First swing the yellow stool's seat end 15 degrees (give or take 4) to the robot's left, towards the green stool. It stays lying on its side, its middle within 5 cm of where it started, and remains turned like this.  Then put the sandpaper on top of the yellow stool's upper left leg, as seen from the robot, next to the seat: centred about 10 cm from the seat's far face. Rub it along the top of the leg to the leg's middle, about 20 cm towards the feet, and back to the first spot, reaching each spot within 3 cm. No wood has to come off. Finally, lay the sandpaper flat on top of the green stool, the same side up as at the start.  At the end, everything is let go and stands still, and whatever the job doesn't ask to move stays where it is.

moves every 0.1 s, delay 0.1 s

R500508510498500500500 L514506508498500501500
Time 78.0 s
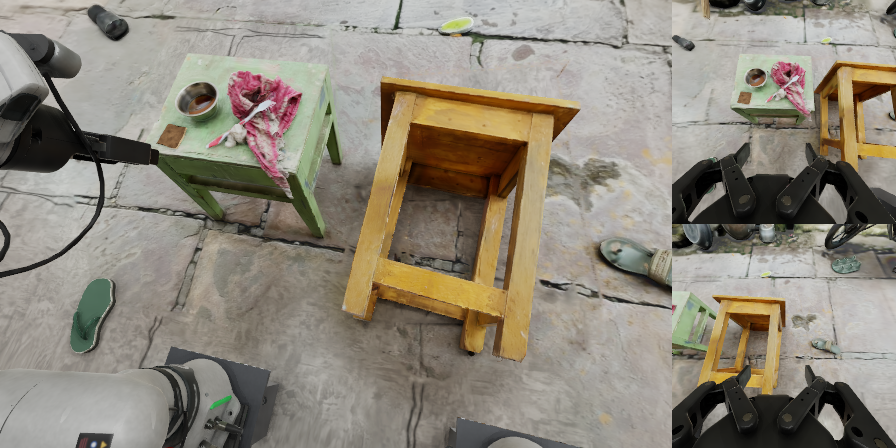C567 R593593281511587548598499478089e548545136 L415600315511590542598498480089e405544167

R500516520496500501500 L528512515497501501500
R500528536493501502500 L552522528494501501500
R500536550491502502500 L570529538492501501500
R501541559489502503500 L582533545490501501500
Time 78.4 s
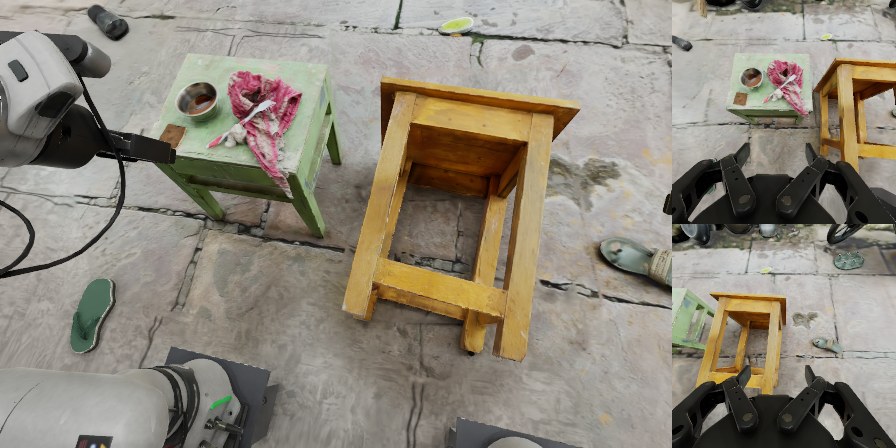C567 R592598284510589545598499478089e550540141 L422604318509591540598499478089e406539172

R502543565488502503500 L586534550488501501500
R503543568488502504500 L588535553488501501500
R503543569488502504500 L588535555488500501500
R503543569489503504500 L589535555488500500500
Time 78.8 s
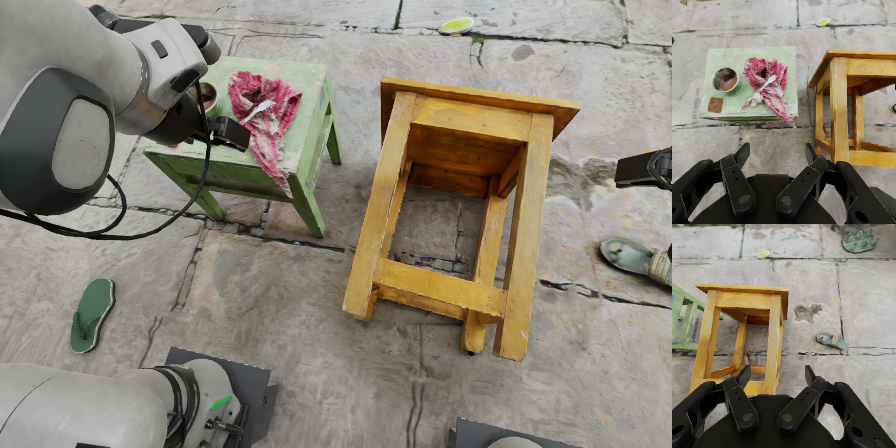C567 R592611299508594534597499478089e556525163 L444614328506595532597501476089e409525195

R503543569489503503500 L589535555488500500500
R502543569489503503500 L587535556489500501500
R502543569490503503500 L586535557489500502500
R502544568490503503500 L585535557489500502500
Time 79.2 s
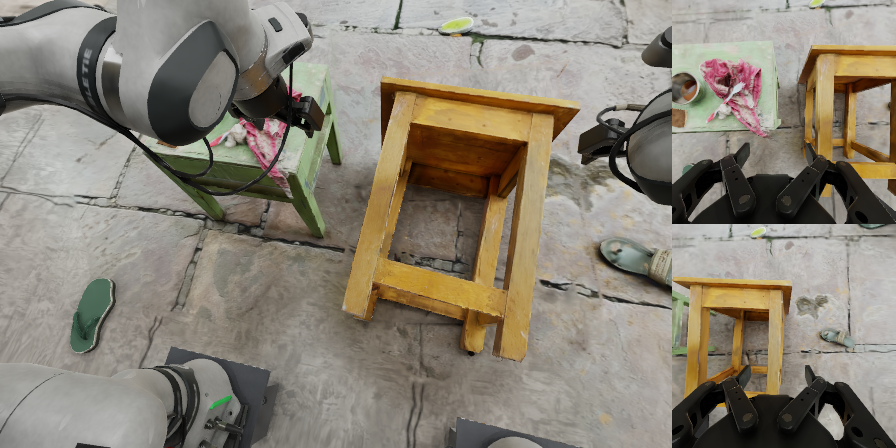C567 R593624315506597523597499476089e561518192 L469624340505598521597501474089e417519225

R502546567490503503500 L584536556489499502500
R501549563489503504500 L583538555488499502500
R500552559489503504500 L583540553488499503500
R500555552488503504500 L579549550488499503500
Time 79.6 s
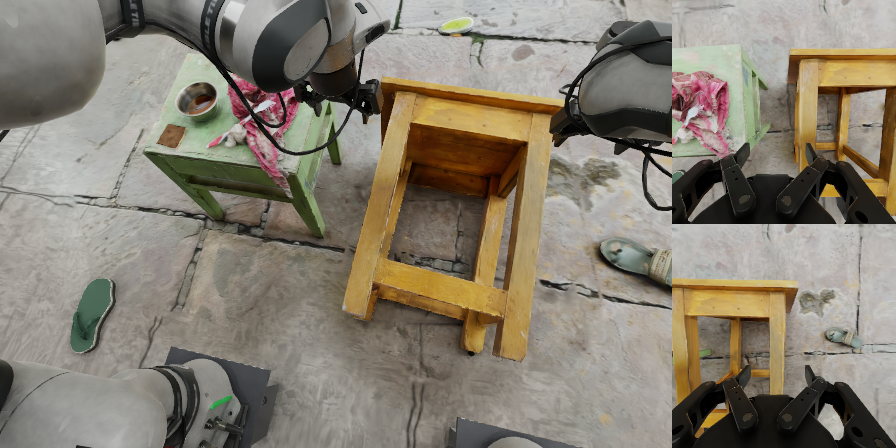C567 R593638332504599513597499475089e565521218 L492635353504599512596500472089e425525255

R500558547488502504500 L575556548489499503500
R500556537491502503500 L558563540491499503500
R500553528493502503500 L543567534494499503500
R500541518496502502500 L525555525496498503500
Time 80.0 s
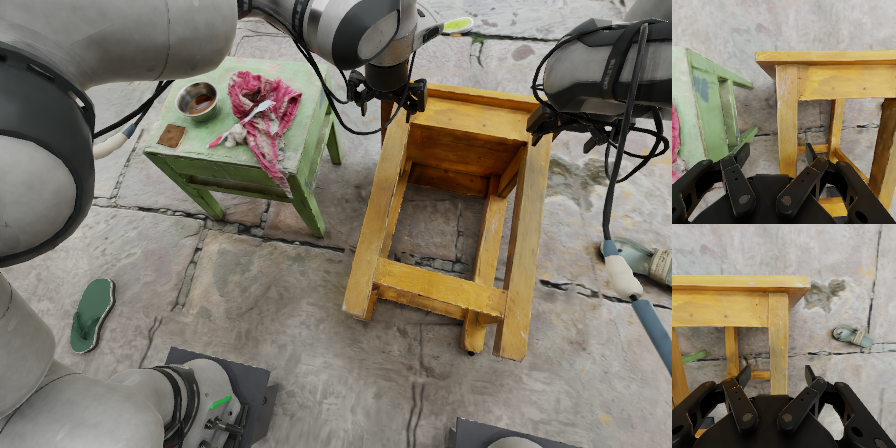C567 R593657342502600502596499474089e568531239 L512652363502600502595498470089e435541278

R499529513 L513541518498498503500
R499513510 L506519513500498502500
R499502509 L503503511501498502500
R499496508 L503494509502498502500
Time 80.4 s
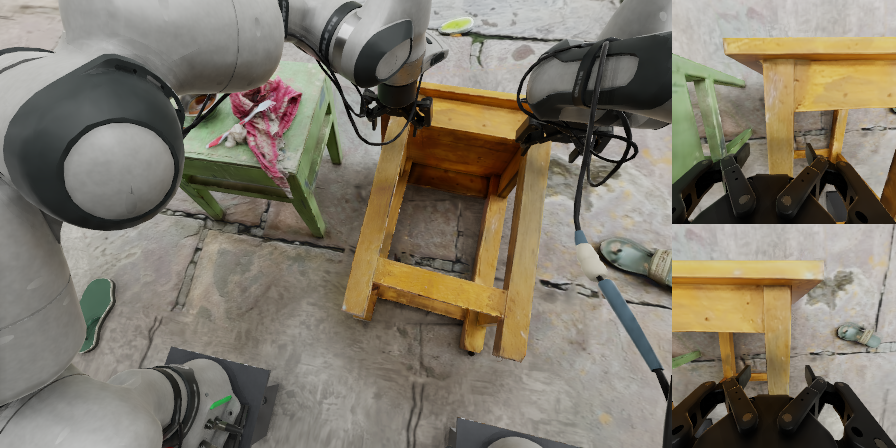C567 R593667344501600498596499473089e569537248 L516667366501600498596498471089e440552287

R499494508 L502492508502499502500
R499495507 L502493506502499502500
R499496505 L501495504502499502500
R499498502 L500496503
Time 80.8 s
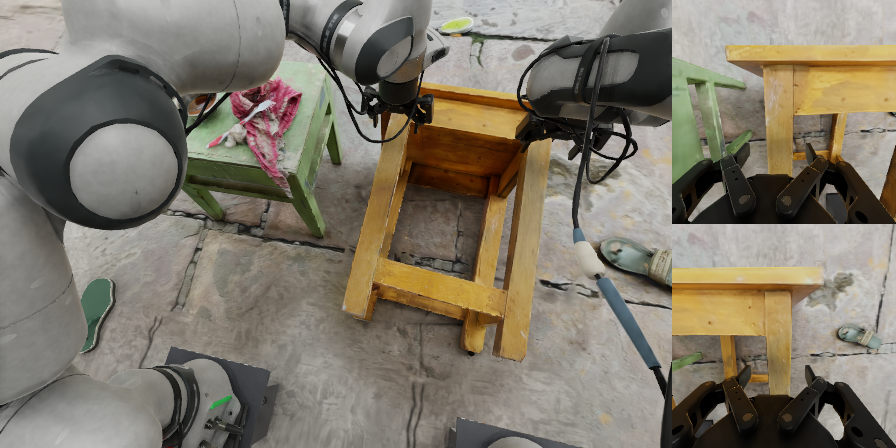C567 R593666346500600499596499473089e569537248 L517666368502600499596498471089e440553287

L499498501
L499498501
L498499500
hold
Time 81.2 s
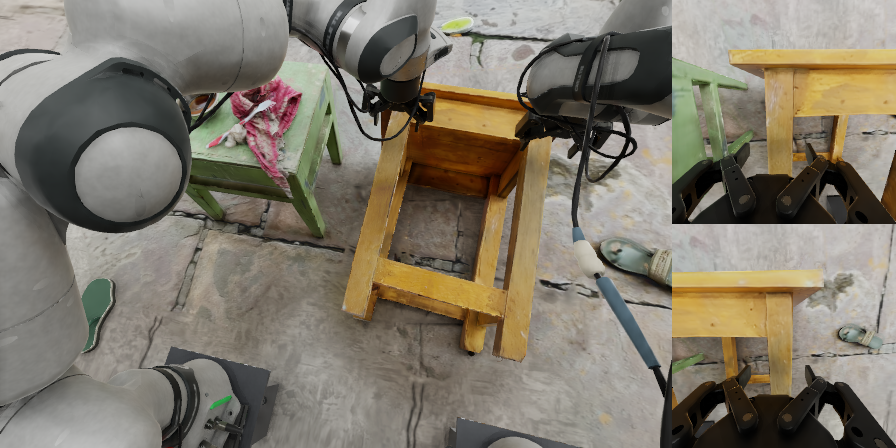C567 R593666346500600500596500472089e569537248 L517665368500600500596500472089e441553287

hold
hold
hold
R500516498 L500516498
R501533498 L500533497499500500500
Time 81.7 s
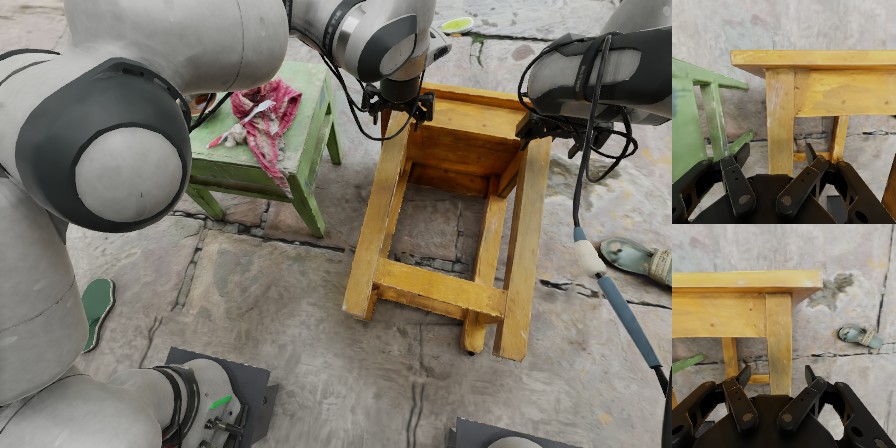C567 R593666347500600500596500472089e569538248 L517665369500600500596500472089e441553287

R501548497 L500548497
R501558497 L502558499
R501544498 L505545501
R500527500 L506527503
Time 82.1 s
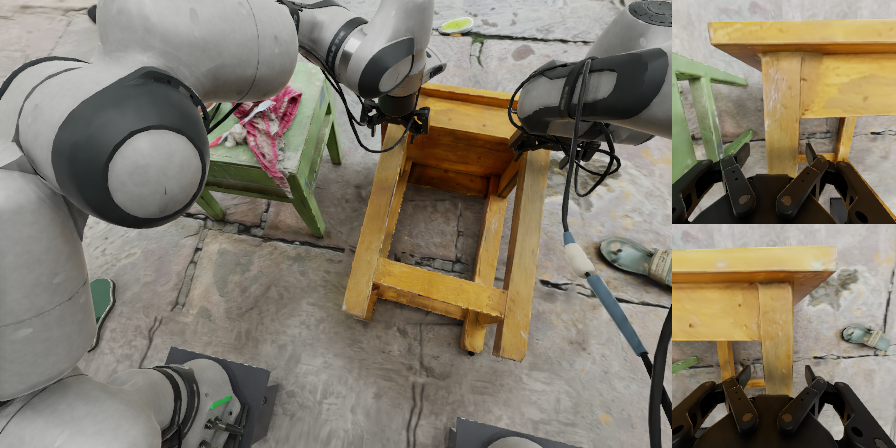C567 R593676346500600500596500471089e570541252 L515675367498600498596501472089e443557289

R500510501500499500460 L506510505502499498460
R500500503500499500460 L506500507503499498460
R501497503500499500460 L506498507503500498460
R501498502500499500460 L506499505503500498460
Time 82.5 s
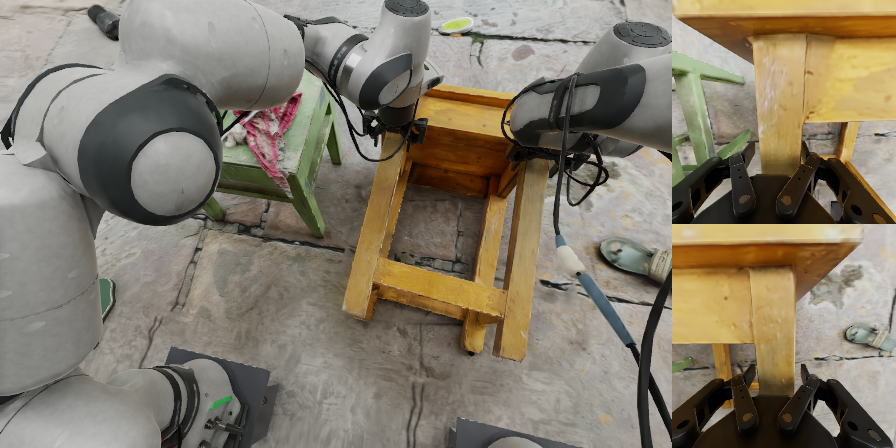C567 R593683345500600500596500471072e570544255 L516682367498600498596501472071e444560291

R501499501500499500460 L504500503502500499460
R500499499500499500460 L500501502501500499460
R500500499500499500460 L500501502501500499460
R500500499500499500460 L500501502501500499460
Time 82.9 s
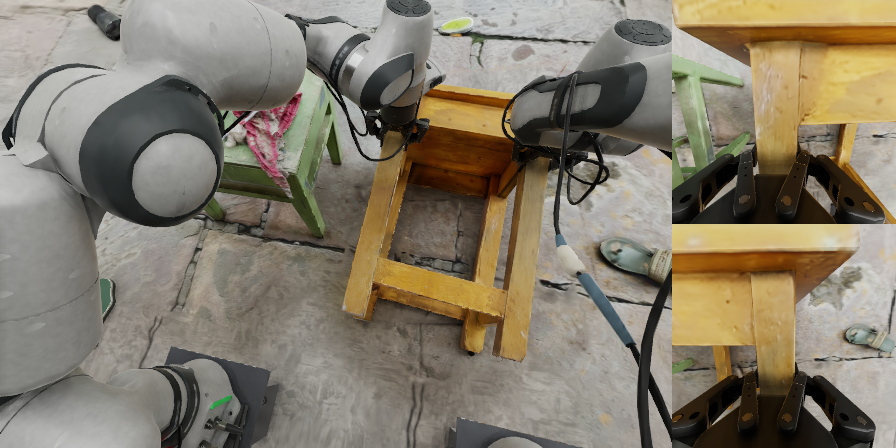C567 R593682346500600500596500471050e570544255 L517681367499600499596501472056e444560291

R500500499500499500460 L500501502
L500501502
L500501502
L500501502
L500501502
L500501502
L500501502
L500501502
L500501502
L500501502
L500501502
L500501502
L500501502
R502497503 L502498507
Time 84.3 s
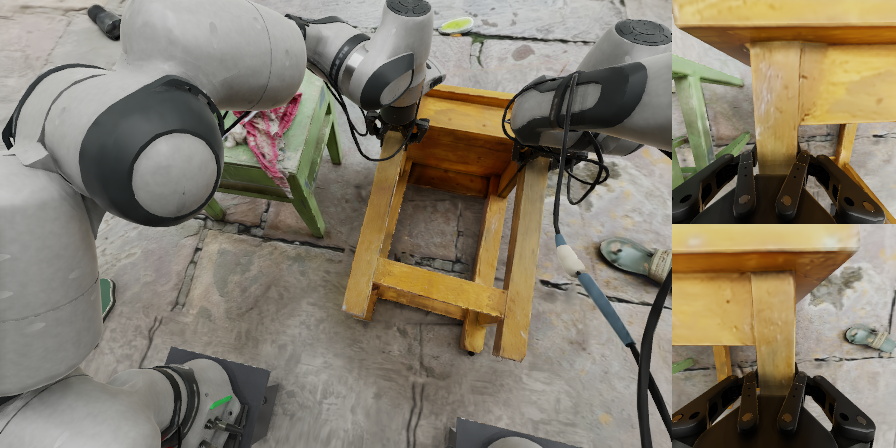C567 R593682346500600500596500472050e570544255 L517681367499600499596501472056e444560291

R504492507499498500490 L504494511
R506488512 L506489515
R507482516 L508484519
R505479521 L504483516
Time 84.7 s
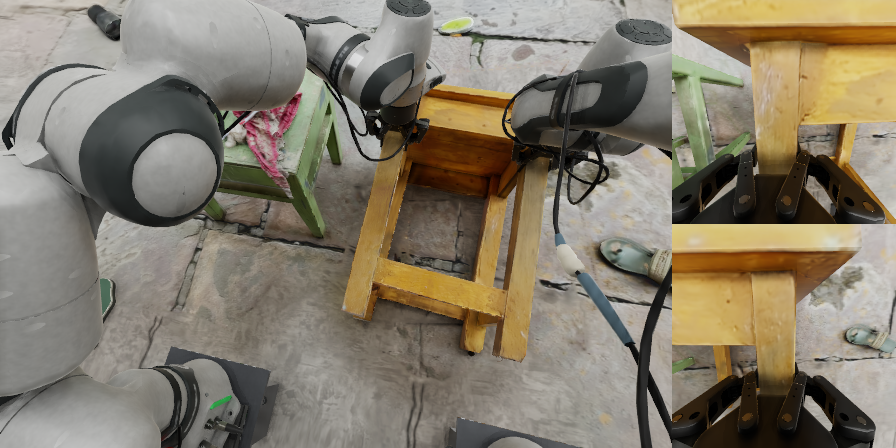C567 R593682346500600500596500472050e570544255 L517681367499600499596501472056e444560291

R503477526 L499480513
R501475531501496499490 L495477509501497499490
R498473536503494499490 L491475506501494499490
R495471540504491499490 L487472502501491499490
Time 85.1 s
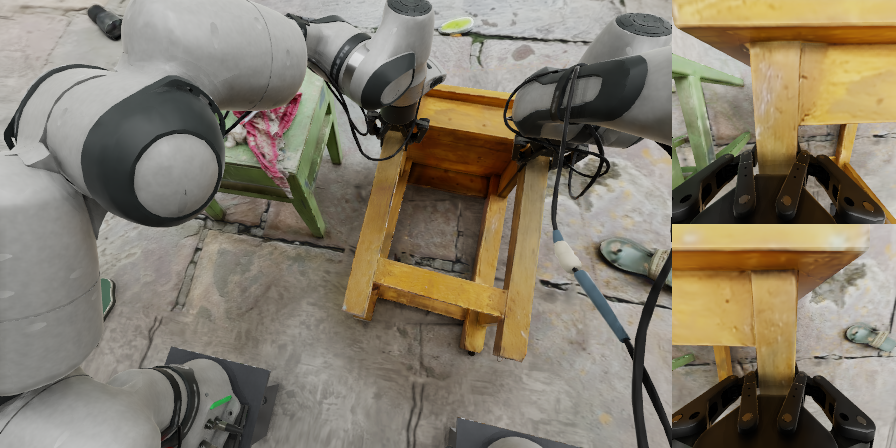C567 R593682346499600496596500474050e571545256 L517681367499600498596501473056e444560291

R492470542504489499490 L483471498501489499490
R488468543504488499490 L479471493501487499490
R486465543504488499490 L477469489500486499490
R484464543504487499490 L476468485500486499490
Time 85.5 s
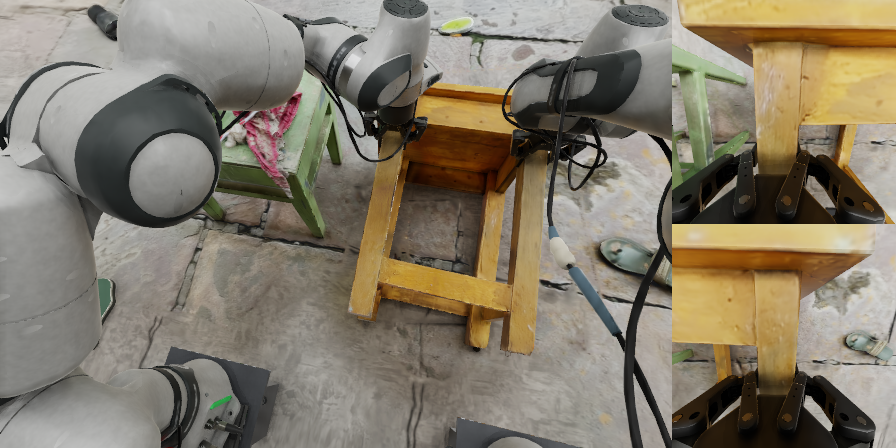C567 R593682350499600496598500481050e571548258 L515681367499600500598501479056e444559290

R484465543504487499490 L477468483499486499490
R487466539505490499490 L481467484499488499490
R488466536505491499490 L484467484499490499490
R490465534505493499490 L487466484499491499490
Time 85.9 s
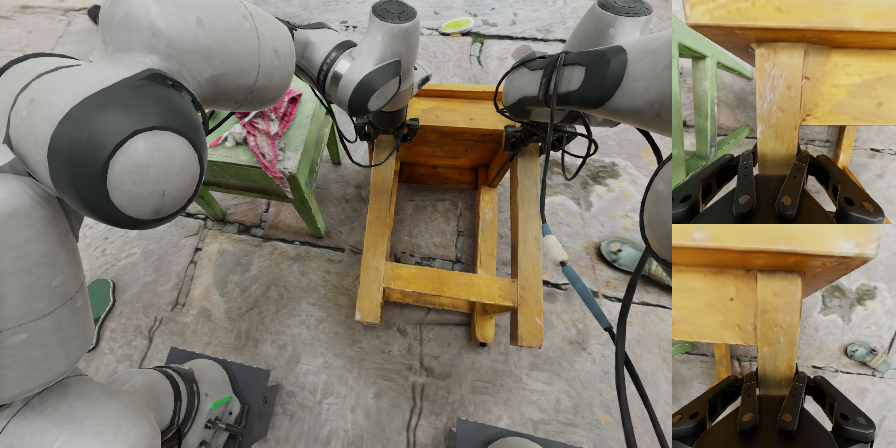C567 R590682355499600495600501491051e570550260 L511681365499600500599501489056e442555288

R490465534505493499490 L488465484499491499490
R492466533505494499490 L490466485499492499490
R492465533505494498490 L490464484499491499490
R491466533505494498490 L491464484499491498490
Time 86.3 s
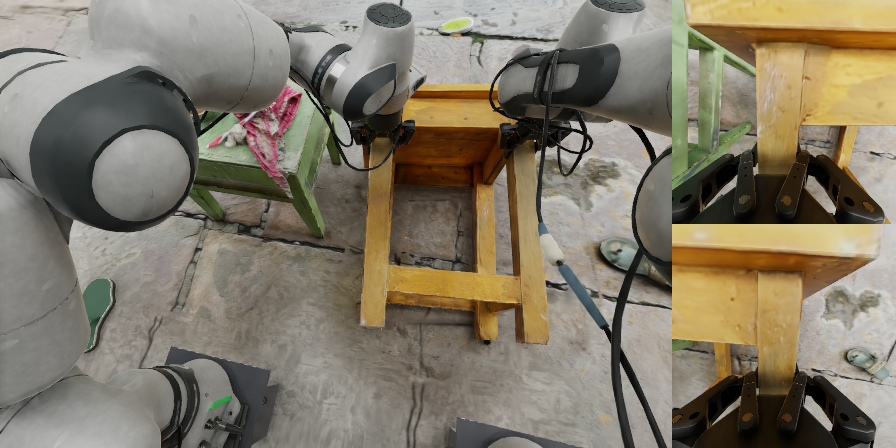C567 R588682356498600495600501496051e570551261 L509681364498600500600502494055e441553287

R492466532505495498490 L492464485499492498490
R494466530505496498490 L494463487499494498490
R496466528504498498490 L496463488499495498490
R497465527504499498490 L498461490500496498490
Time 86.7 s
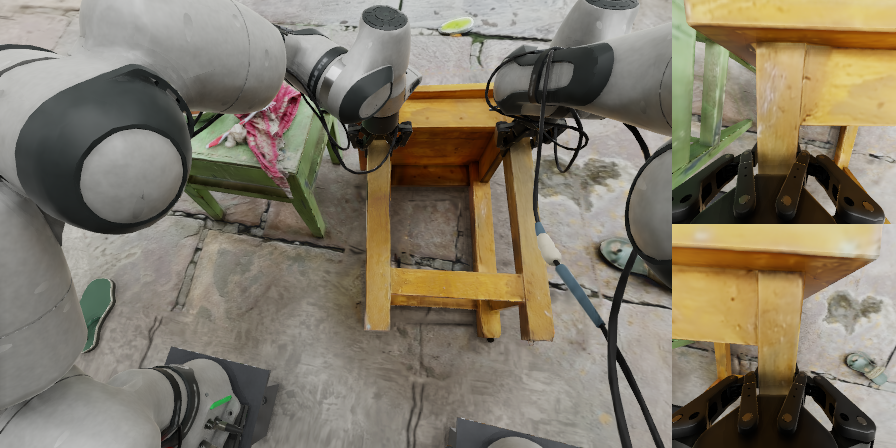C567 R586682358498600496600502501051e570552261 L507681362498600500600502499055e441552286

R498465526505499498490 L499461491500497498490
R498465525505499498490 L499462491500497498490
R499467523504500499490 L500460491
R500471518504502499490 L501459491
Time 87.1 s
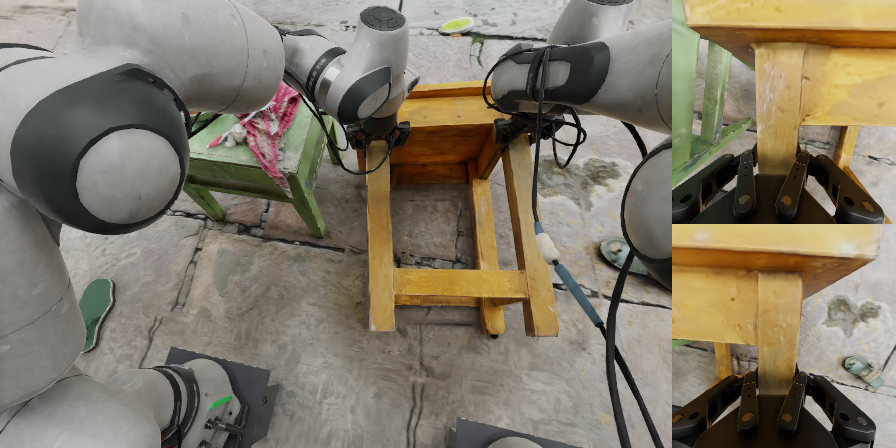C567 R586681361500600497600500505051e570553262 L506681362498600500600502501055e440551286

R501476513503503500490 L502458491
R500500500500500500490 L500500500500500500490
hold
hold
hold
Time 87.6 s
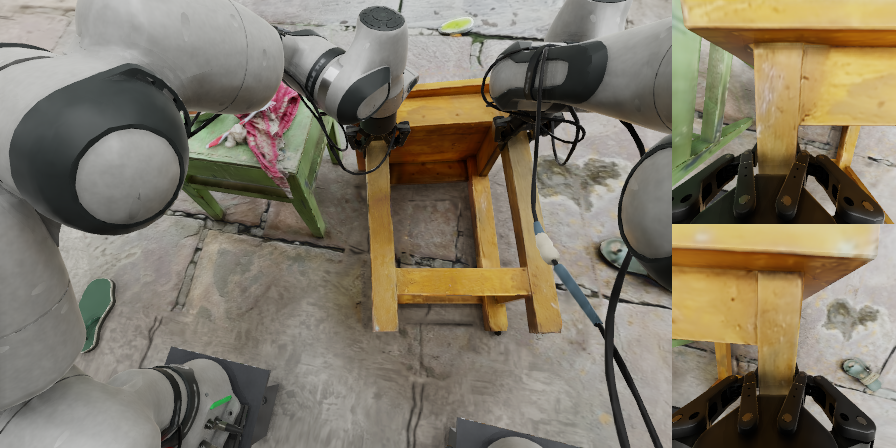C567 R585681362500600497600500506051e569553262 L506681362498600500600502502055e440551286

hold
hold
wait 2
R500499500500500500538 L500500500500500500535
R500499500500500500538 L500500500500500500535
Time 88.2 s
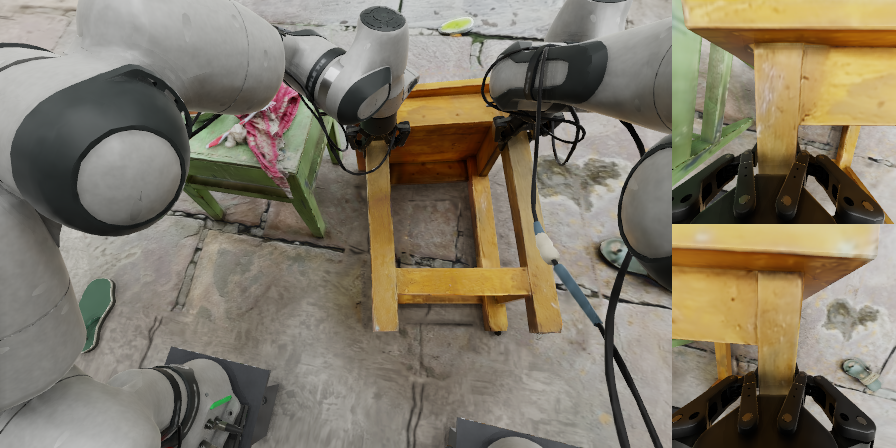C567 R585681362500600497600500506051e569553262 L506681362498600500600502502055e441551286

R500499500500500500538 L500500500500500500535
R498504495499502500531 L498500497498500500526
R498514488497502501522 L498500496498500500516
R501520485496503500514 L500499495498500500507
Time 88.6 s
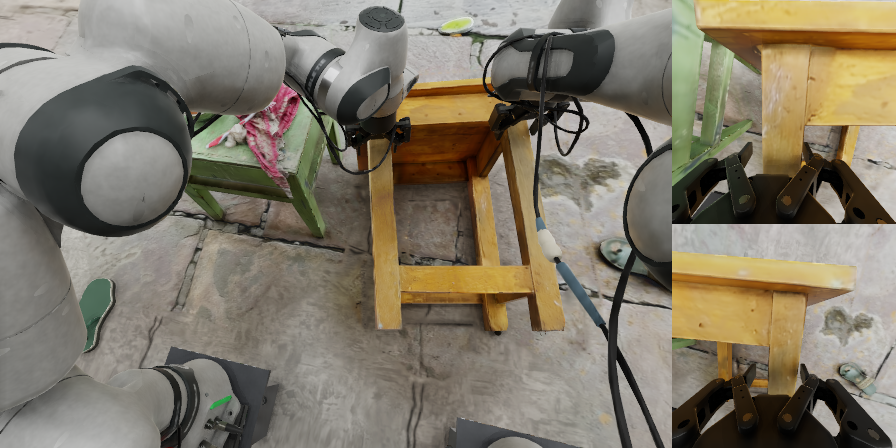C567 R585676366500600500600500508080e569552261 L506681363498600501600502503086e441551286

R503519488497503500505 L501499494
R503515493498503500500 L501499494
R504508498 L500499494
R503502502 L500499495
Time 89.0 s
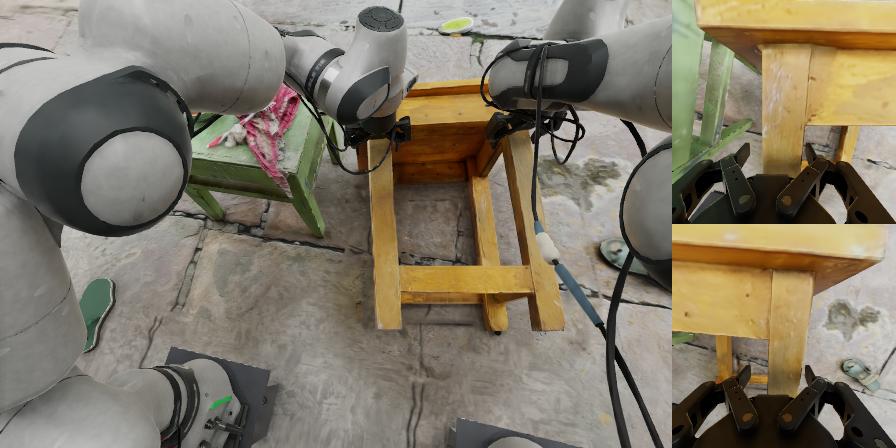C567 R584680362500600497600500508089e569553262 L506681363498600501600502503089e441551286

R502499504 L499499497
R501498504 L499499498
R500498504
R500498504
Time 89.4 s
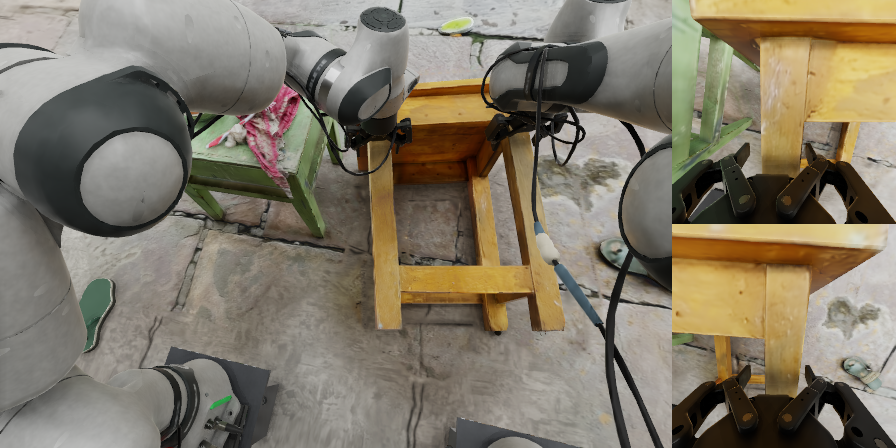C567 R585681361500600496600500506089e570553262 L506681362498600500600502503089e441551286

R500483503 L499482501
R500469502 L499465501
R501447498 L499439501
R501429492 L499419501
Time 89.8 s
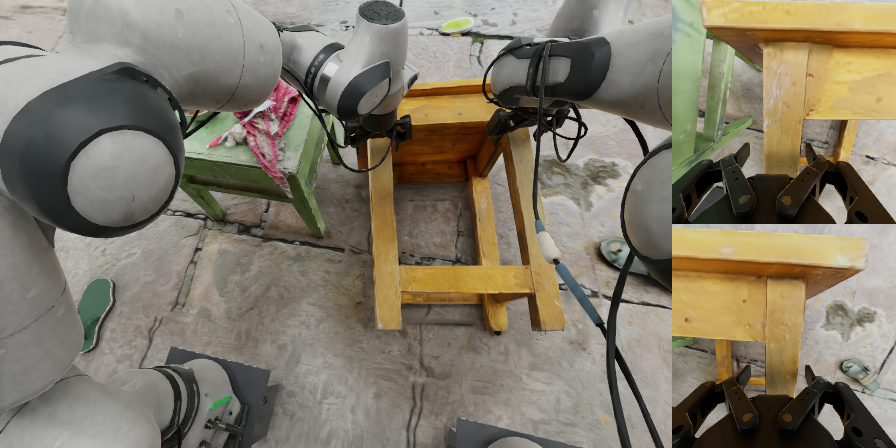C567 R586677363500600498600500506089e569551261 L506677362498600499600502503089e440549284

R504419480 L493408501501502500500
R508417469 L486406501501504500500
R513426453 L467416502501505499500
R517436439 L451428503500506498500
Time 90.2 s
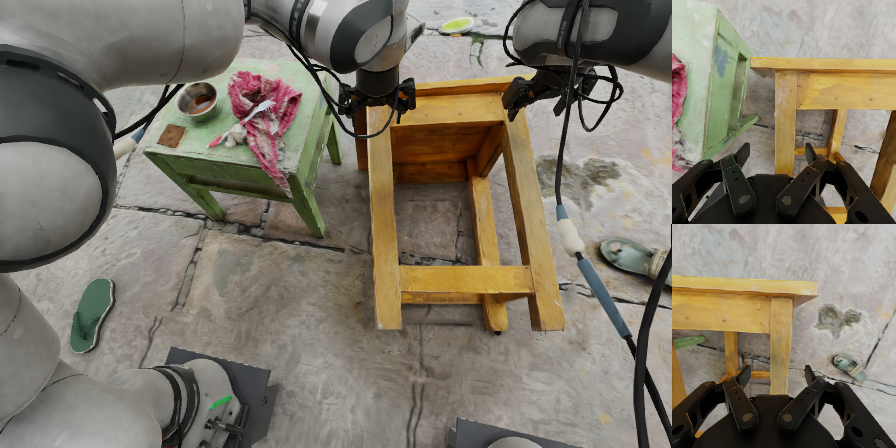C567 R588655363501600500600499504089e569542253 L504650362499600499600501500089e435539276

R518453435497498501500 L432451504500506498500
R516465436497497501500 L418470503500507498500
R508480451498497501500 L411488501500507498500
R501492465498496501500 L408498500500507498500
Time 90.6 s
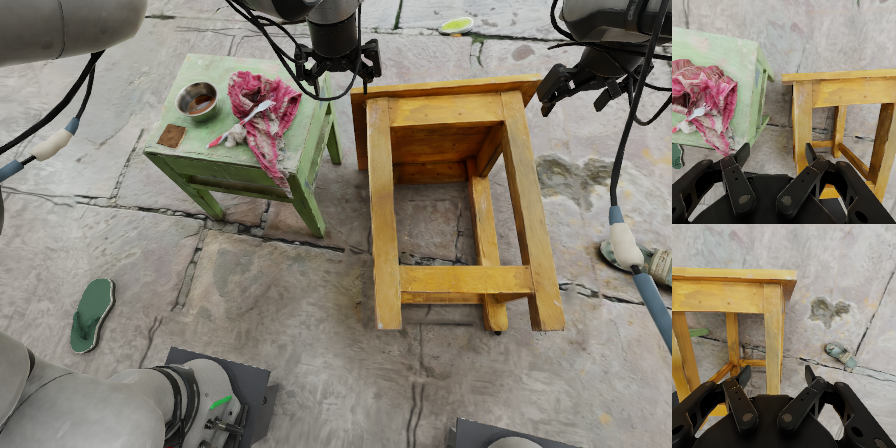C567 R594639350501600499600499502089e569532241 L486632365501600499600499493089e426530267

R496499477498496501500 L408503500500507498500
R496502485498496501500 L409503502502507498500
R496502489499496501500 L411503504503506497500
R497500491499496501500 L412502506503506497500
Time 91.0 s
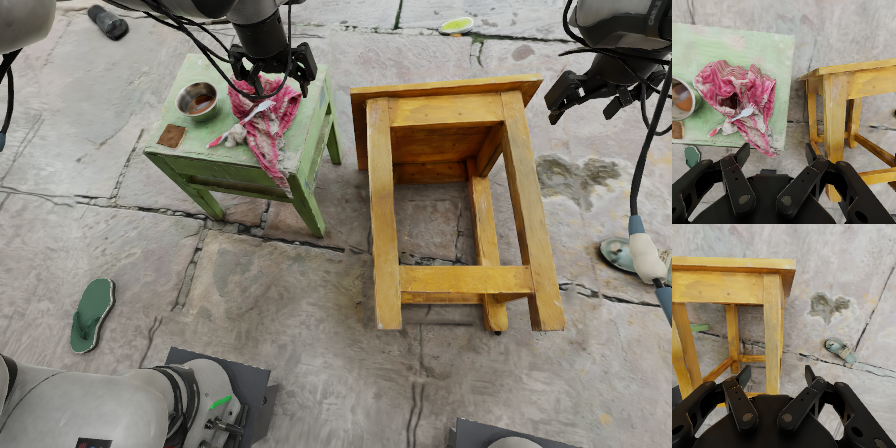C567 R595638345500600498600500503089e568529236 L457632366503600495599497485089e418526262

R497499493 L413501507504507497500
R498497495 L413501508504507497500
R499498497 L413501508504507498500
R499498498 L413502509503507498500
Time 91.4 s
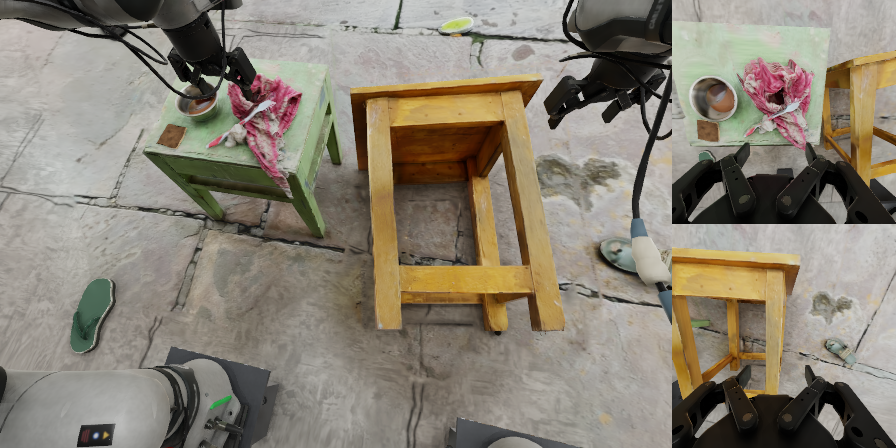C567 R594638343500600497600500506089e568528235 L429632367506600495597493478089e412524259

L414504509503507498500
L414507509502507498500
L417519510502506498500
L420531513501505498500
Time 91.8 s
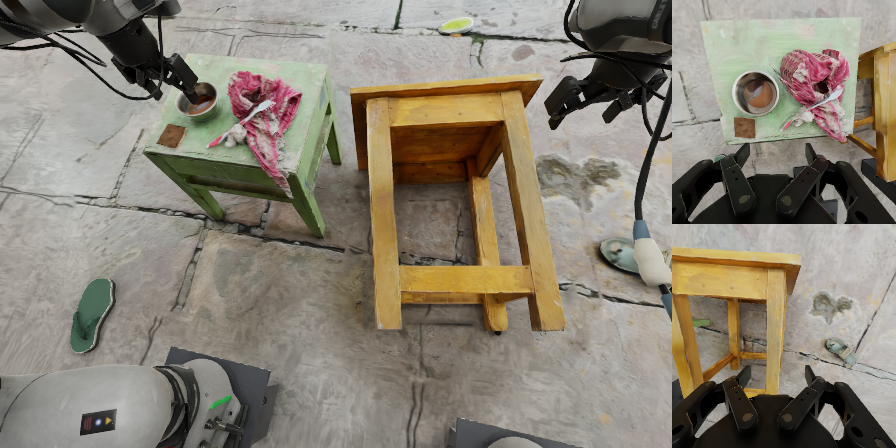C567 R594638342500600498600500506089e568528235 L402632368508600496595491471089e407524259

L440548515501503499500
L458561518
L478559519
L491550517
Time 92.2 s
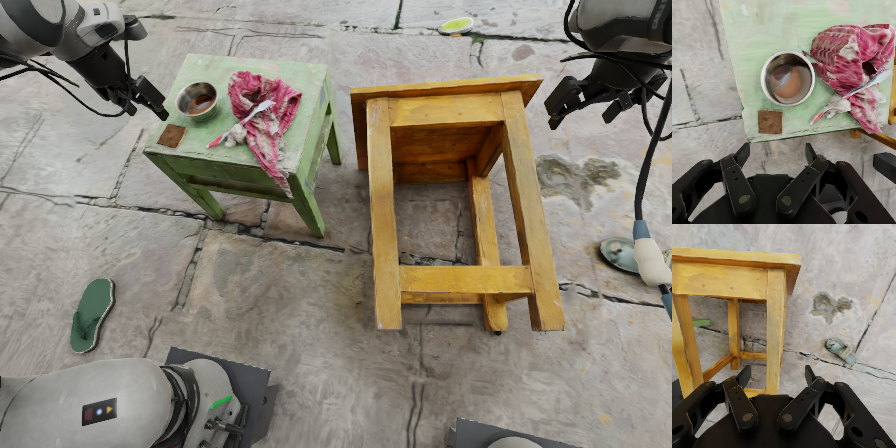C567 R594638342500600498600500506089e568528235 L384641367510599495594489468089e402526263

L495531515
L496516514503499502500
L496505513503499502500
L497502512503499502500
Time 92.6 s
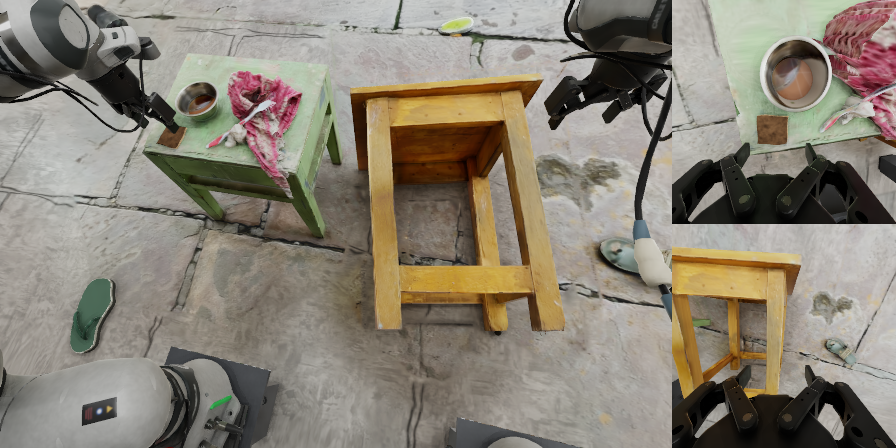C567 R594638342500600498600500506089e568528235 L382653369510599494594489467089e401530270

L497502512503499502500
L497502511503499502500
L497503509
L498503506
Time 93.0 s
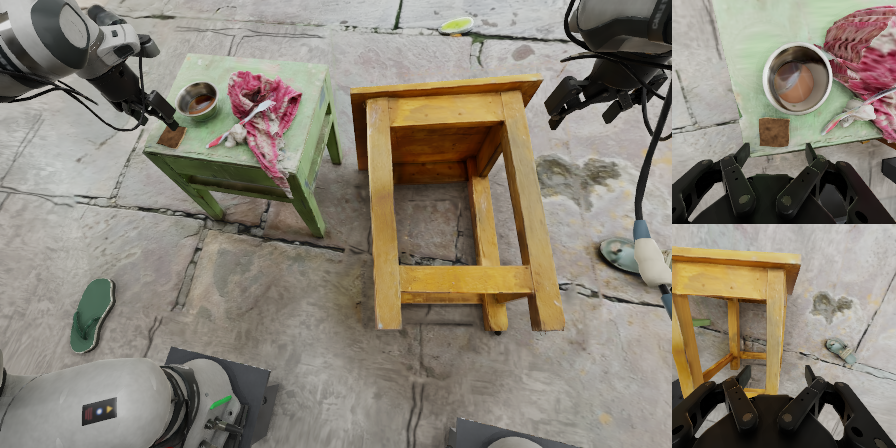C567 R594638342500600497600501506089e568528235 L382653370509599496594490467089e401530270

L498504504
L498503502
L498502501
hold
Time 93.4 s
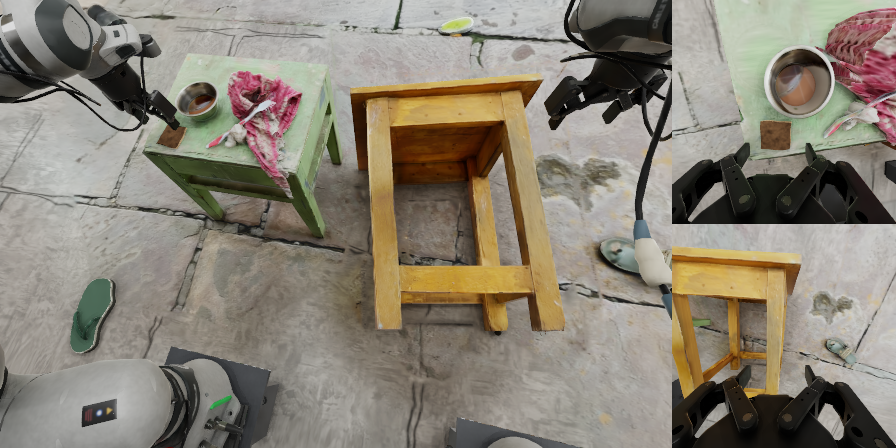C567 R594638342500600497600501506089e568528235 L382654371509600497594491467089e401531270

hold
hold
hold
hold
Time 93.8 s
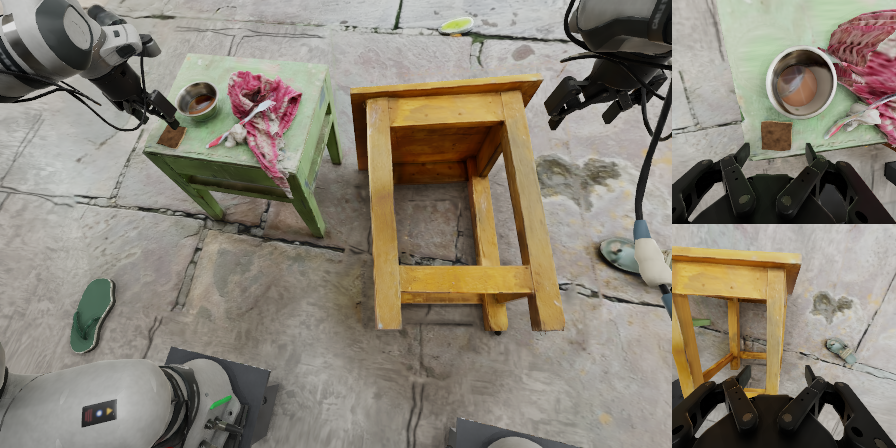C567 R594638342500600497600501506089e568528235 L382654372508600497594491468089e401531271

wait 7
L499502500499501500500
L498505500499502500500
L498507501
L498510501499503500500
L498511502500504500500
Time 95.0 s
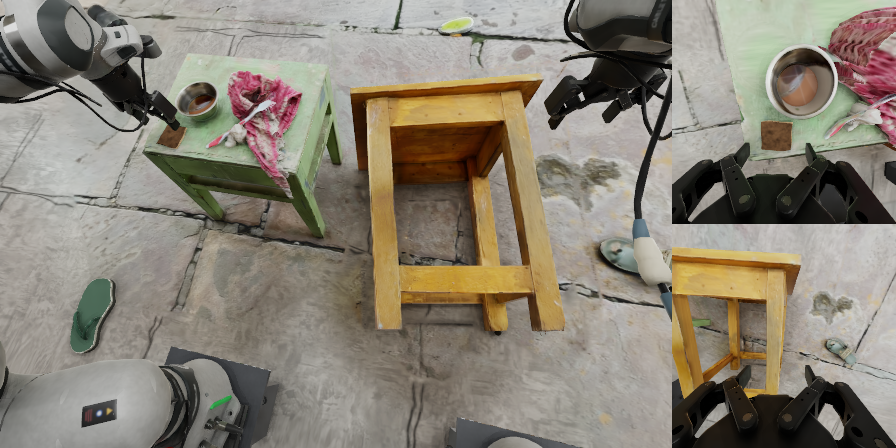C567 R594638342500600497600501506089e568528235 L382655371508600497594491468089e401531271

L497511503500504500500
L498511504501504500500
L498511504501504500500
L498511504501503499500
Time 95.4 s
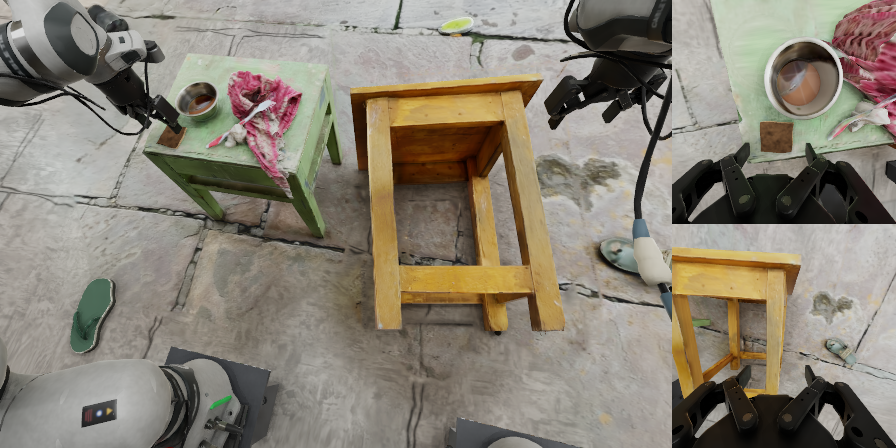C567 R594638342500600497600501506089e568528235 L381658371508600496594491467089e400532272

L499511503501503499500
L499512503501503499500
L499511503501503499500
L499511503501503499500
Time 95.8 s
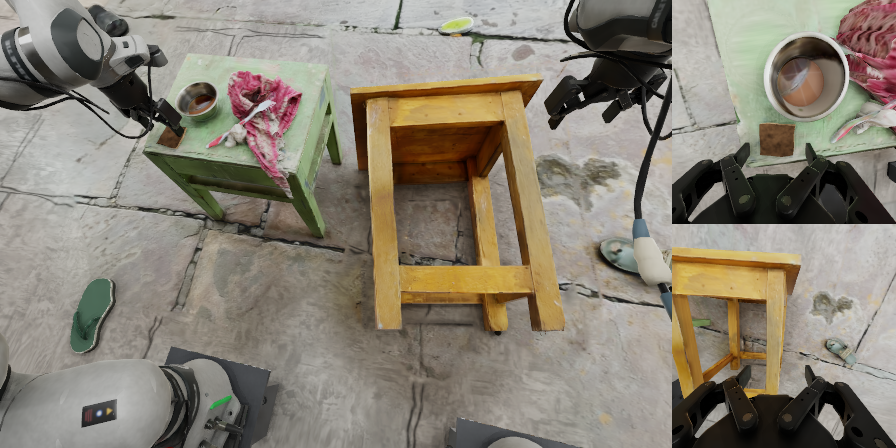C567 R594638342500600497600501506089e568528235 L381660371508600495594491467089e400533274

L499510503501503499500
L499509503501503499500
L499509503501503499500
L499508503501503499500
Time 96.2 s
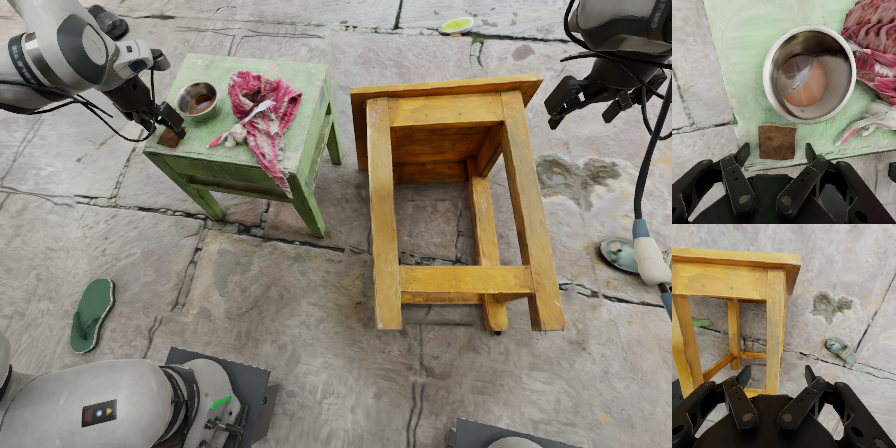C567 R594638342500600497600501506089e568528235 L381662371508600495594491468089e400534275

L500509503501503499500
L500509503502503499500
L500509503502503499500
L500509503501503499500
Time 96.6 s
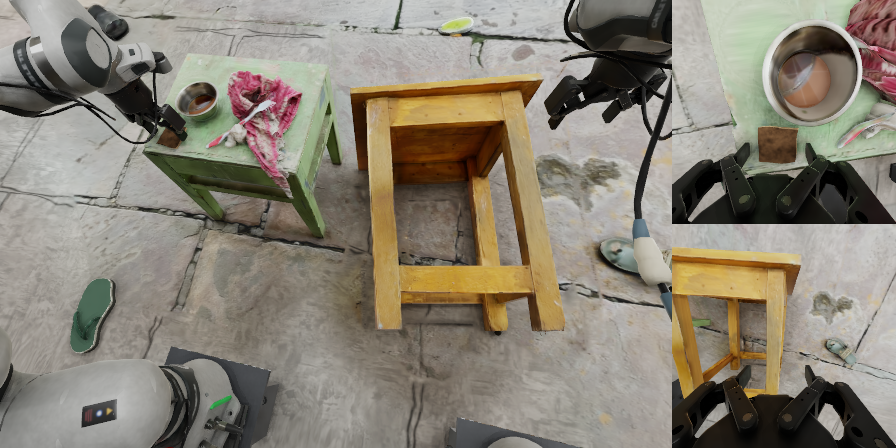C567 R594638342500600497600501506089e568528235 L381664371508600495594491468089e400534276

L500509502501503499500
L501509502501503499500
L500500500500500500500
hold
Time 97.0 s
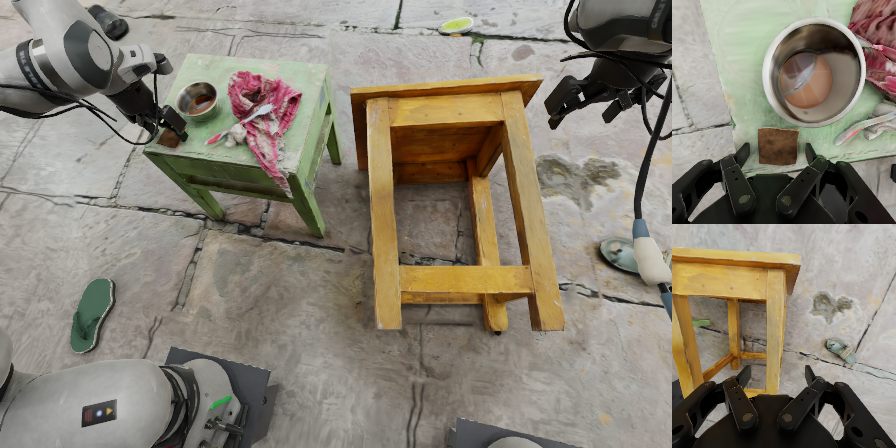C567 R594638342500600497600501506089e568528235 L381665372508600495594491468089e400535276

hold
hold
L500498500500500500483
L500497500500500500483
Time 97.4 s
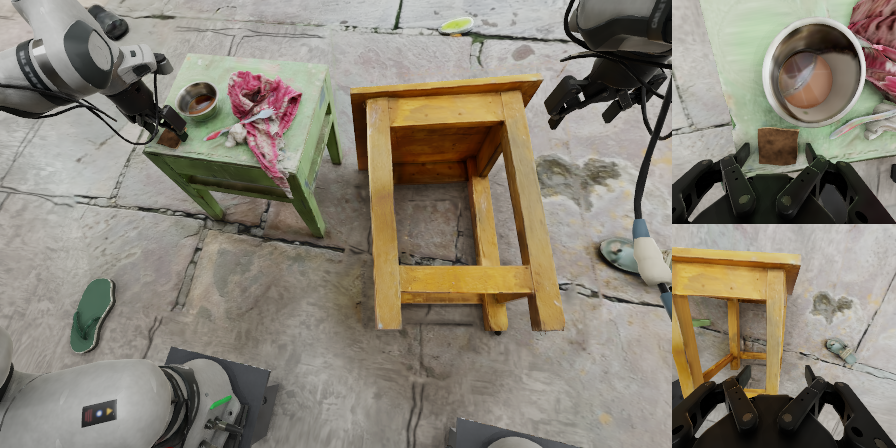C567 R594638342500600497600501506089e568528235 L381665372508600495594491468088e400535276

L501496499500500500483
L505497497499501499494
L506498496
L505499496
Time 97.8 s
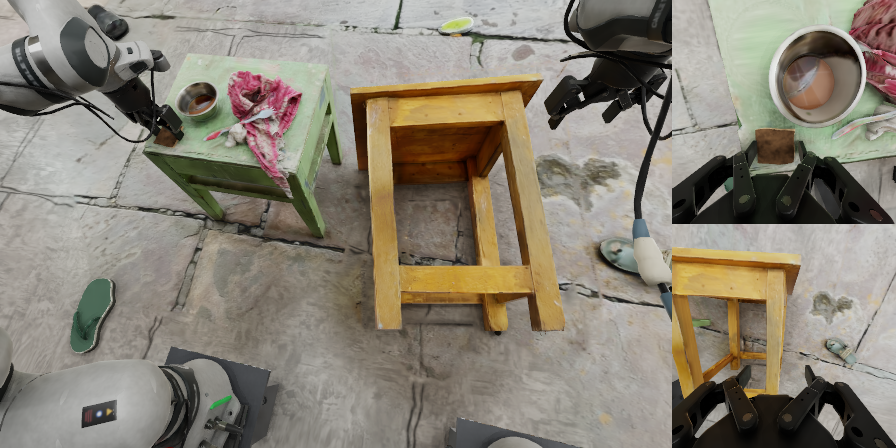C567 R594638342500600497600501506089e568528235 L380664373507600496594492468069e400535276

L504499496499500499460
L503499495499500499460
L503499495499500499460
L505500494498500499460
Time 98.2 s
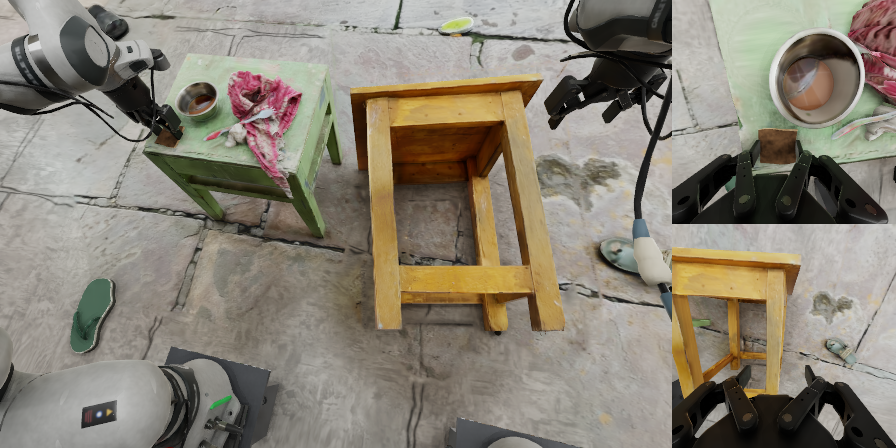C567 R594638342500600497600501506089e568528235 L380663373507600497594493468060e400535276

L505500494498500499460
L505500494498500499460
L504500495
L503501495
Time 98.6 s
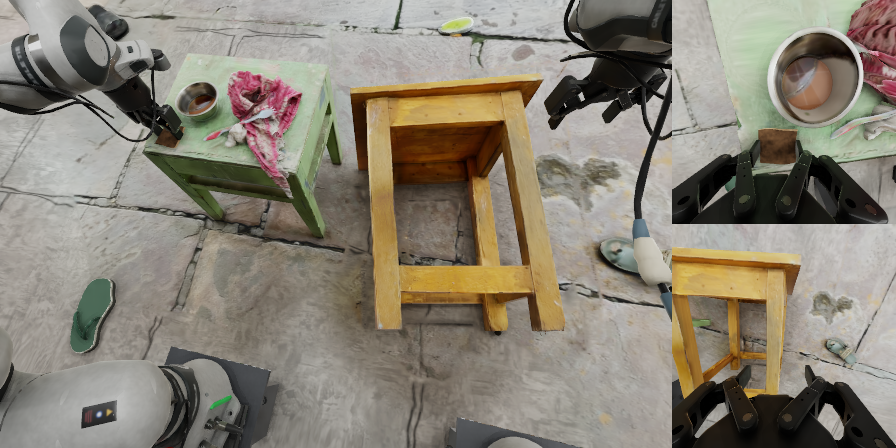C567 R594638342500600497600501506089e568528235 L380663373507600496594492467060e400534276

L502501497
L501501498
L501501498
hold
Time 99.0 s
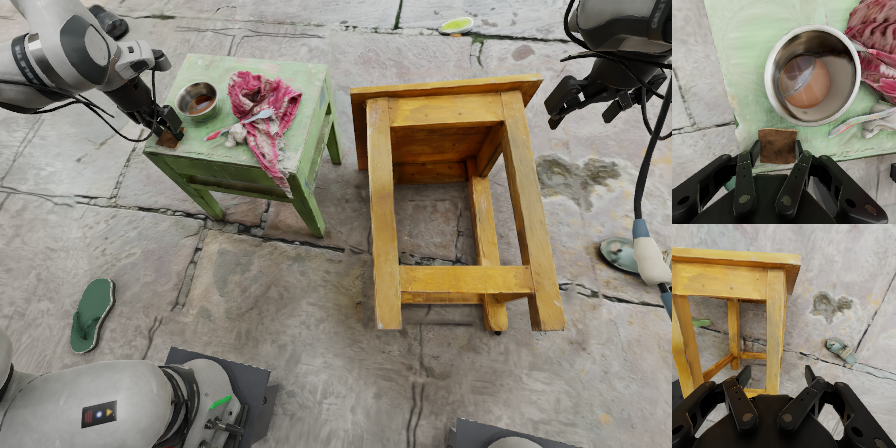C567 R594638342500600497600501506089e568528235 L381663372507600495594492468060e400534275

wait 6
L500487499
L500473499
L507447501
L512423505
L533419509504498500490
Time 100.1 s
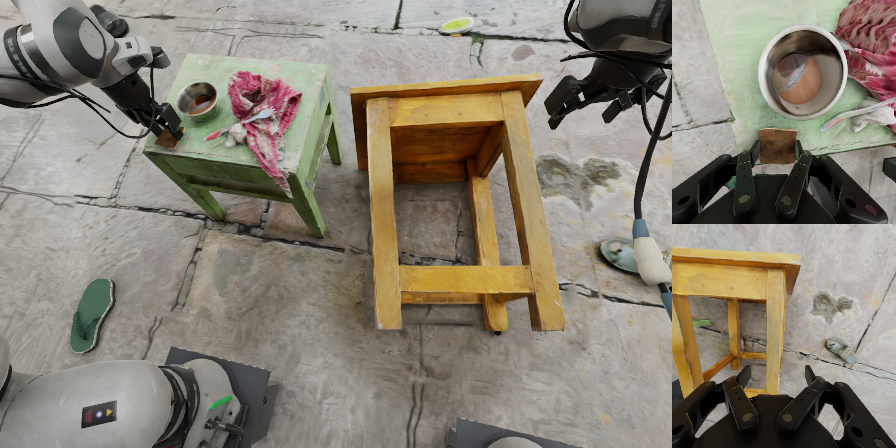C567 R594638342500600497600501506089e568528235 L383658370508599492594489468060e401532273

L551425510505496501490
L570450511505495500490
L580473511504494500490
L584491510504493500490
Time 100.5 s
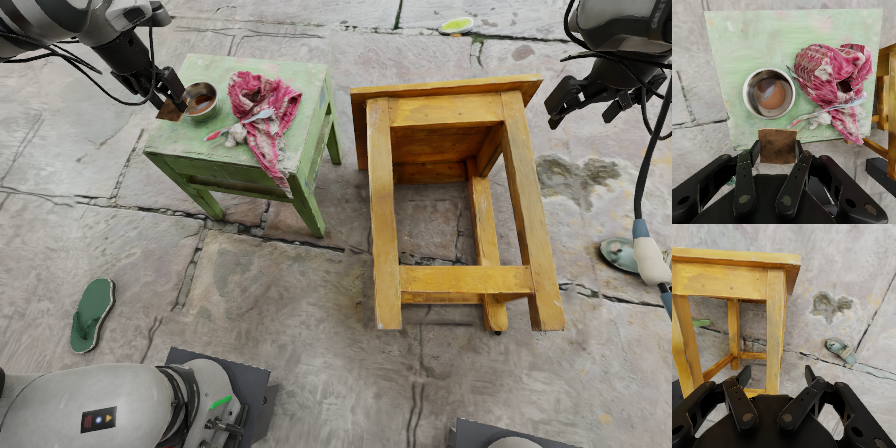C567 R594638342500600497600501506089e568528235 L400638371509599495595490471060e406527264

L585500510504492499490
L583501512505492499490
L582500516507491498490
L583499519507491498490
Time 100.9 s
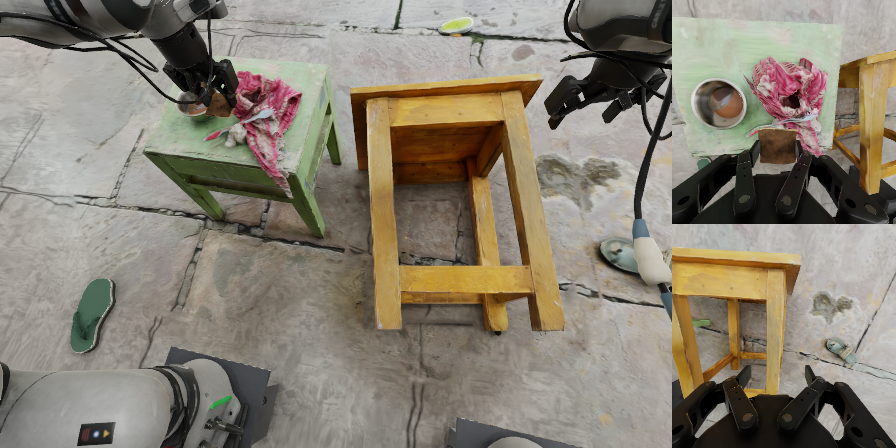C567 R594638342500600497600501506089e568528235 L424638370509599494597490476060e411526263

L584499521507491498490
L585501522507491498490
L586501526507491498490
L587501529507492498490
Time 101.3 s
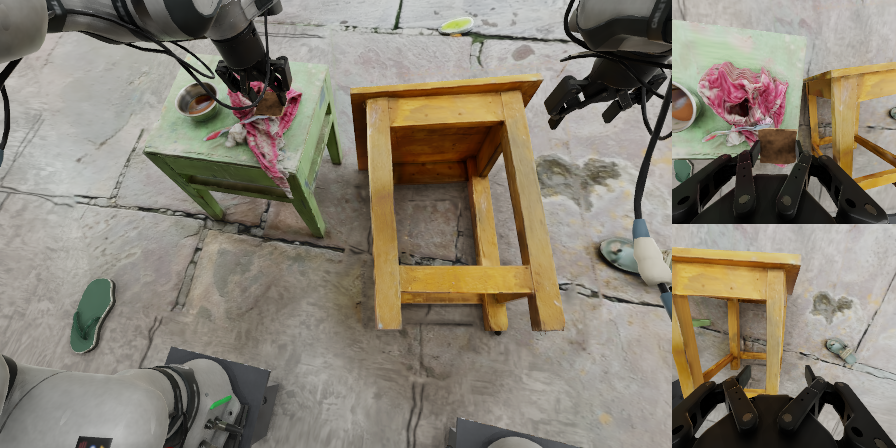C567 R594638342500600497600501506089e568528235 L451639369510599497598490484060e417526263

L587500531507492498490
L587504533507492498490
L588508534508492498490
L581526534507493498490
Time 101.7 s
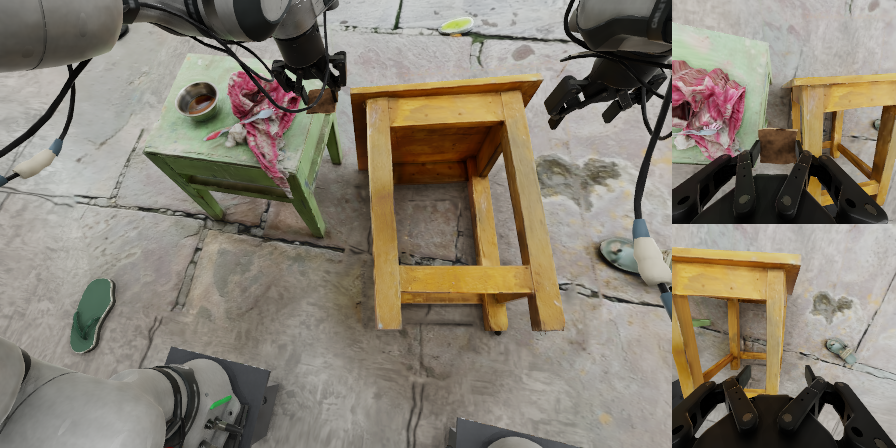C567 R594638342500600497600501506089e568528235 L481640369511599500599489493060e425530268

L574542533507493499490
L553557533506495499490
L535565532506497499490
L518555532506498499490
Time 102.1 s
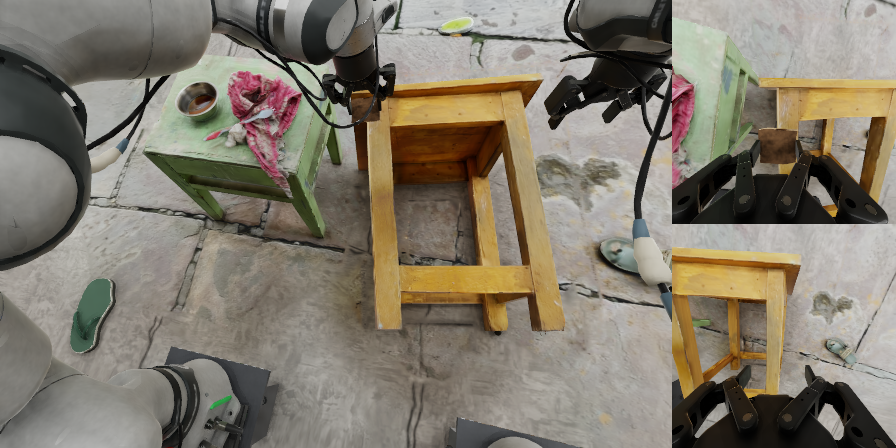C567 R594638342500600497600501506089e568528235 L501652370511599503599489498060e433538276

L508541531506499499490
L504519530506499499490
L504503528506500499490
L505495527507500499490
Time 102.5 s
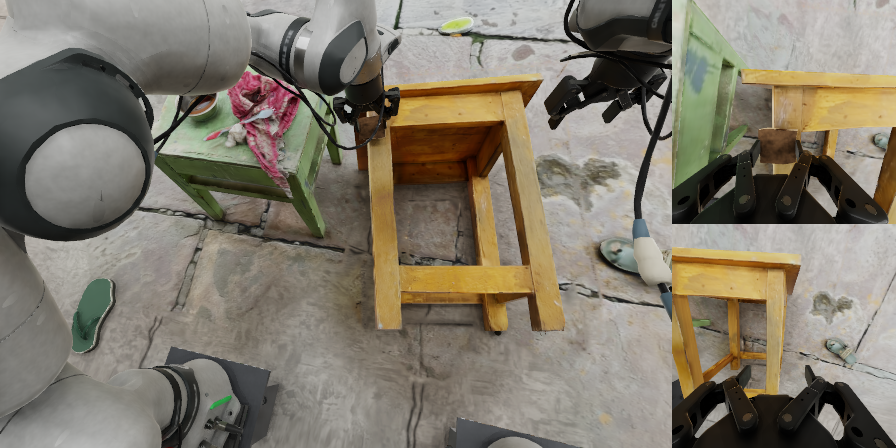C567 R594638342500600497600501506089e568528235 L503667371512599502599488500060e437545282

L505493525507500499490
L504494523506501499490
L503495522506501499490
L503497519505501500490
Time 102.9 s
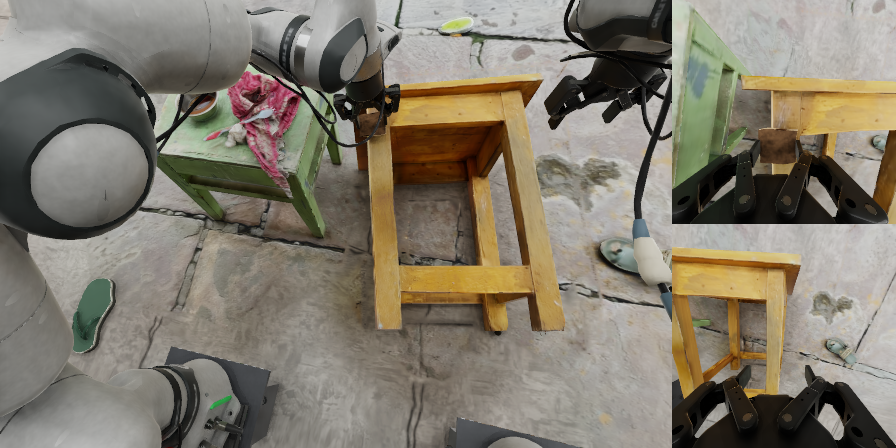C567 R594638342500600497600501506089e568528235 L504666374512599504599488499060e437546283

L503500513504501500490
L503502507
L502503503
hold
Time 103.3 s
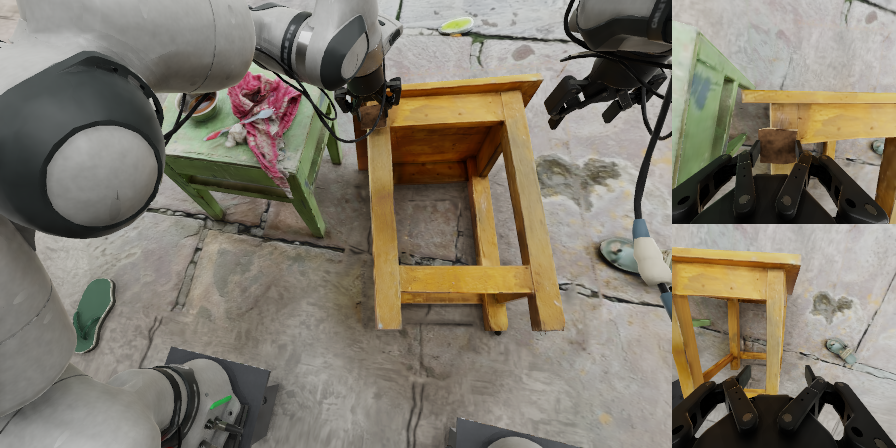C567 R594638342500600497600501506089e568528235 L505665378512599508599488498060e438547283

hold
L498498499
L499498499
L499498499
L499498498
L499498498
L499498498
L499498498
L499498498
L499498498
L499499498
L499499498
L499499498
L499499498
L499500498
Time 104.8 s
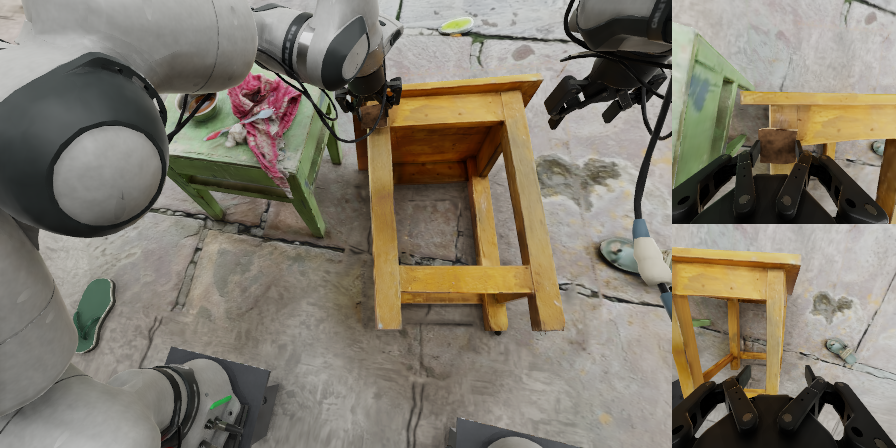C567 R594638342500600497600501506089e568528235 L505665378513599508599488498060e438547284

L499500498
L499500498
L499500498
L501506501
L504512505498501500490
L504516506
L504519506
L505519507
L505517509
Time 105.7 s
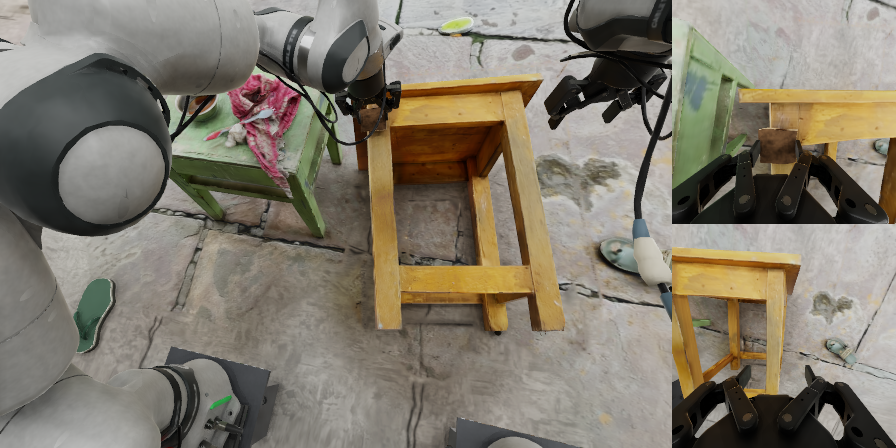C567 R594638342500600497600501506089e568528235 L505667378512599507599488497060e438548284

L506514511
L507510512
L507509507
L506508502
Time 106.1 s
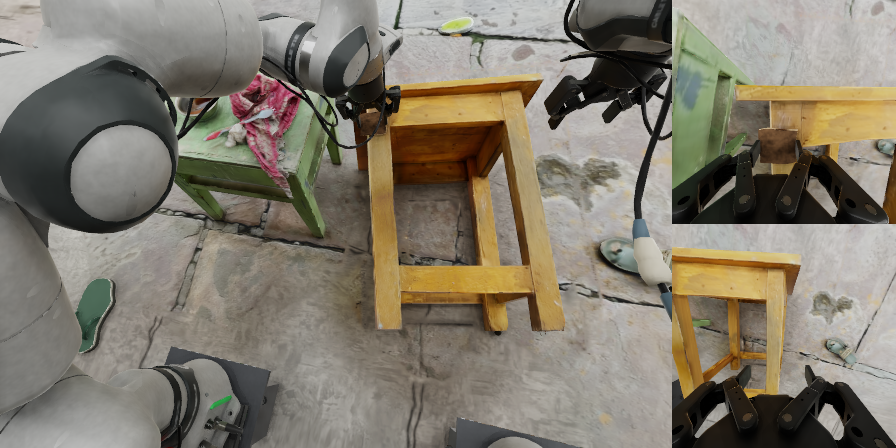C567 R594638342500600497600501506089e568528235 L504670377512599506599489497060e439549285

L506508495
L506508488
L506508481
L506508474
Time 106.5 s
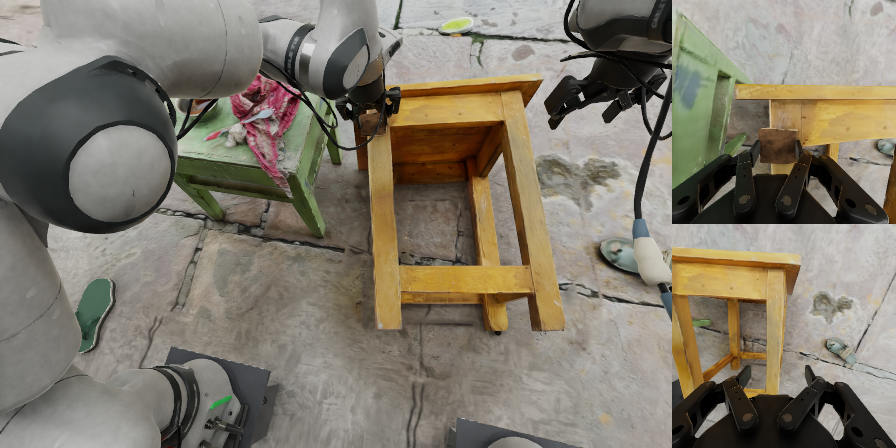C567 R594638342500600497600501506089e568528235 L504670377512599506599488497060e438549285

L505509470
L504507468
L503505467
L502504467499497500490
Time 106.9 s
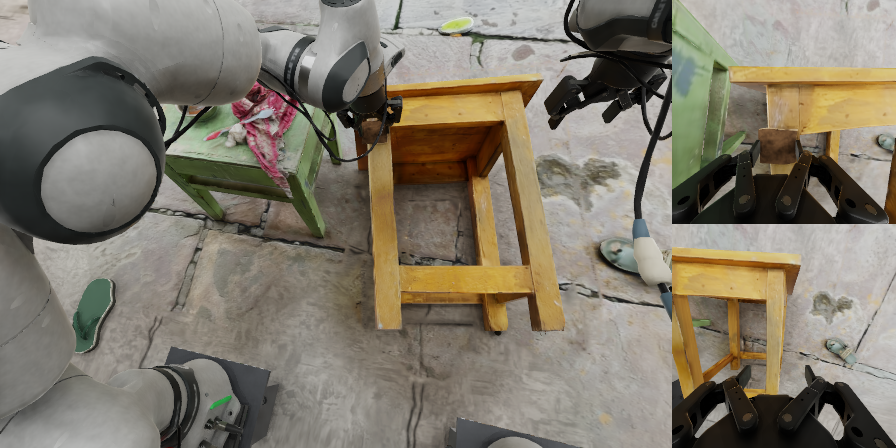C567 R594638342500600497600501506089e568528235 L505671370512599507599488495060e438545282

L501504467499496500490
L501506469499496499490
L502507470500496499490
L501507471500496499490
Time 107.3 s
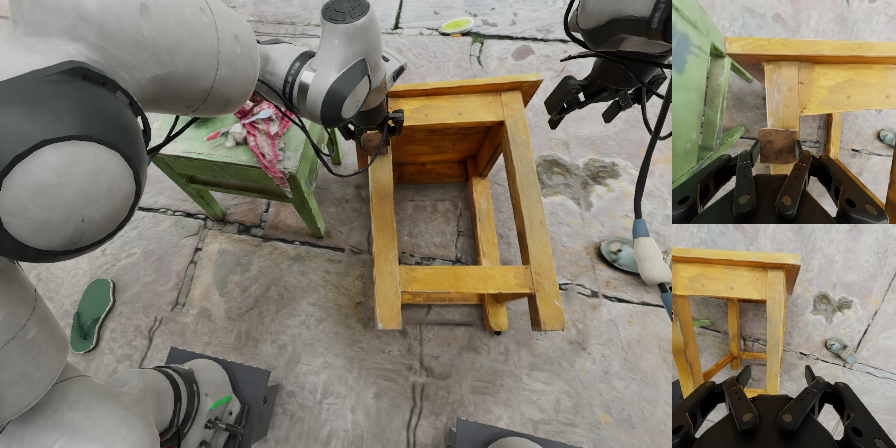C567 R594638342500600497600501506089e568528235 L505672363512599507599489495060e438542279

L502508470499496499490
L502509469499497500490
L502511468499497500490
L502510468499497500490
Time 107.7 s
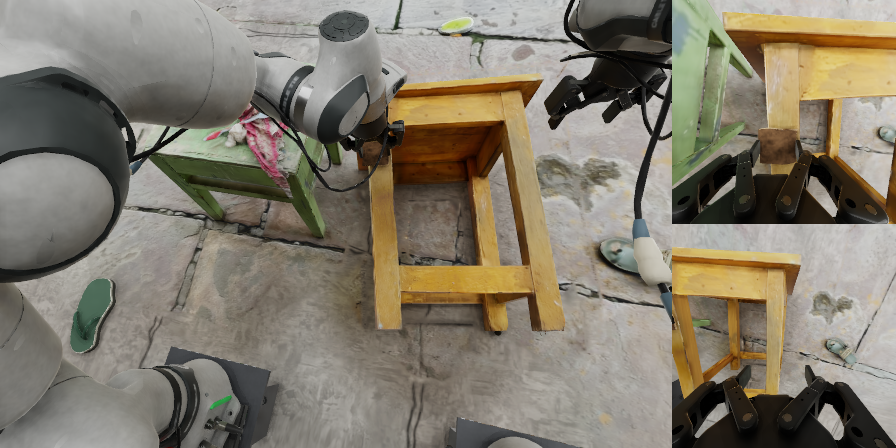C567 R594638342500600497600501506089e568528235 L505672357512599508599488495060e438539276

L501510467498497500490
L502511467498496500490
L502510466498496499490
L502510466498497500490
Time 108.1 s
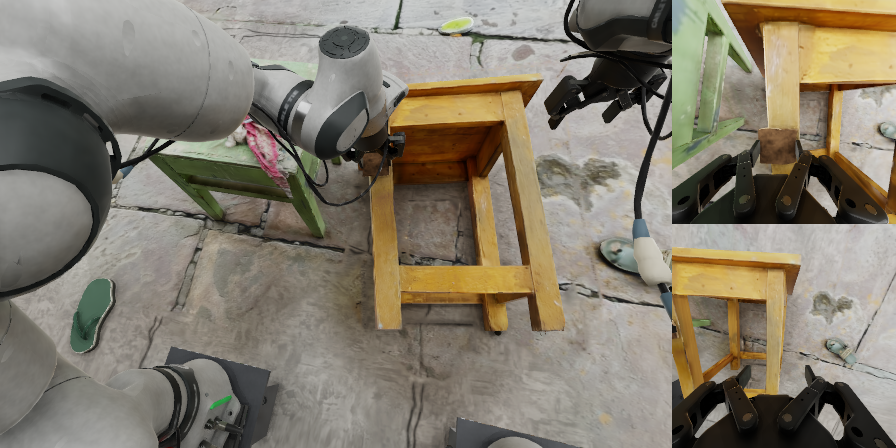C567 R594638342500600497600501506089e568528235 L505673349512599508599488495060e437536272

L502509465498497500490
L502508465498497500490
L502509465498497499490
L502507466499496499490
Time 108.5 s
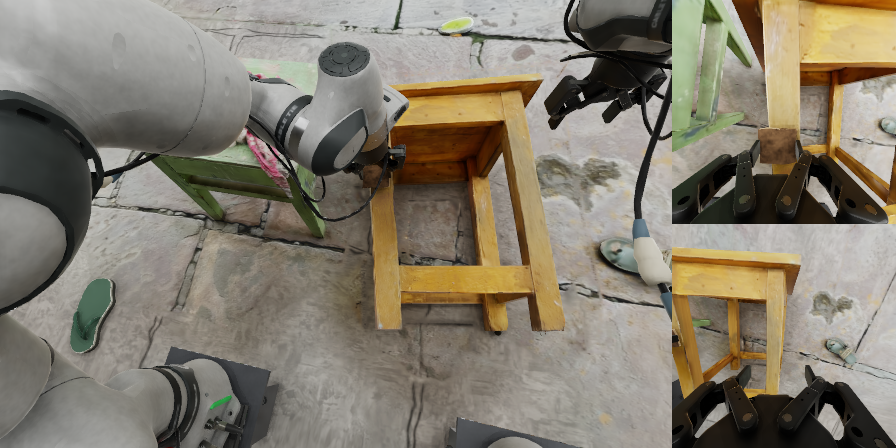C567 R594638342500600497600501506089e568528235 L505673342512599508599488495060e437534269

L502509467499496499490
L503507467498496499490
L503505467498497500490
L504506467498497500490
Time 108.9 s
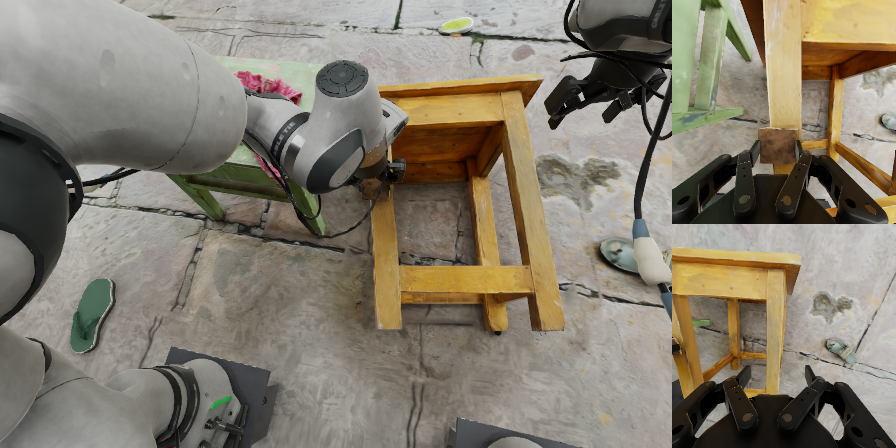C567 R594638342500600497600501506089e568528235 L504674335512599508599488495060e436532266

L504506470499496499490
L504507474499496499490
L504506486499496499490
L504507497499496499490
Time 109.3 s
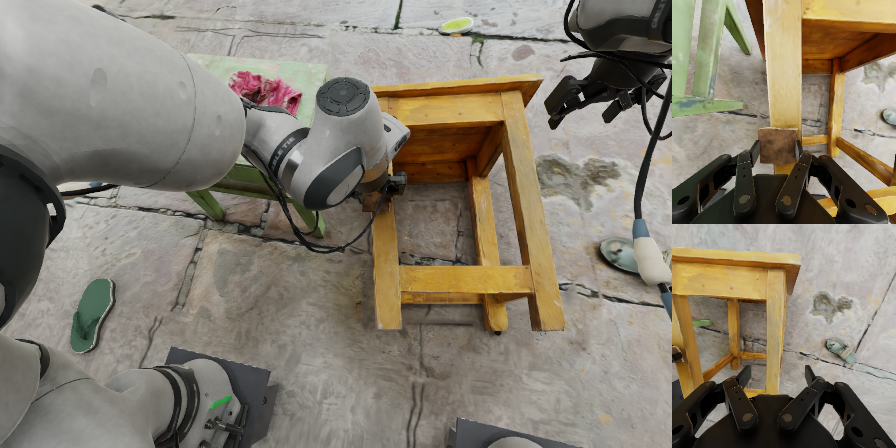C567 R594638342500600497600501506089e568528235 L504674328512599507599488495060e436530263

L505507508499496499490
L506507515499496499490
L506506523499496499490
L506506530499497499490
L506507535499497499490
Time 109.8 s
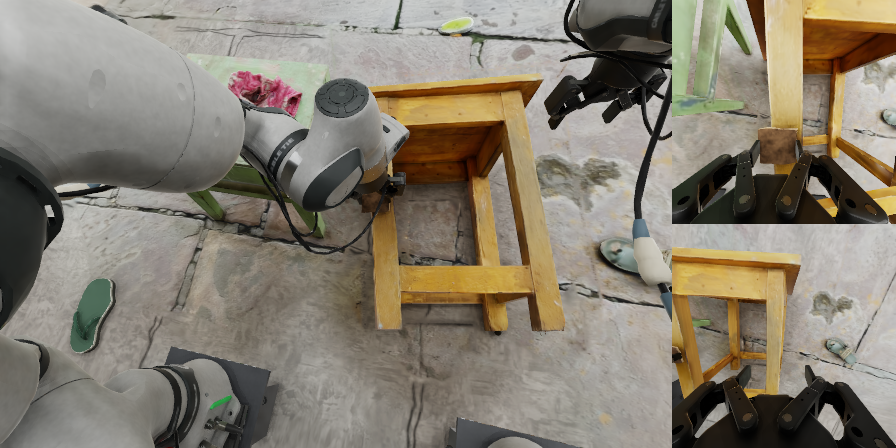C567 R594638342500600497600501506089e568528235 L504674328512599508599488495060e436530262

L507505536
L507505535
L507507536
L508508536
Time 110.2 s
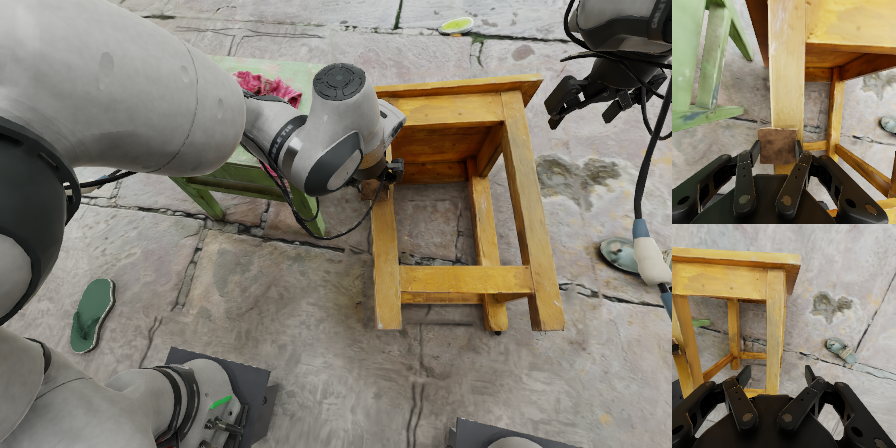C567 R594638342500600497600501506089e568528235 L503674336513599509599488497060e436532266

L508508535
L508508535
L507507536
L507507536
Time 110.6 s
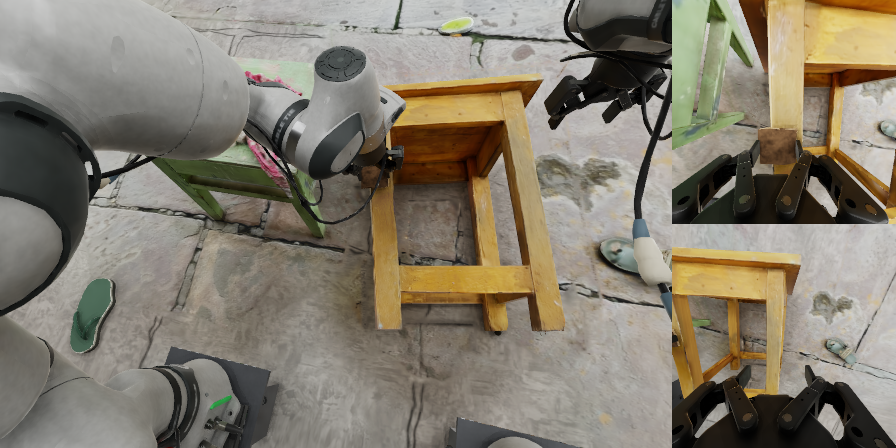C567 R594638342500600497600501506089e568528235 L504673343513599509599488497060e437534269

L506507536
L507508536
L507510536
L507512536
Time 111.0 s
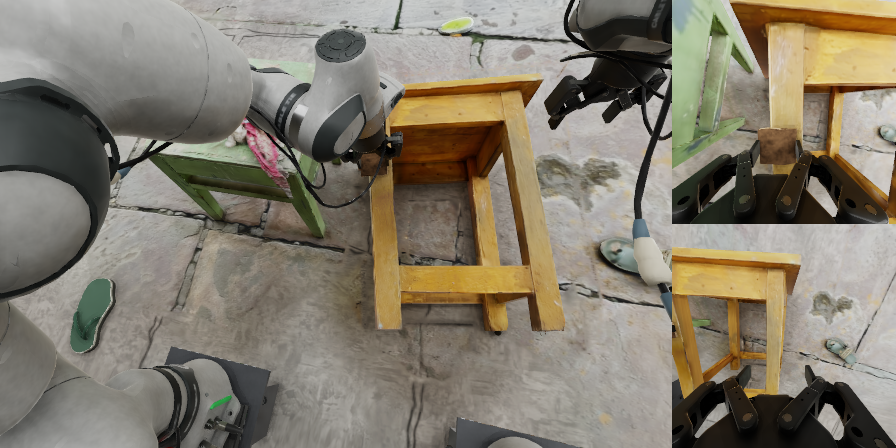C567 R594638342500600497600501506089e568528235 L504673351512599509599488497060e437537272

L507511536
L506511536
L506511537
L506511537
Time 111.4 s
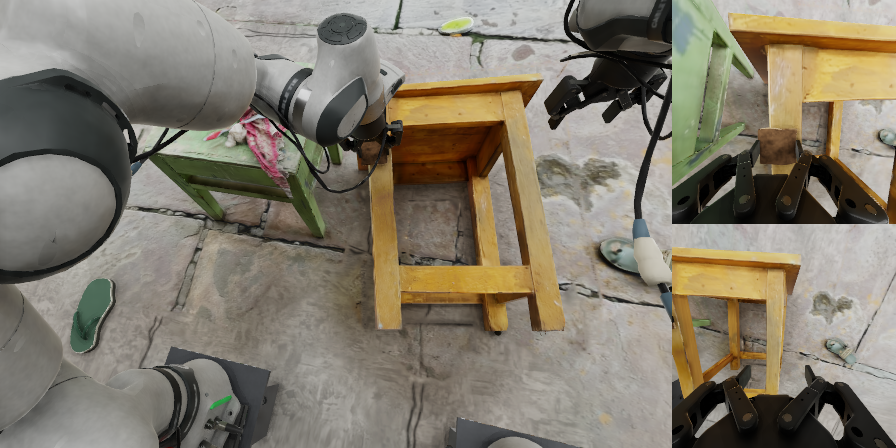C567 R594638342500600497600501506089e568528235 L504672358512599509599488497060e438540276

L506511538
L506512538
L505512537
L505512537
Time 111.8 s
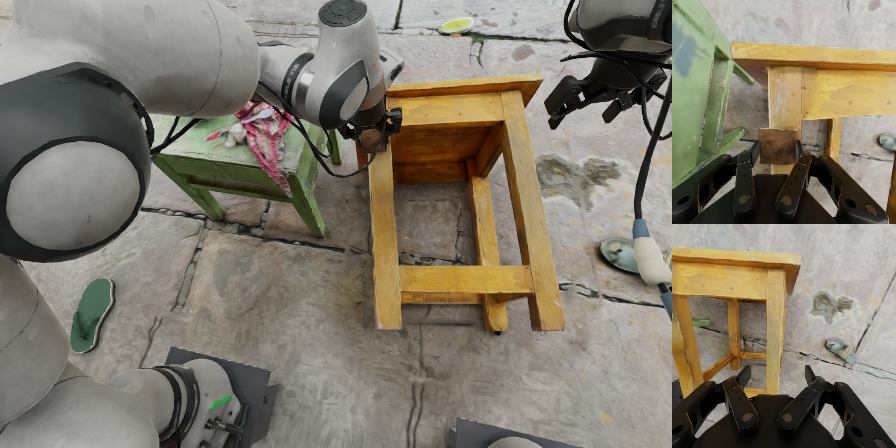C567 R594638342500600497600501506089e568528235 L505672366512599509599488497060e438543279

L505512536
L505513530
L505513528
L505513526
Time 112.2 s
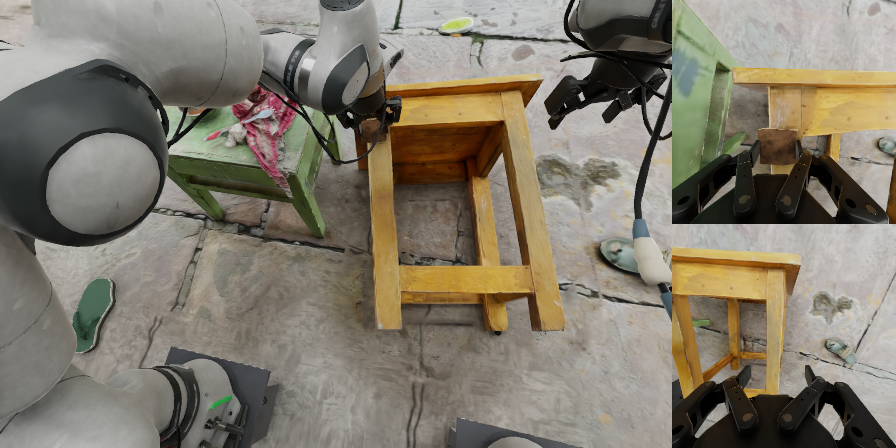C567 R594638342500600497600501506089e568528235 L505671372512599509599488497060e439546282

L505512525
L505512523
L504513522
L504513521
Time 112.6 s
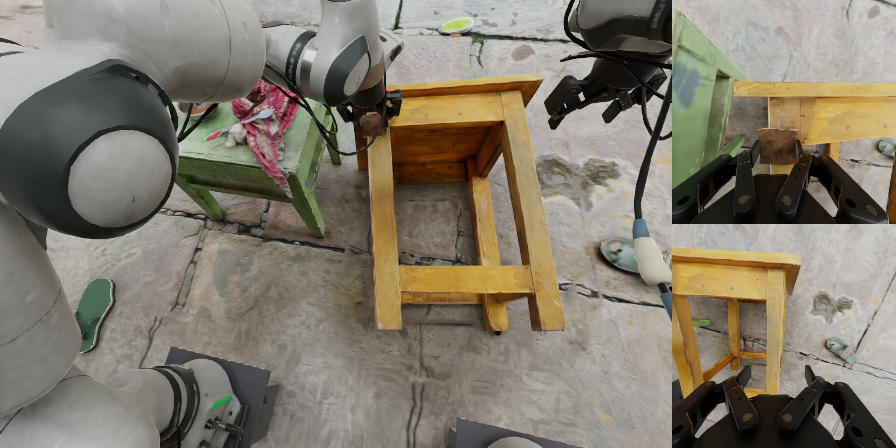C567 R594638342500600497600501506089e568528235 L505671376512599509599488497060e439548284

L504512521
L504512520
L503512517
L503513514
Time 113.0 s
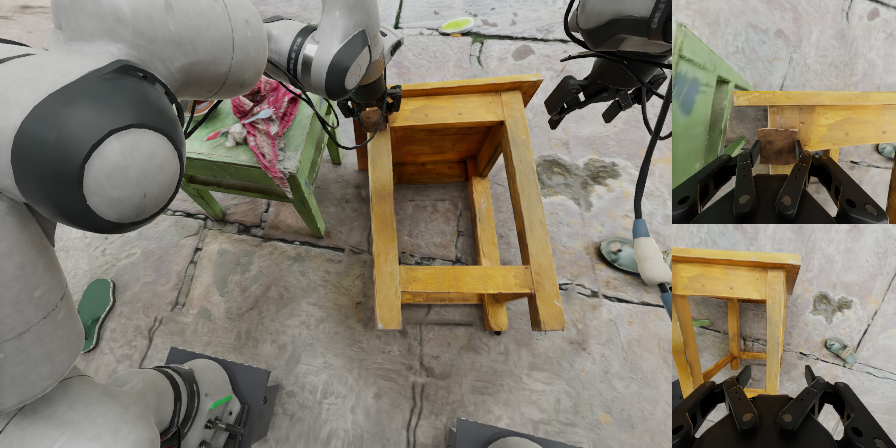C567 R594638342500600497600501506089e568528235 L505671379512599509599488497060e440550285

L503513512
L503513511
L500500500500500500490
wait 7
L500486499
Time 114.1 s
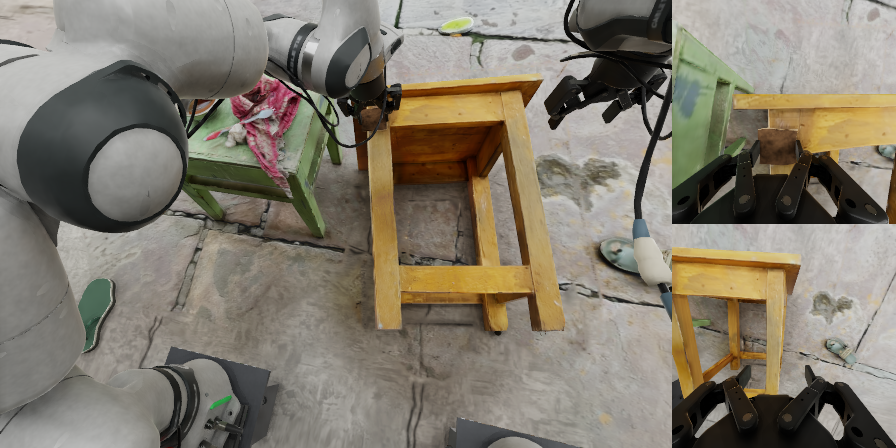C567 R594638342500600497600501506089e568528235 L505671380512599509599488497060e440550285

L500471498
L494445495
L488423490
L468418487497502501490
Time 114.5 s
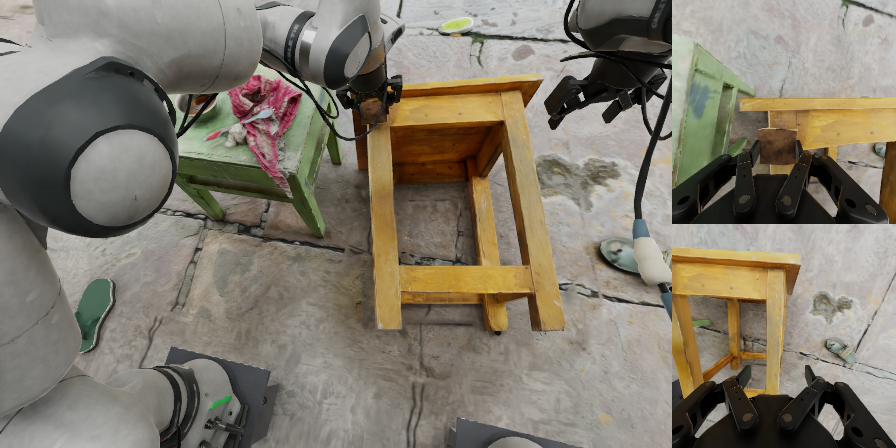C567 R594638342500600497600501506089e568528235 L505663381512599510599488496060e438547283

L449421485497503501490
L426443485496503501490
L412465485496503500490
L405486485495504500490
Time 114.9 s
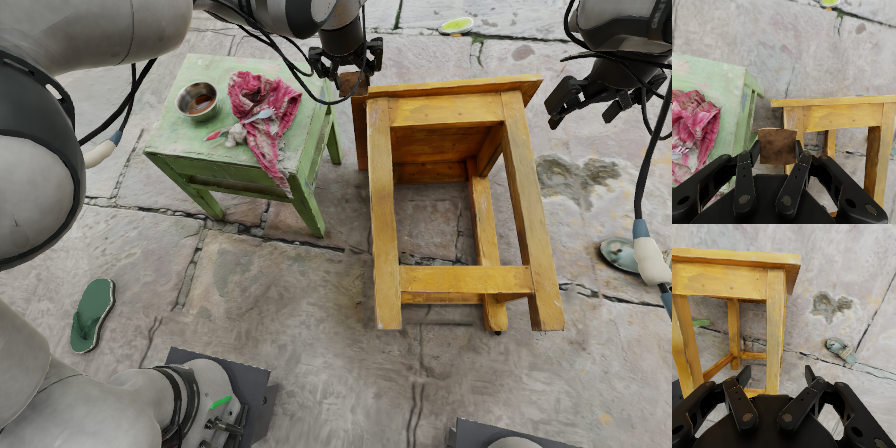C567 R594638342500600497600501506089e568528235 L495641379511599509599490494060e432536274

L405497485496504500490
L408501485496504500490
L411500486496504500490
L412497487497505500490
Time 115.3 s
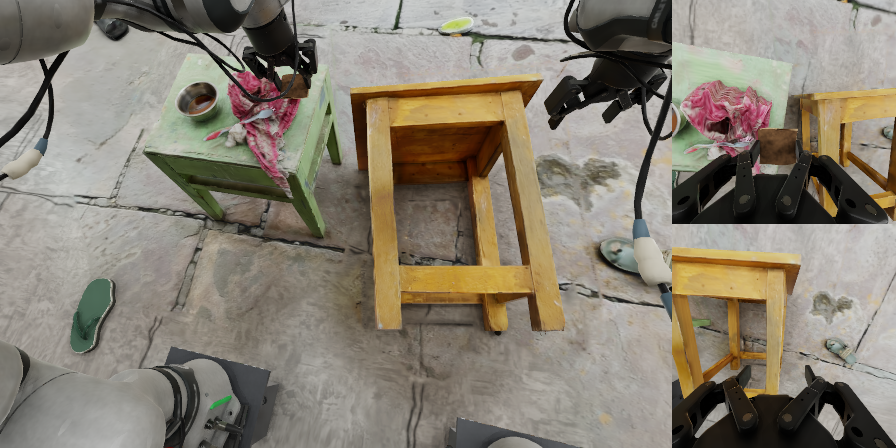C567 R594638342500600497600501506089e568528235 L460638377510599506599491491060e421529267

L413495488497505500490
L413495488497505499490
L413495489497504499490
L414496490497504499490
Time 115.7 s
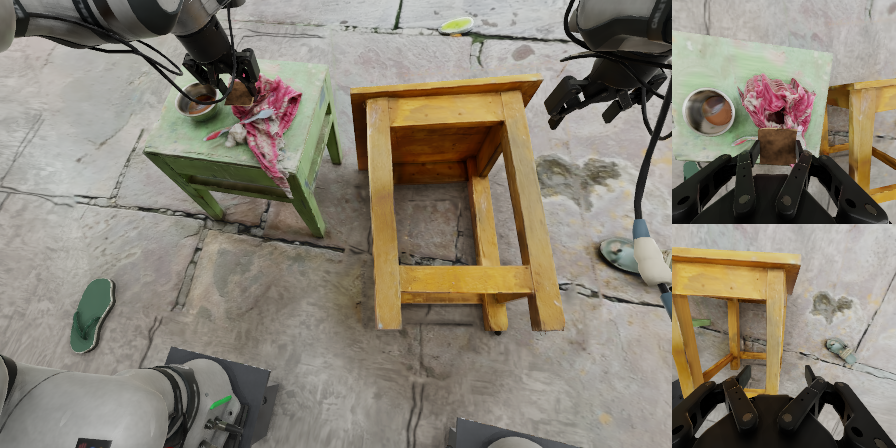C567 R594638342500600497600501506089e568528235 L431637375509600503599492487060e414526262

L414496491497505499490
L415498493497505499490
L415501494497505499490
L421516496497505499490
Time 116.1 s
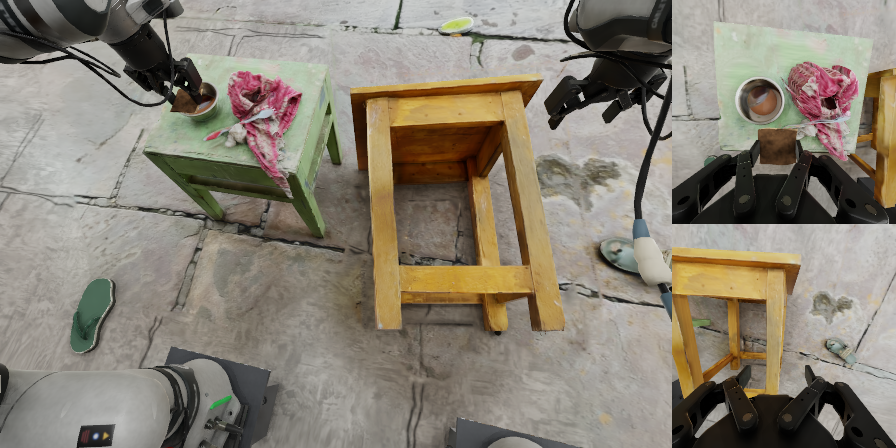C567 R594638342500600497600501506089e568528235 L402637372508600501598492483060e408525261

L426531499497504499490
L448550503497503499490
L467565509498502499490
L486561514
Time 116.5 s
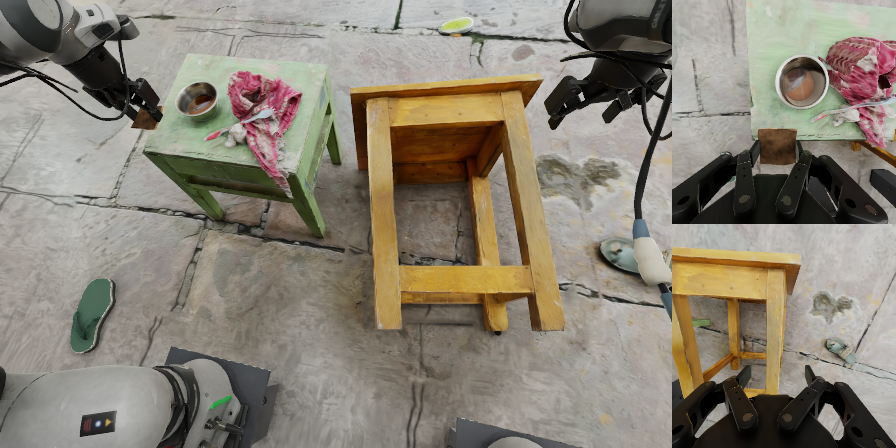C567 R594638342500600497600501506089e568528235 L379644368508600498598492480060e403527264

L497553515
L500533514
L501516513
L502505513
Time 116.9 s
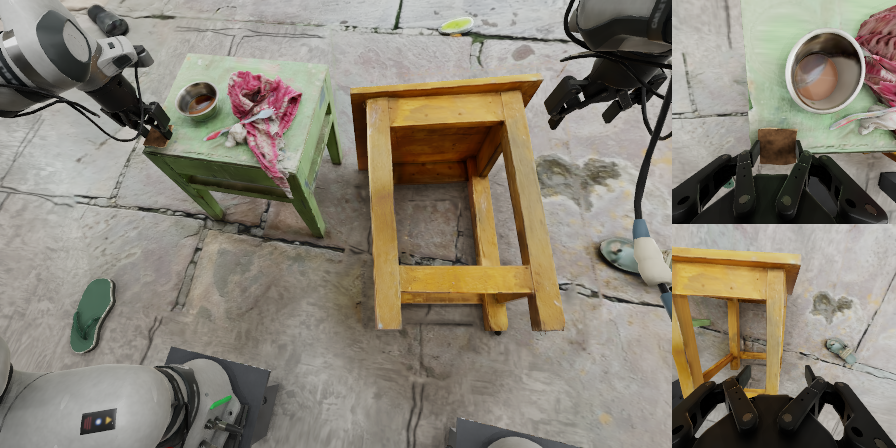C567 R594638342500600497600501506089e568528235 L377659368508600497598492480060e402531272

L502501513
L502501512
L501501511
L500503508
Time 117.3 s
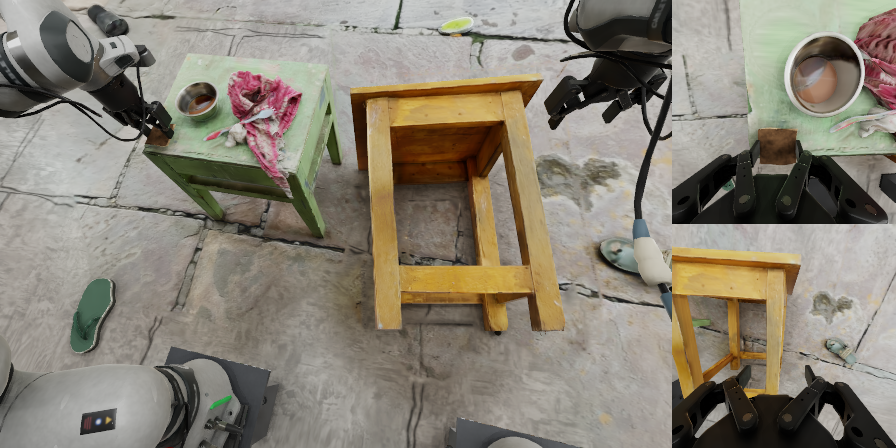C567 R594638342500600497600501506089e568528235 L378659370508600498597492479060e402532272

L498504505
L498504503
L498503501
hold
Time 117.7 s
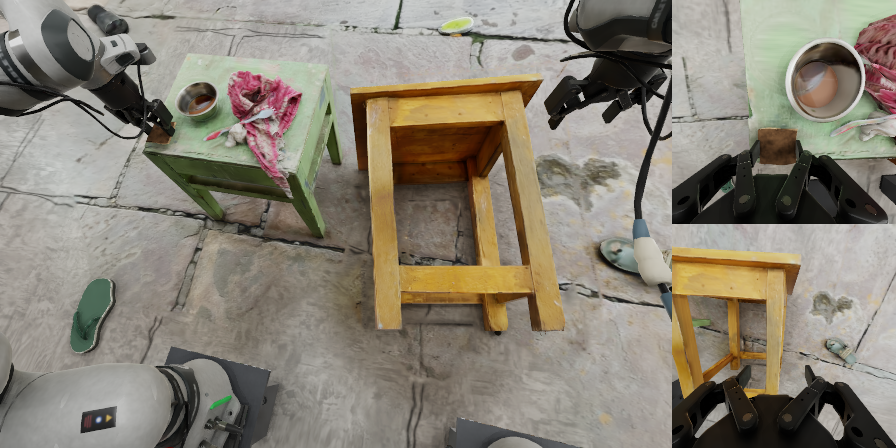C567 R594638342500600497600501506089e568528235 L377659371509600498597491479060e401533273

hold
L501498499
L501498499
L501498499
L501499499
L501499499
L501499498
L501499498
L501499498
L500499498
L500499498
L501499498
L501499498
L500499498
L500504498
L500509498
L500511498
L500512499
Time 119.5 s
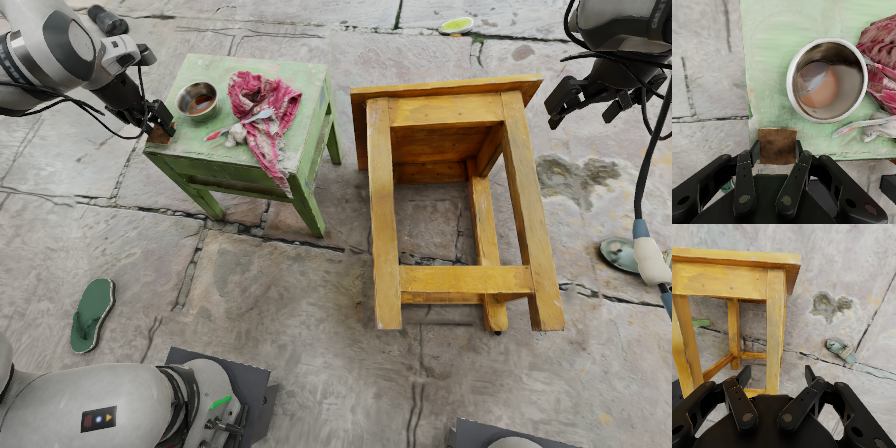C567 R594638342500600497600501506089e568528235 L377660372509600498597491479060e401533274

L500511501
L500509502
L500508502500501500522
L500507502500501500522
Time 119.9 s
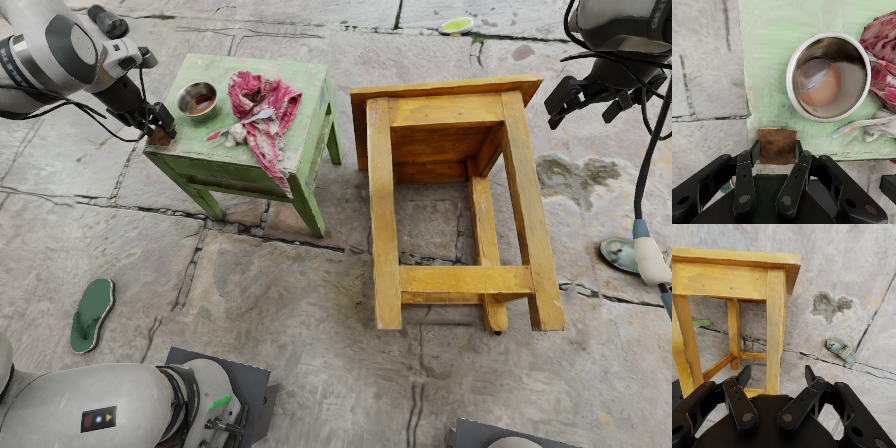C567 R594638342500600497600501506089e568528235 L377661371509600498597491479060e401533274

L500507502500501500522
L499507502500500500515
L499507503500500500505
L499505502
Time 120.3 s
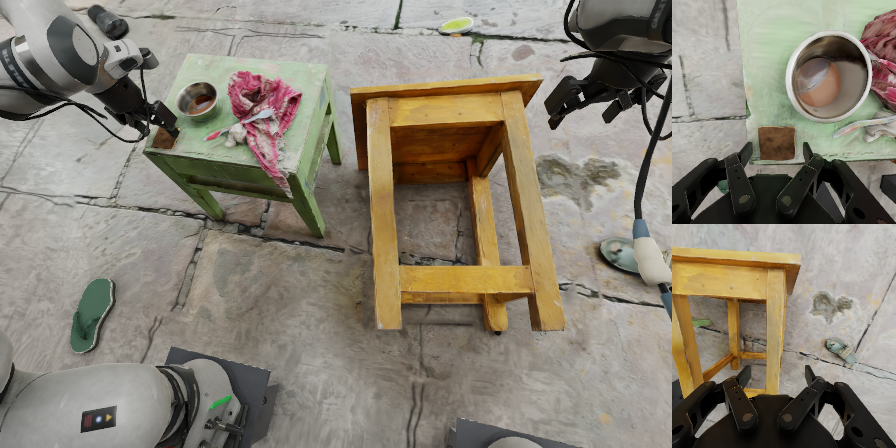C567 R594638342500600497600501506089e568528235 L377662371509600498597491479082e401533274

L499503502
L499500502
L500498502
L500498502
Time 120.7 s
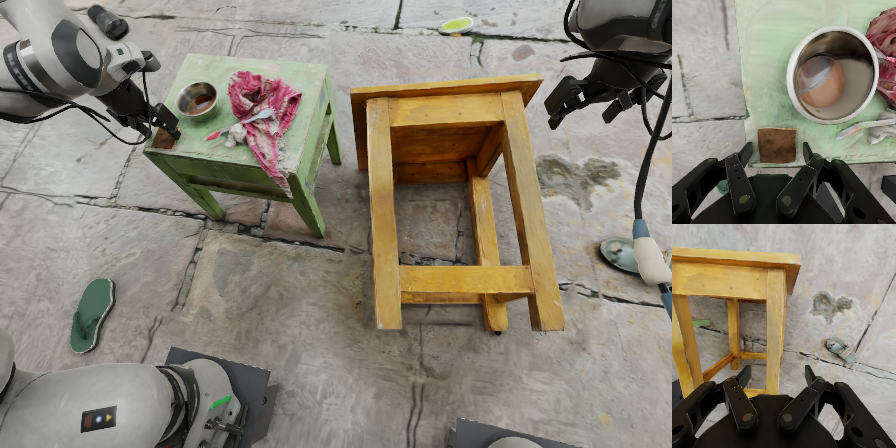C567 R594638342500600497600501506089e568528235 L377663371509600498597491479082e401534275

L500498502
L500498502
L500479500
L500460498
L498440487
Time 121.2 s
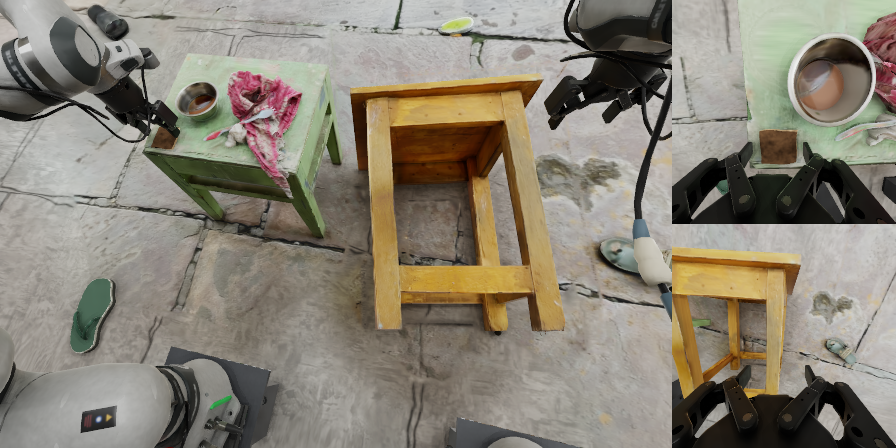C567 R594638342500600497600501506089e568528235 L377662373509600499597491479082e401533274

L497425473
L493427457
L489435445
L491459450497500502500
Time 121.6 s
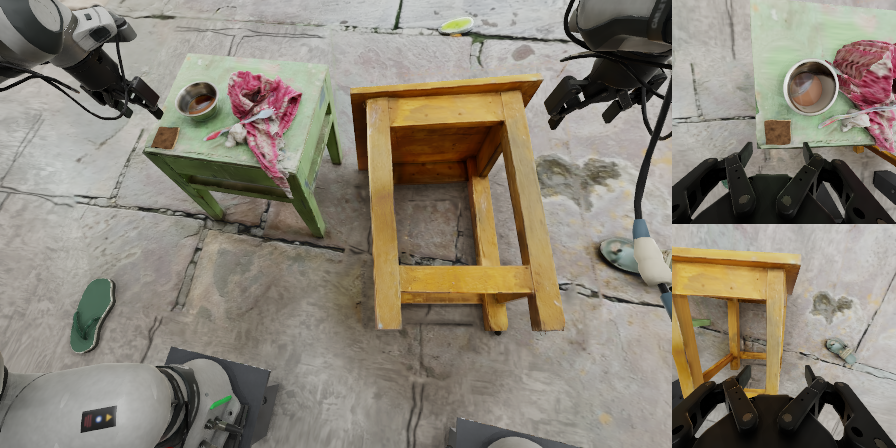C567 R594638342500600497600501506089e568528235 L377643371510599500597490479082e402528266

L494480460497500502500
L498495471497501502500
L499502478496501502500
L498504482496501502500
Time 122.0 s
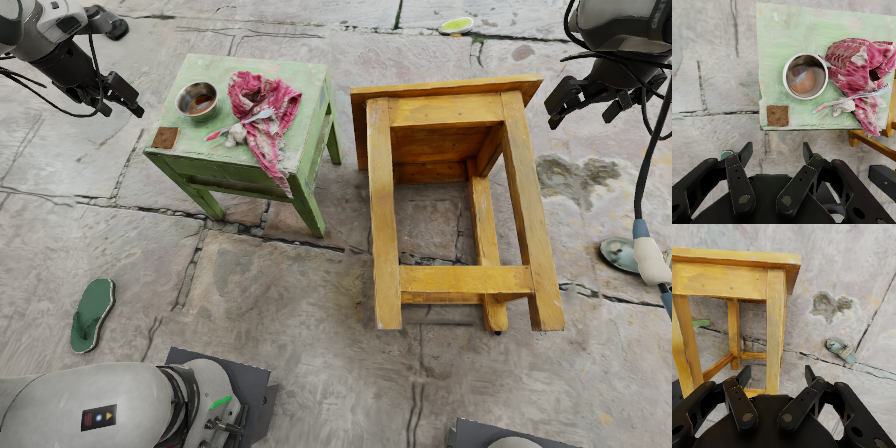C567 R594638342500600497600501506089e568528235 L375635364510599501597490479082e403524257

L498502485497501502500
L498499488
L499497491
L499496494
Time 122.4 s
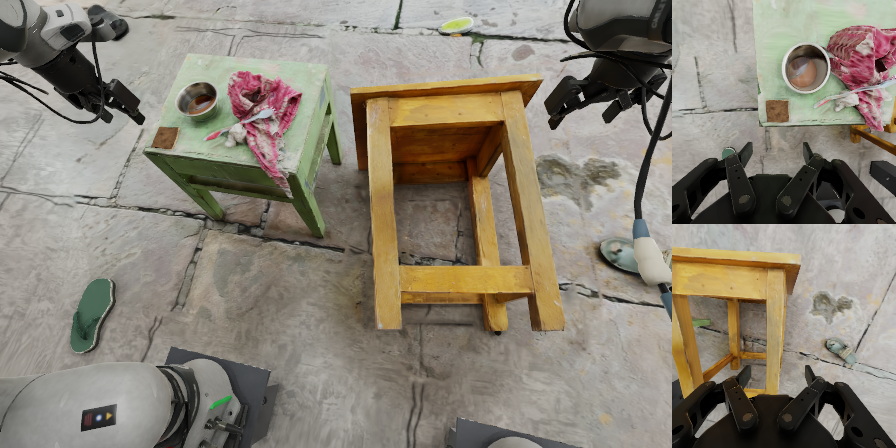C567 R594638342500600497600501506089e568528235 L375636361509600498597491478082e403523256

L500497496
L500498499
hold
hold
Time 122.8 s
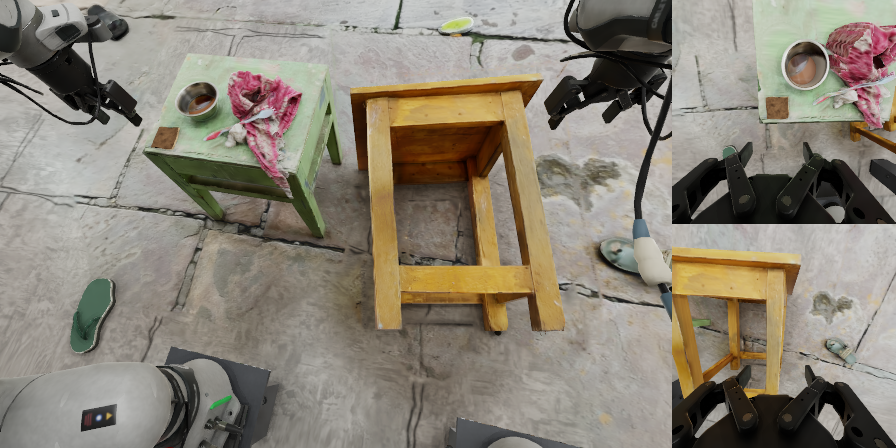C567 R594638342500600497600501506089e568528235 L375635359509600498597491478082e403523255

L501502502
L501502502
L501501502
L500501502
L500501502
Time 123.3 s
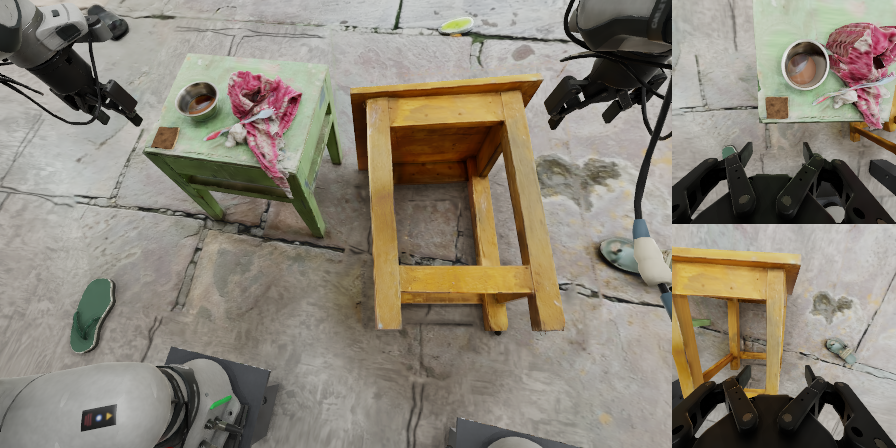C567 R594638342500600497600501506089e568528235 L375635359509600498597491478082e403523254

L499501502
L499501502
L499501501
L499501502
L499501502
L499501502
L499501502
hold
L500500502
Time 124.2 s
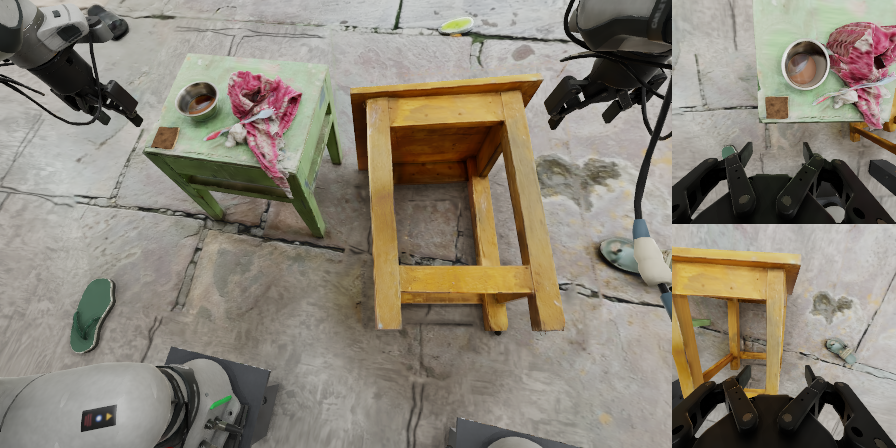C567 R594638342500600497600501506089e568528235 L375635359509600497597491479082e403523255

L500499502
L499499502
L499499502
hold
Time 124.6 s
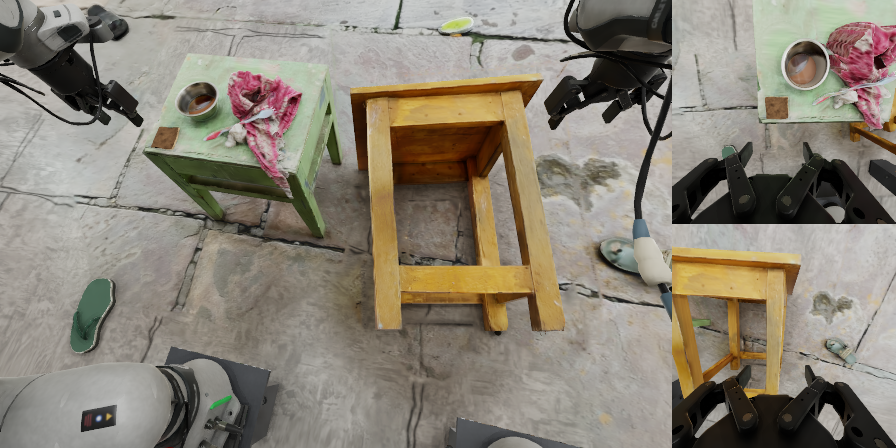C567 R594638342500600497600501506089e568528235 L375635359509600497597491479082e403523255

hold
hold
hold
hold
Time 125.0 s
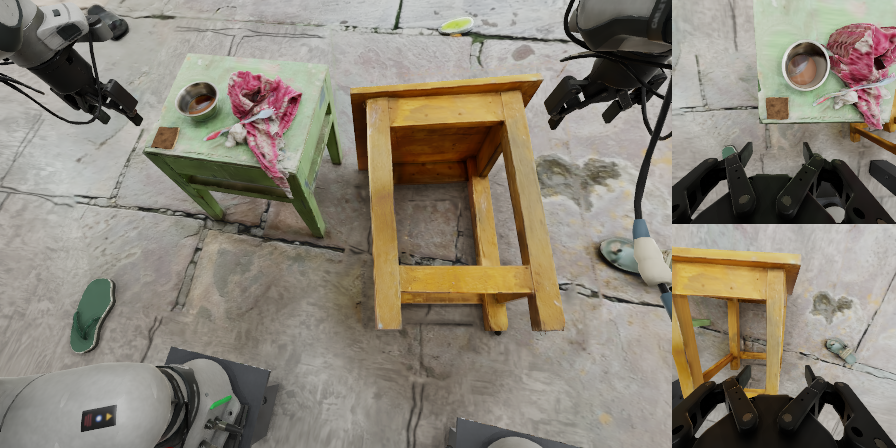C567 R594638342500600497600501506089e568528235 L375635359509600498597491479082e403523255

hold
hold
hold
hold
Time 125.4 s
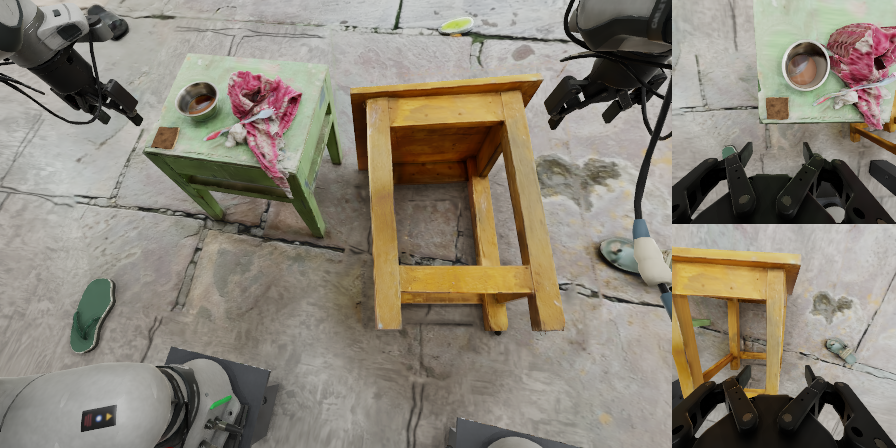C567 R594638342500600497600501506089e568528235 L375635359509600498597491479082e403523255

done
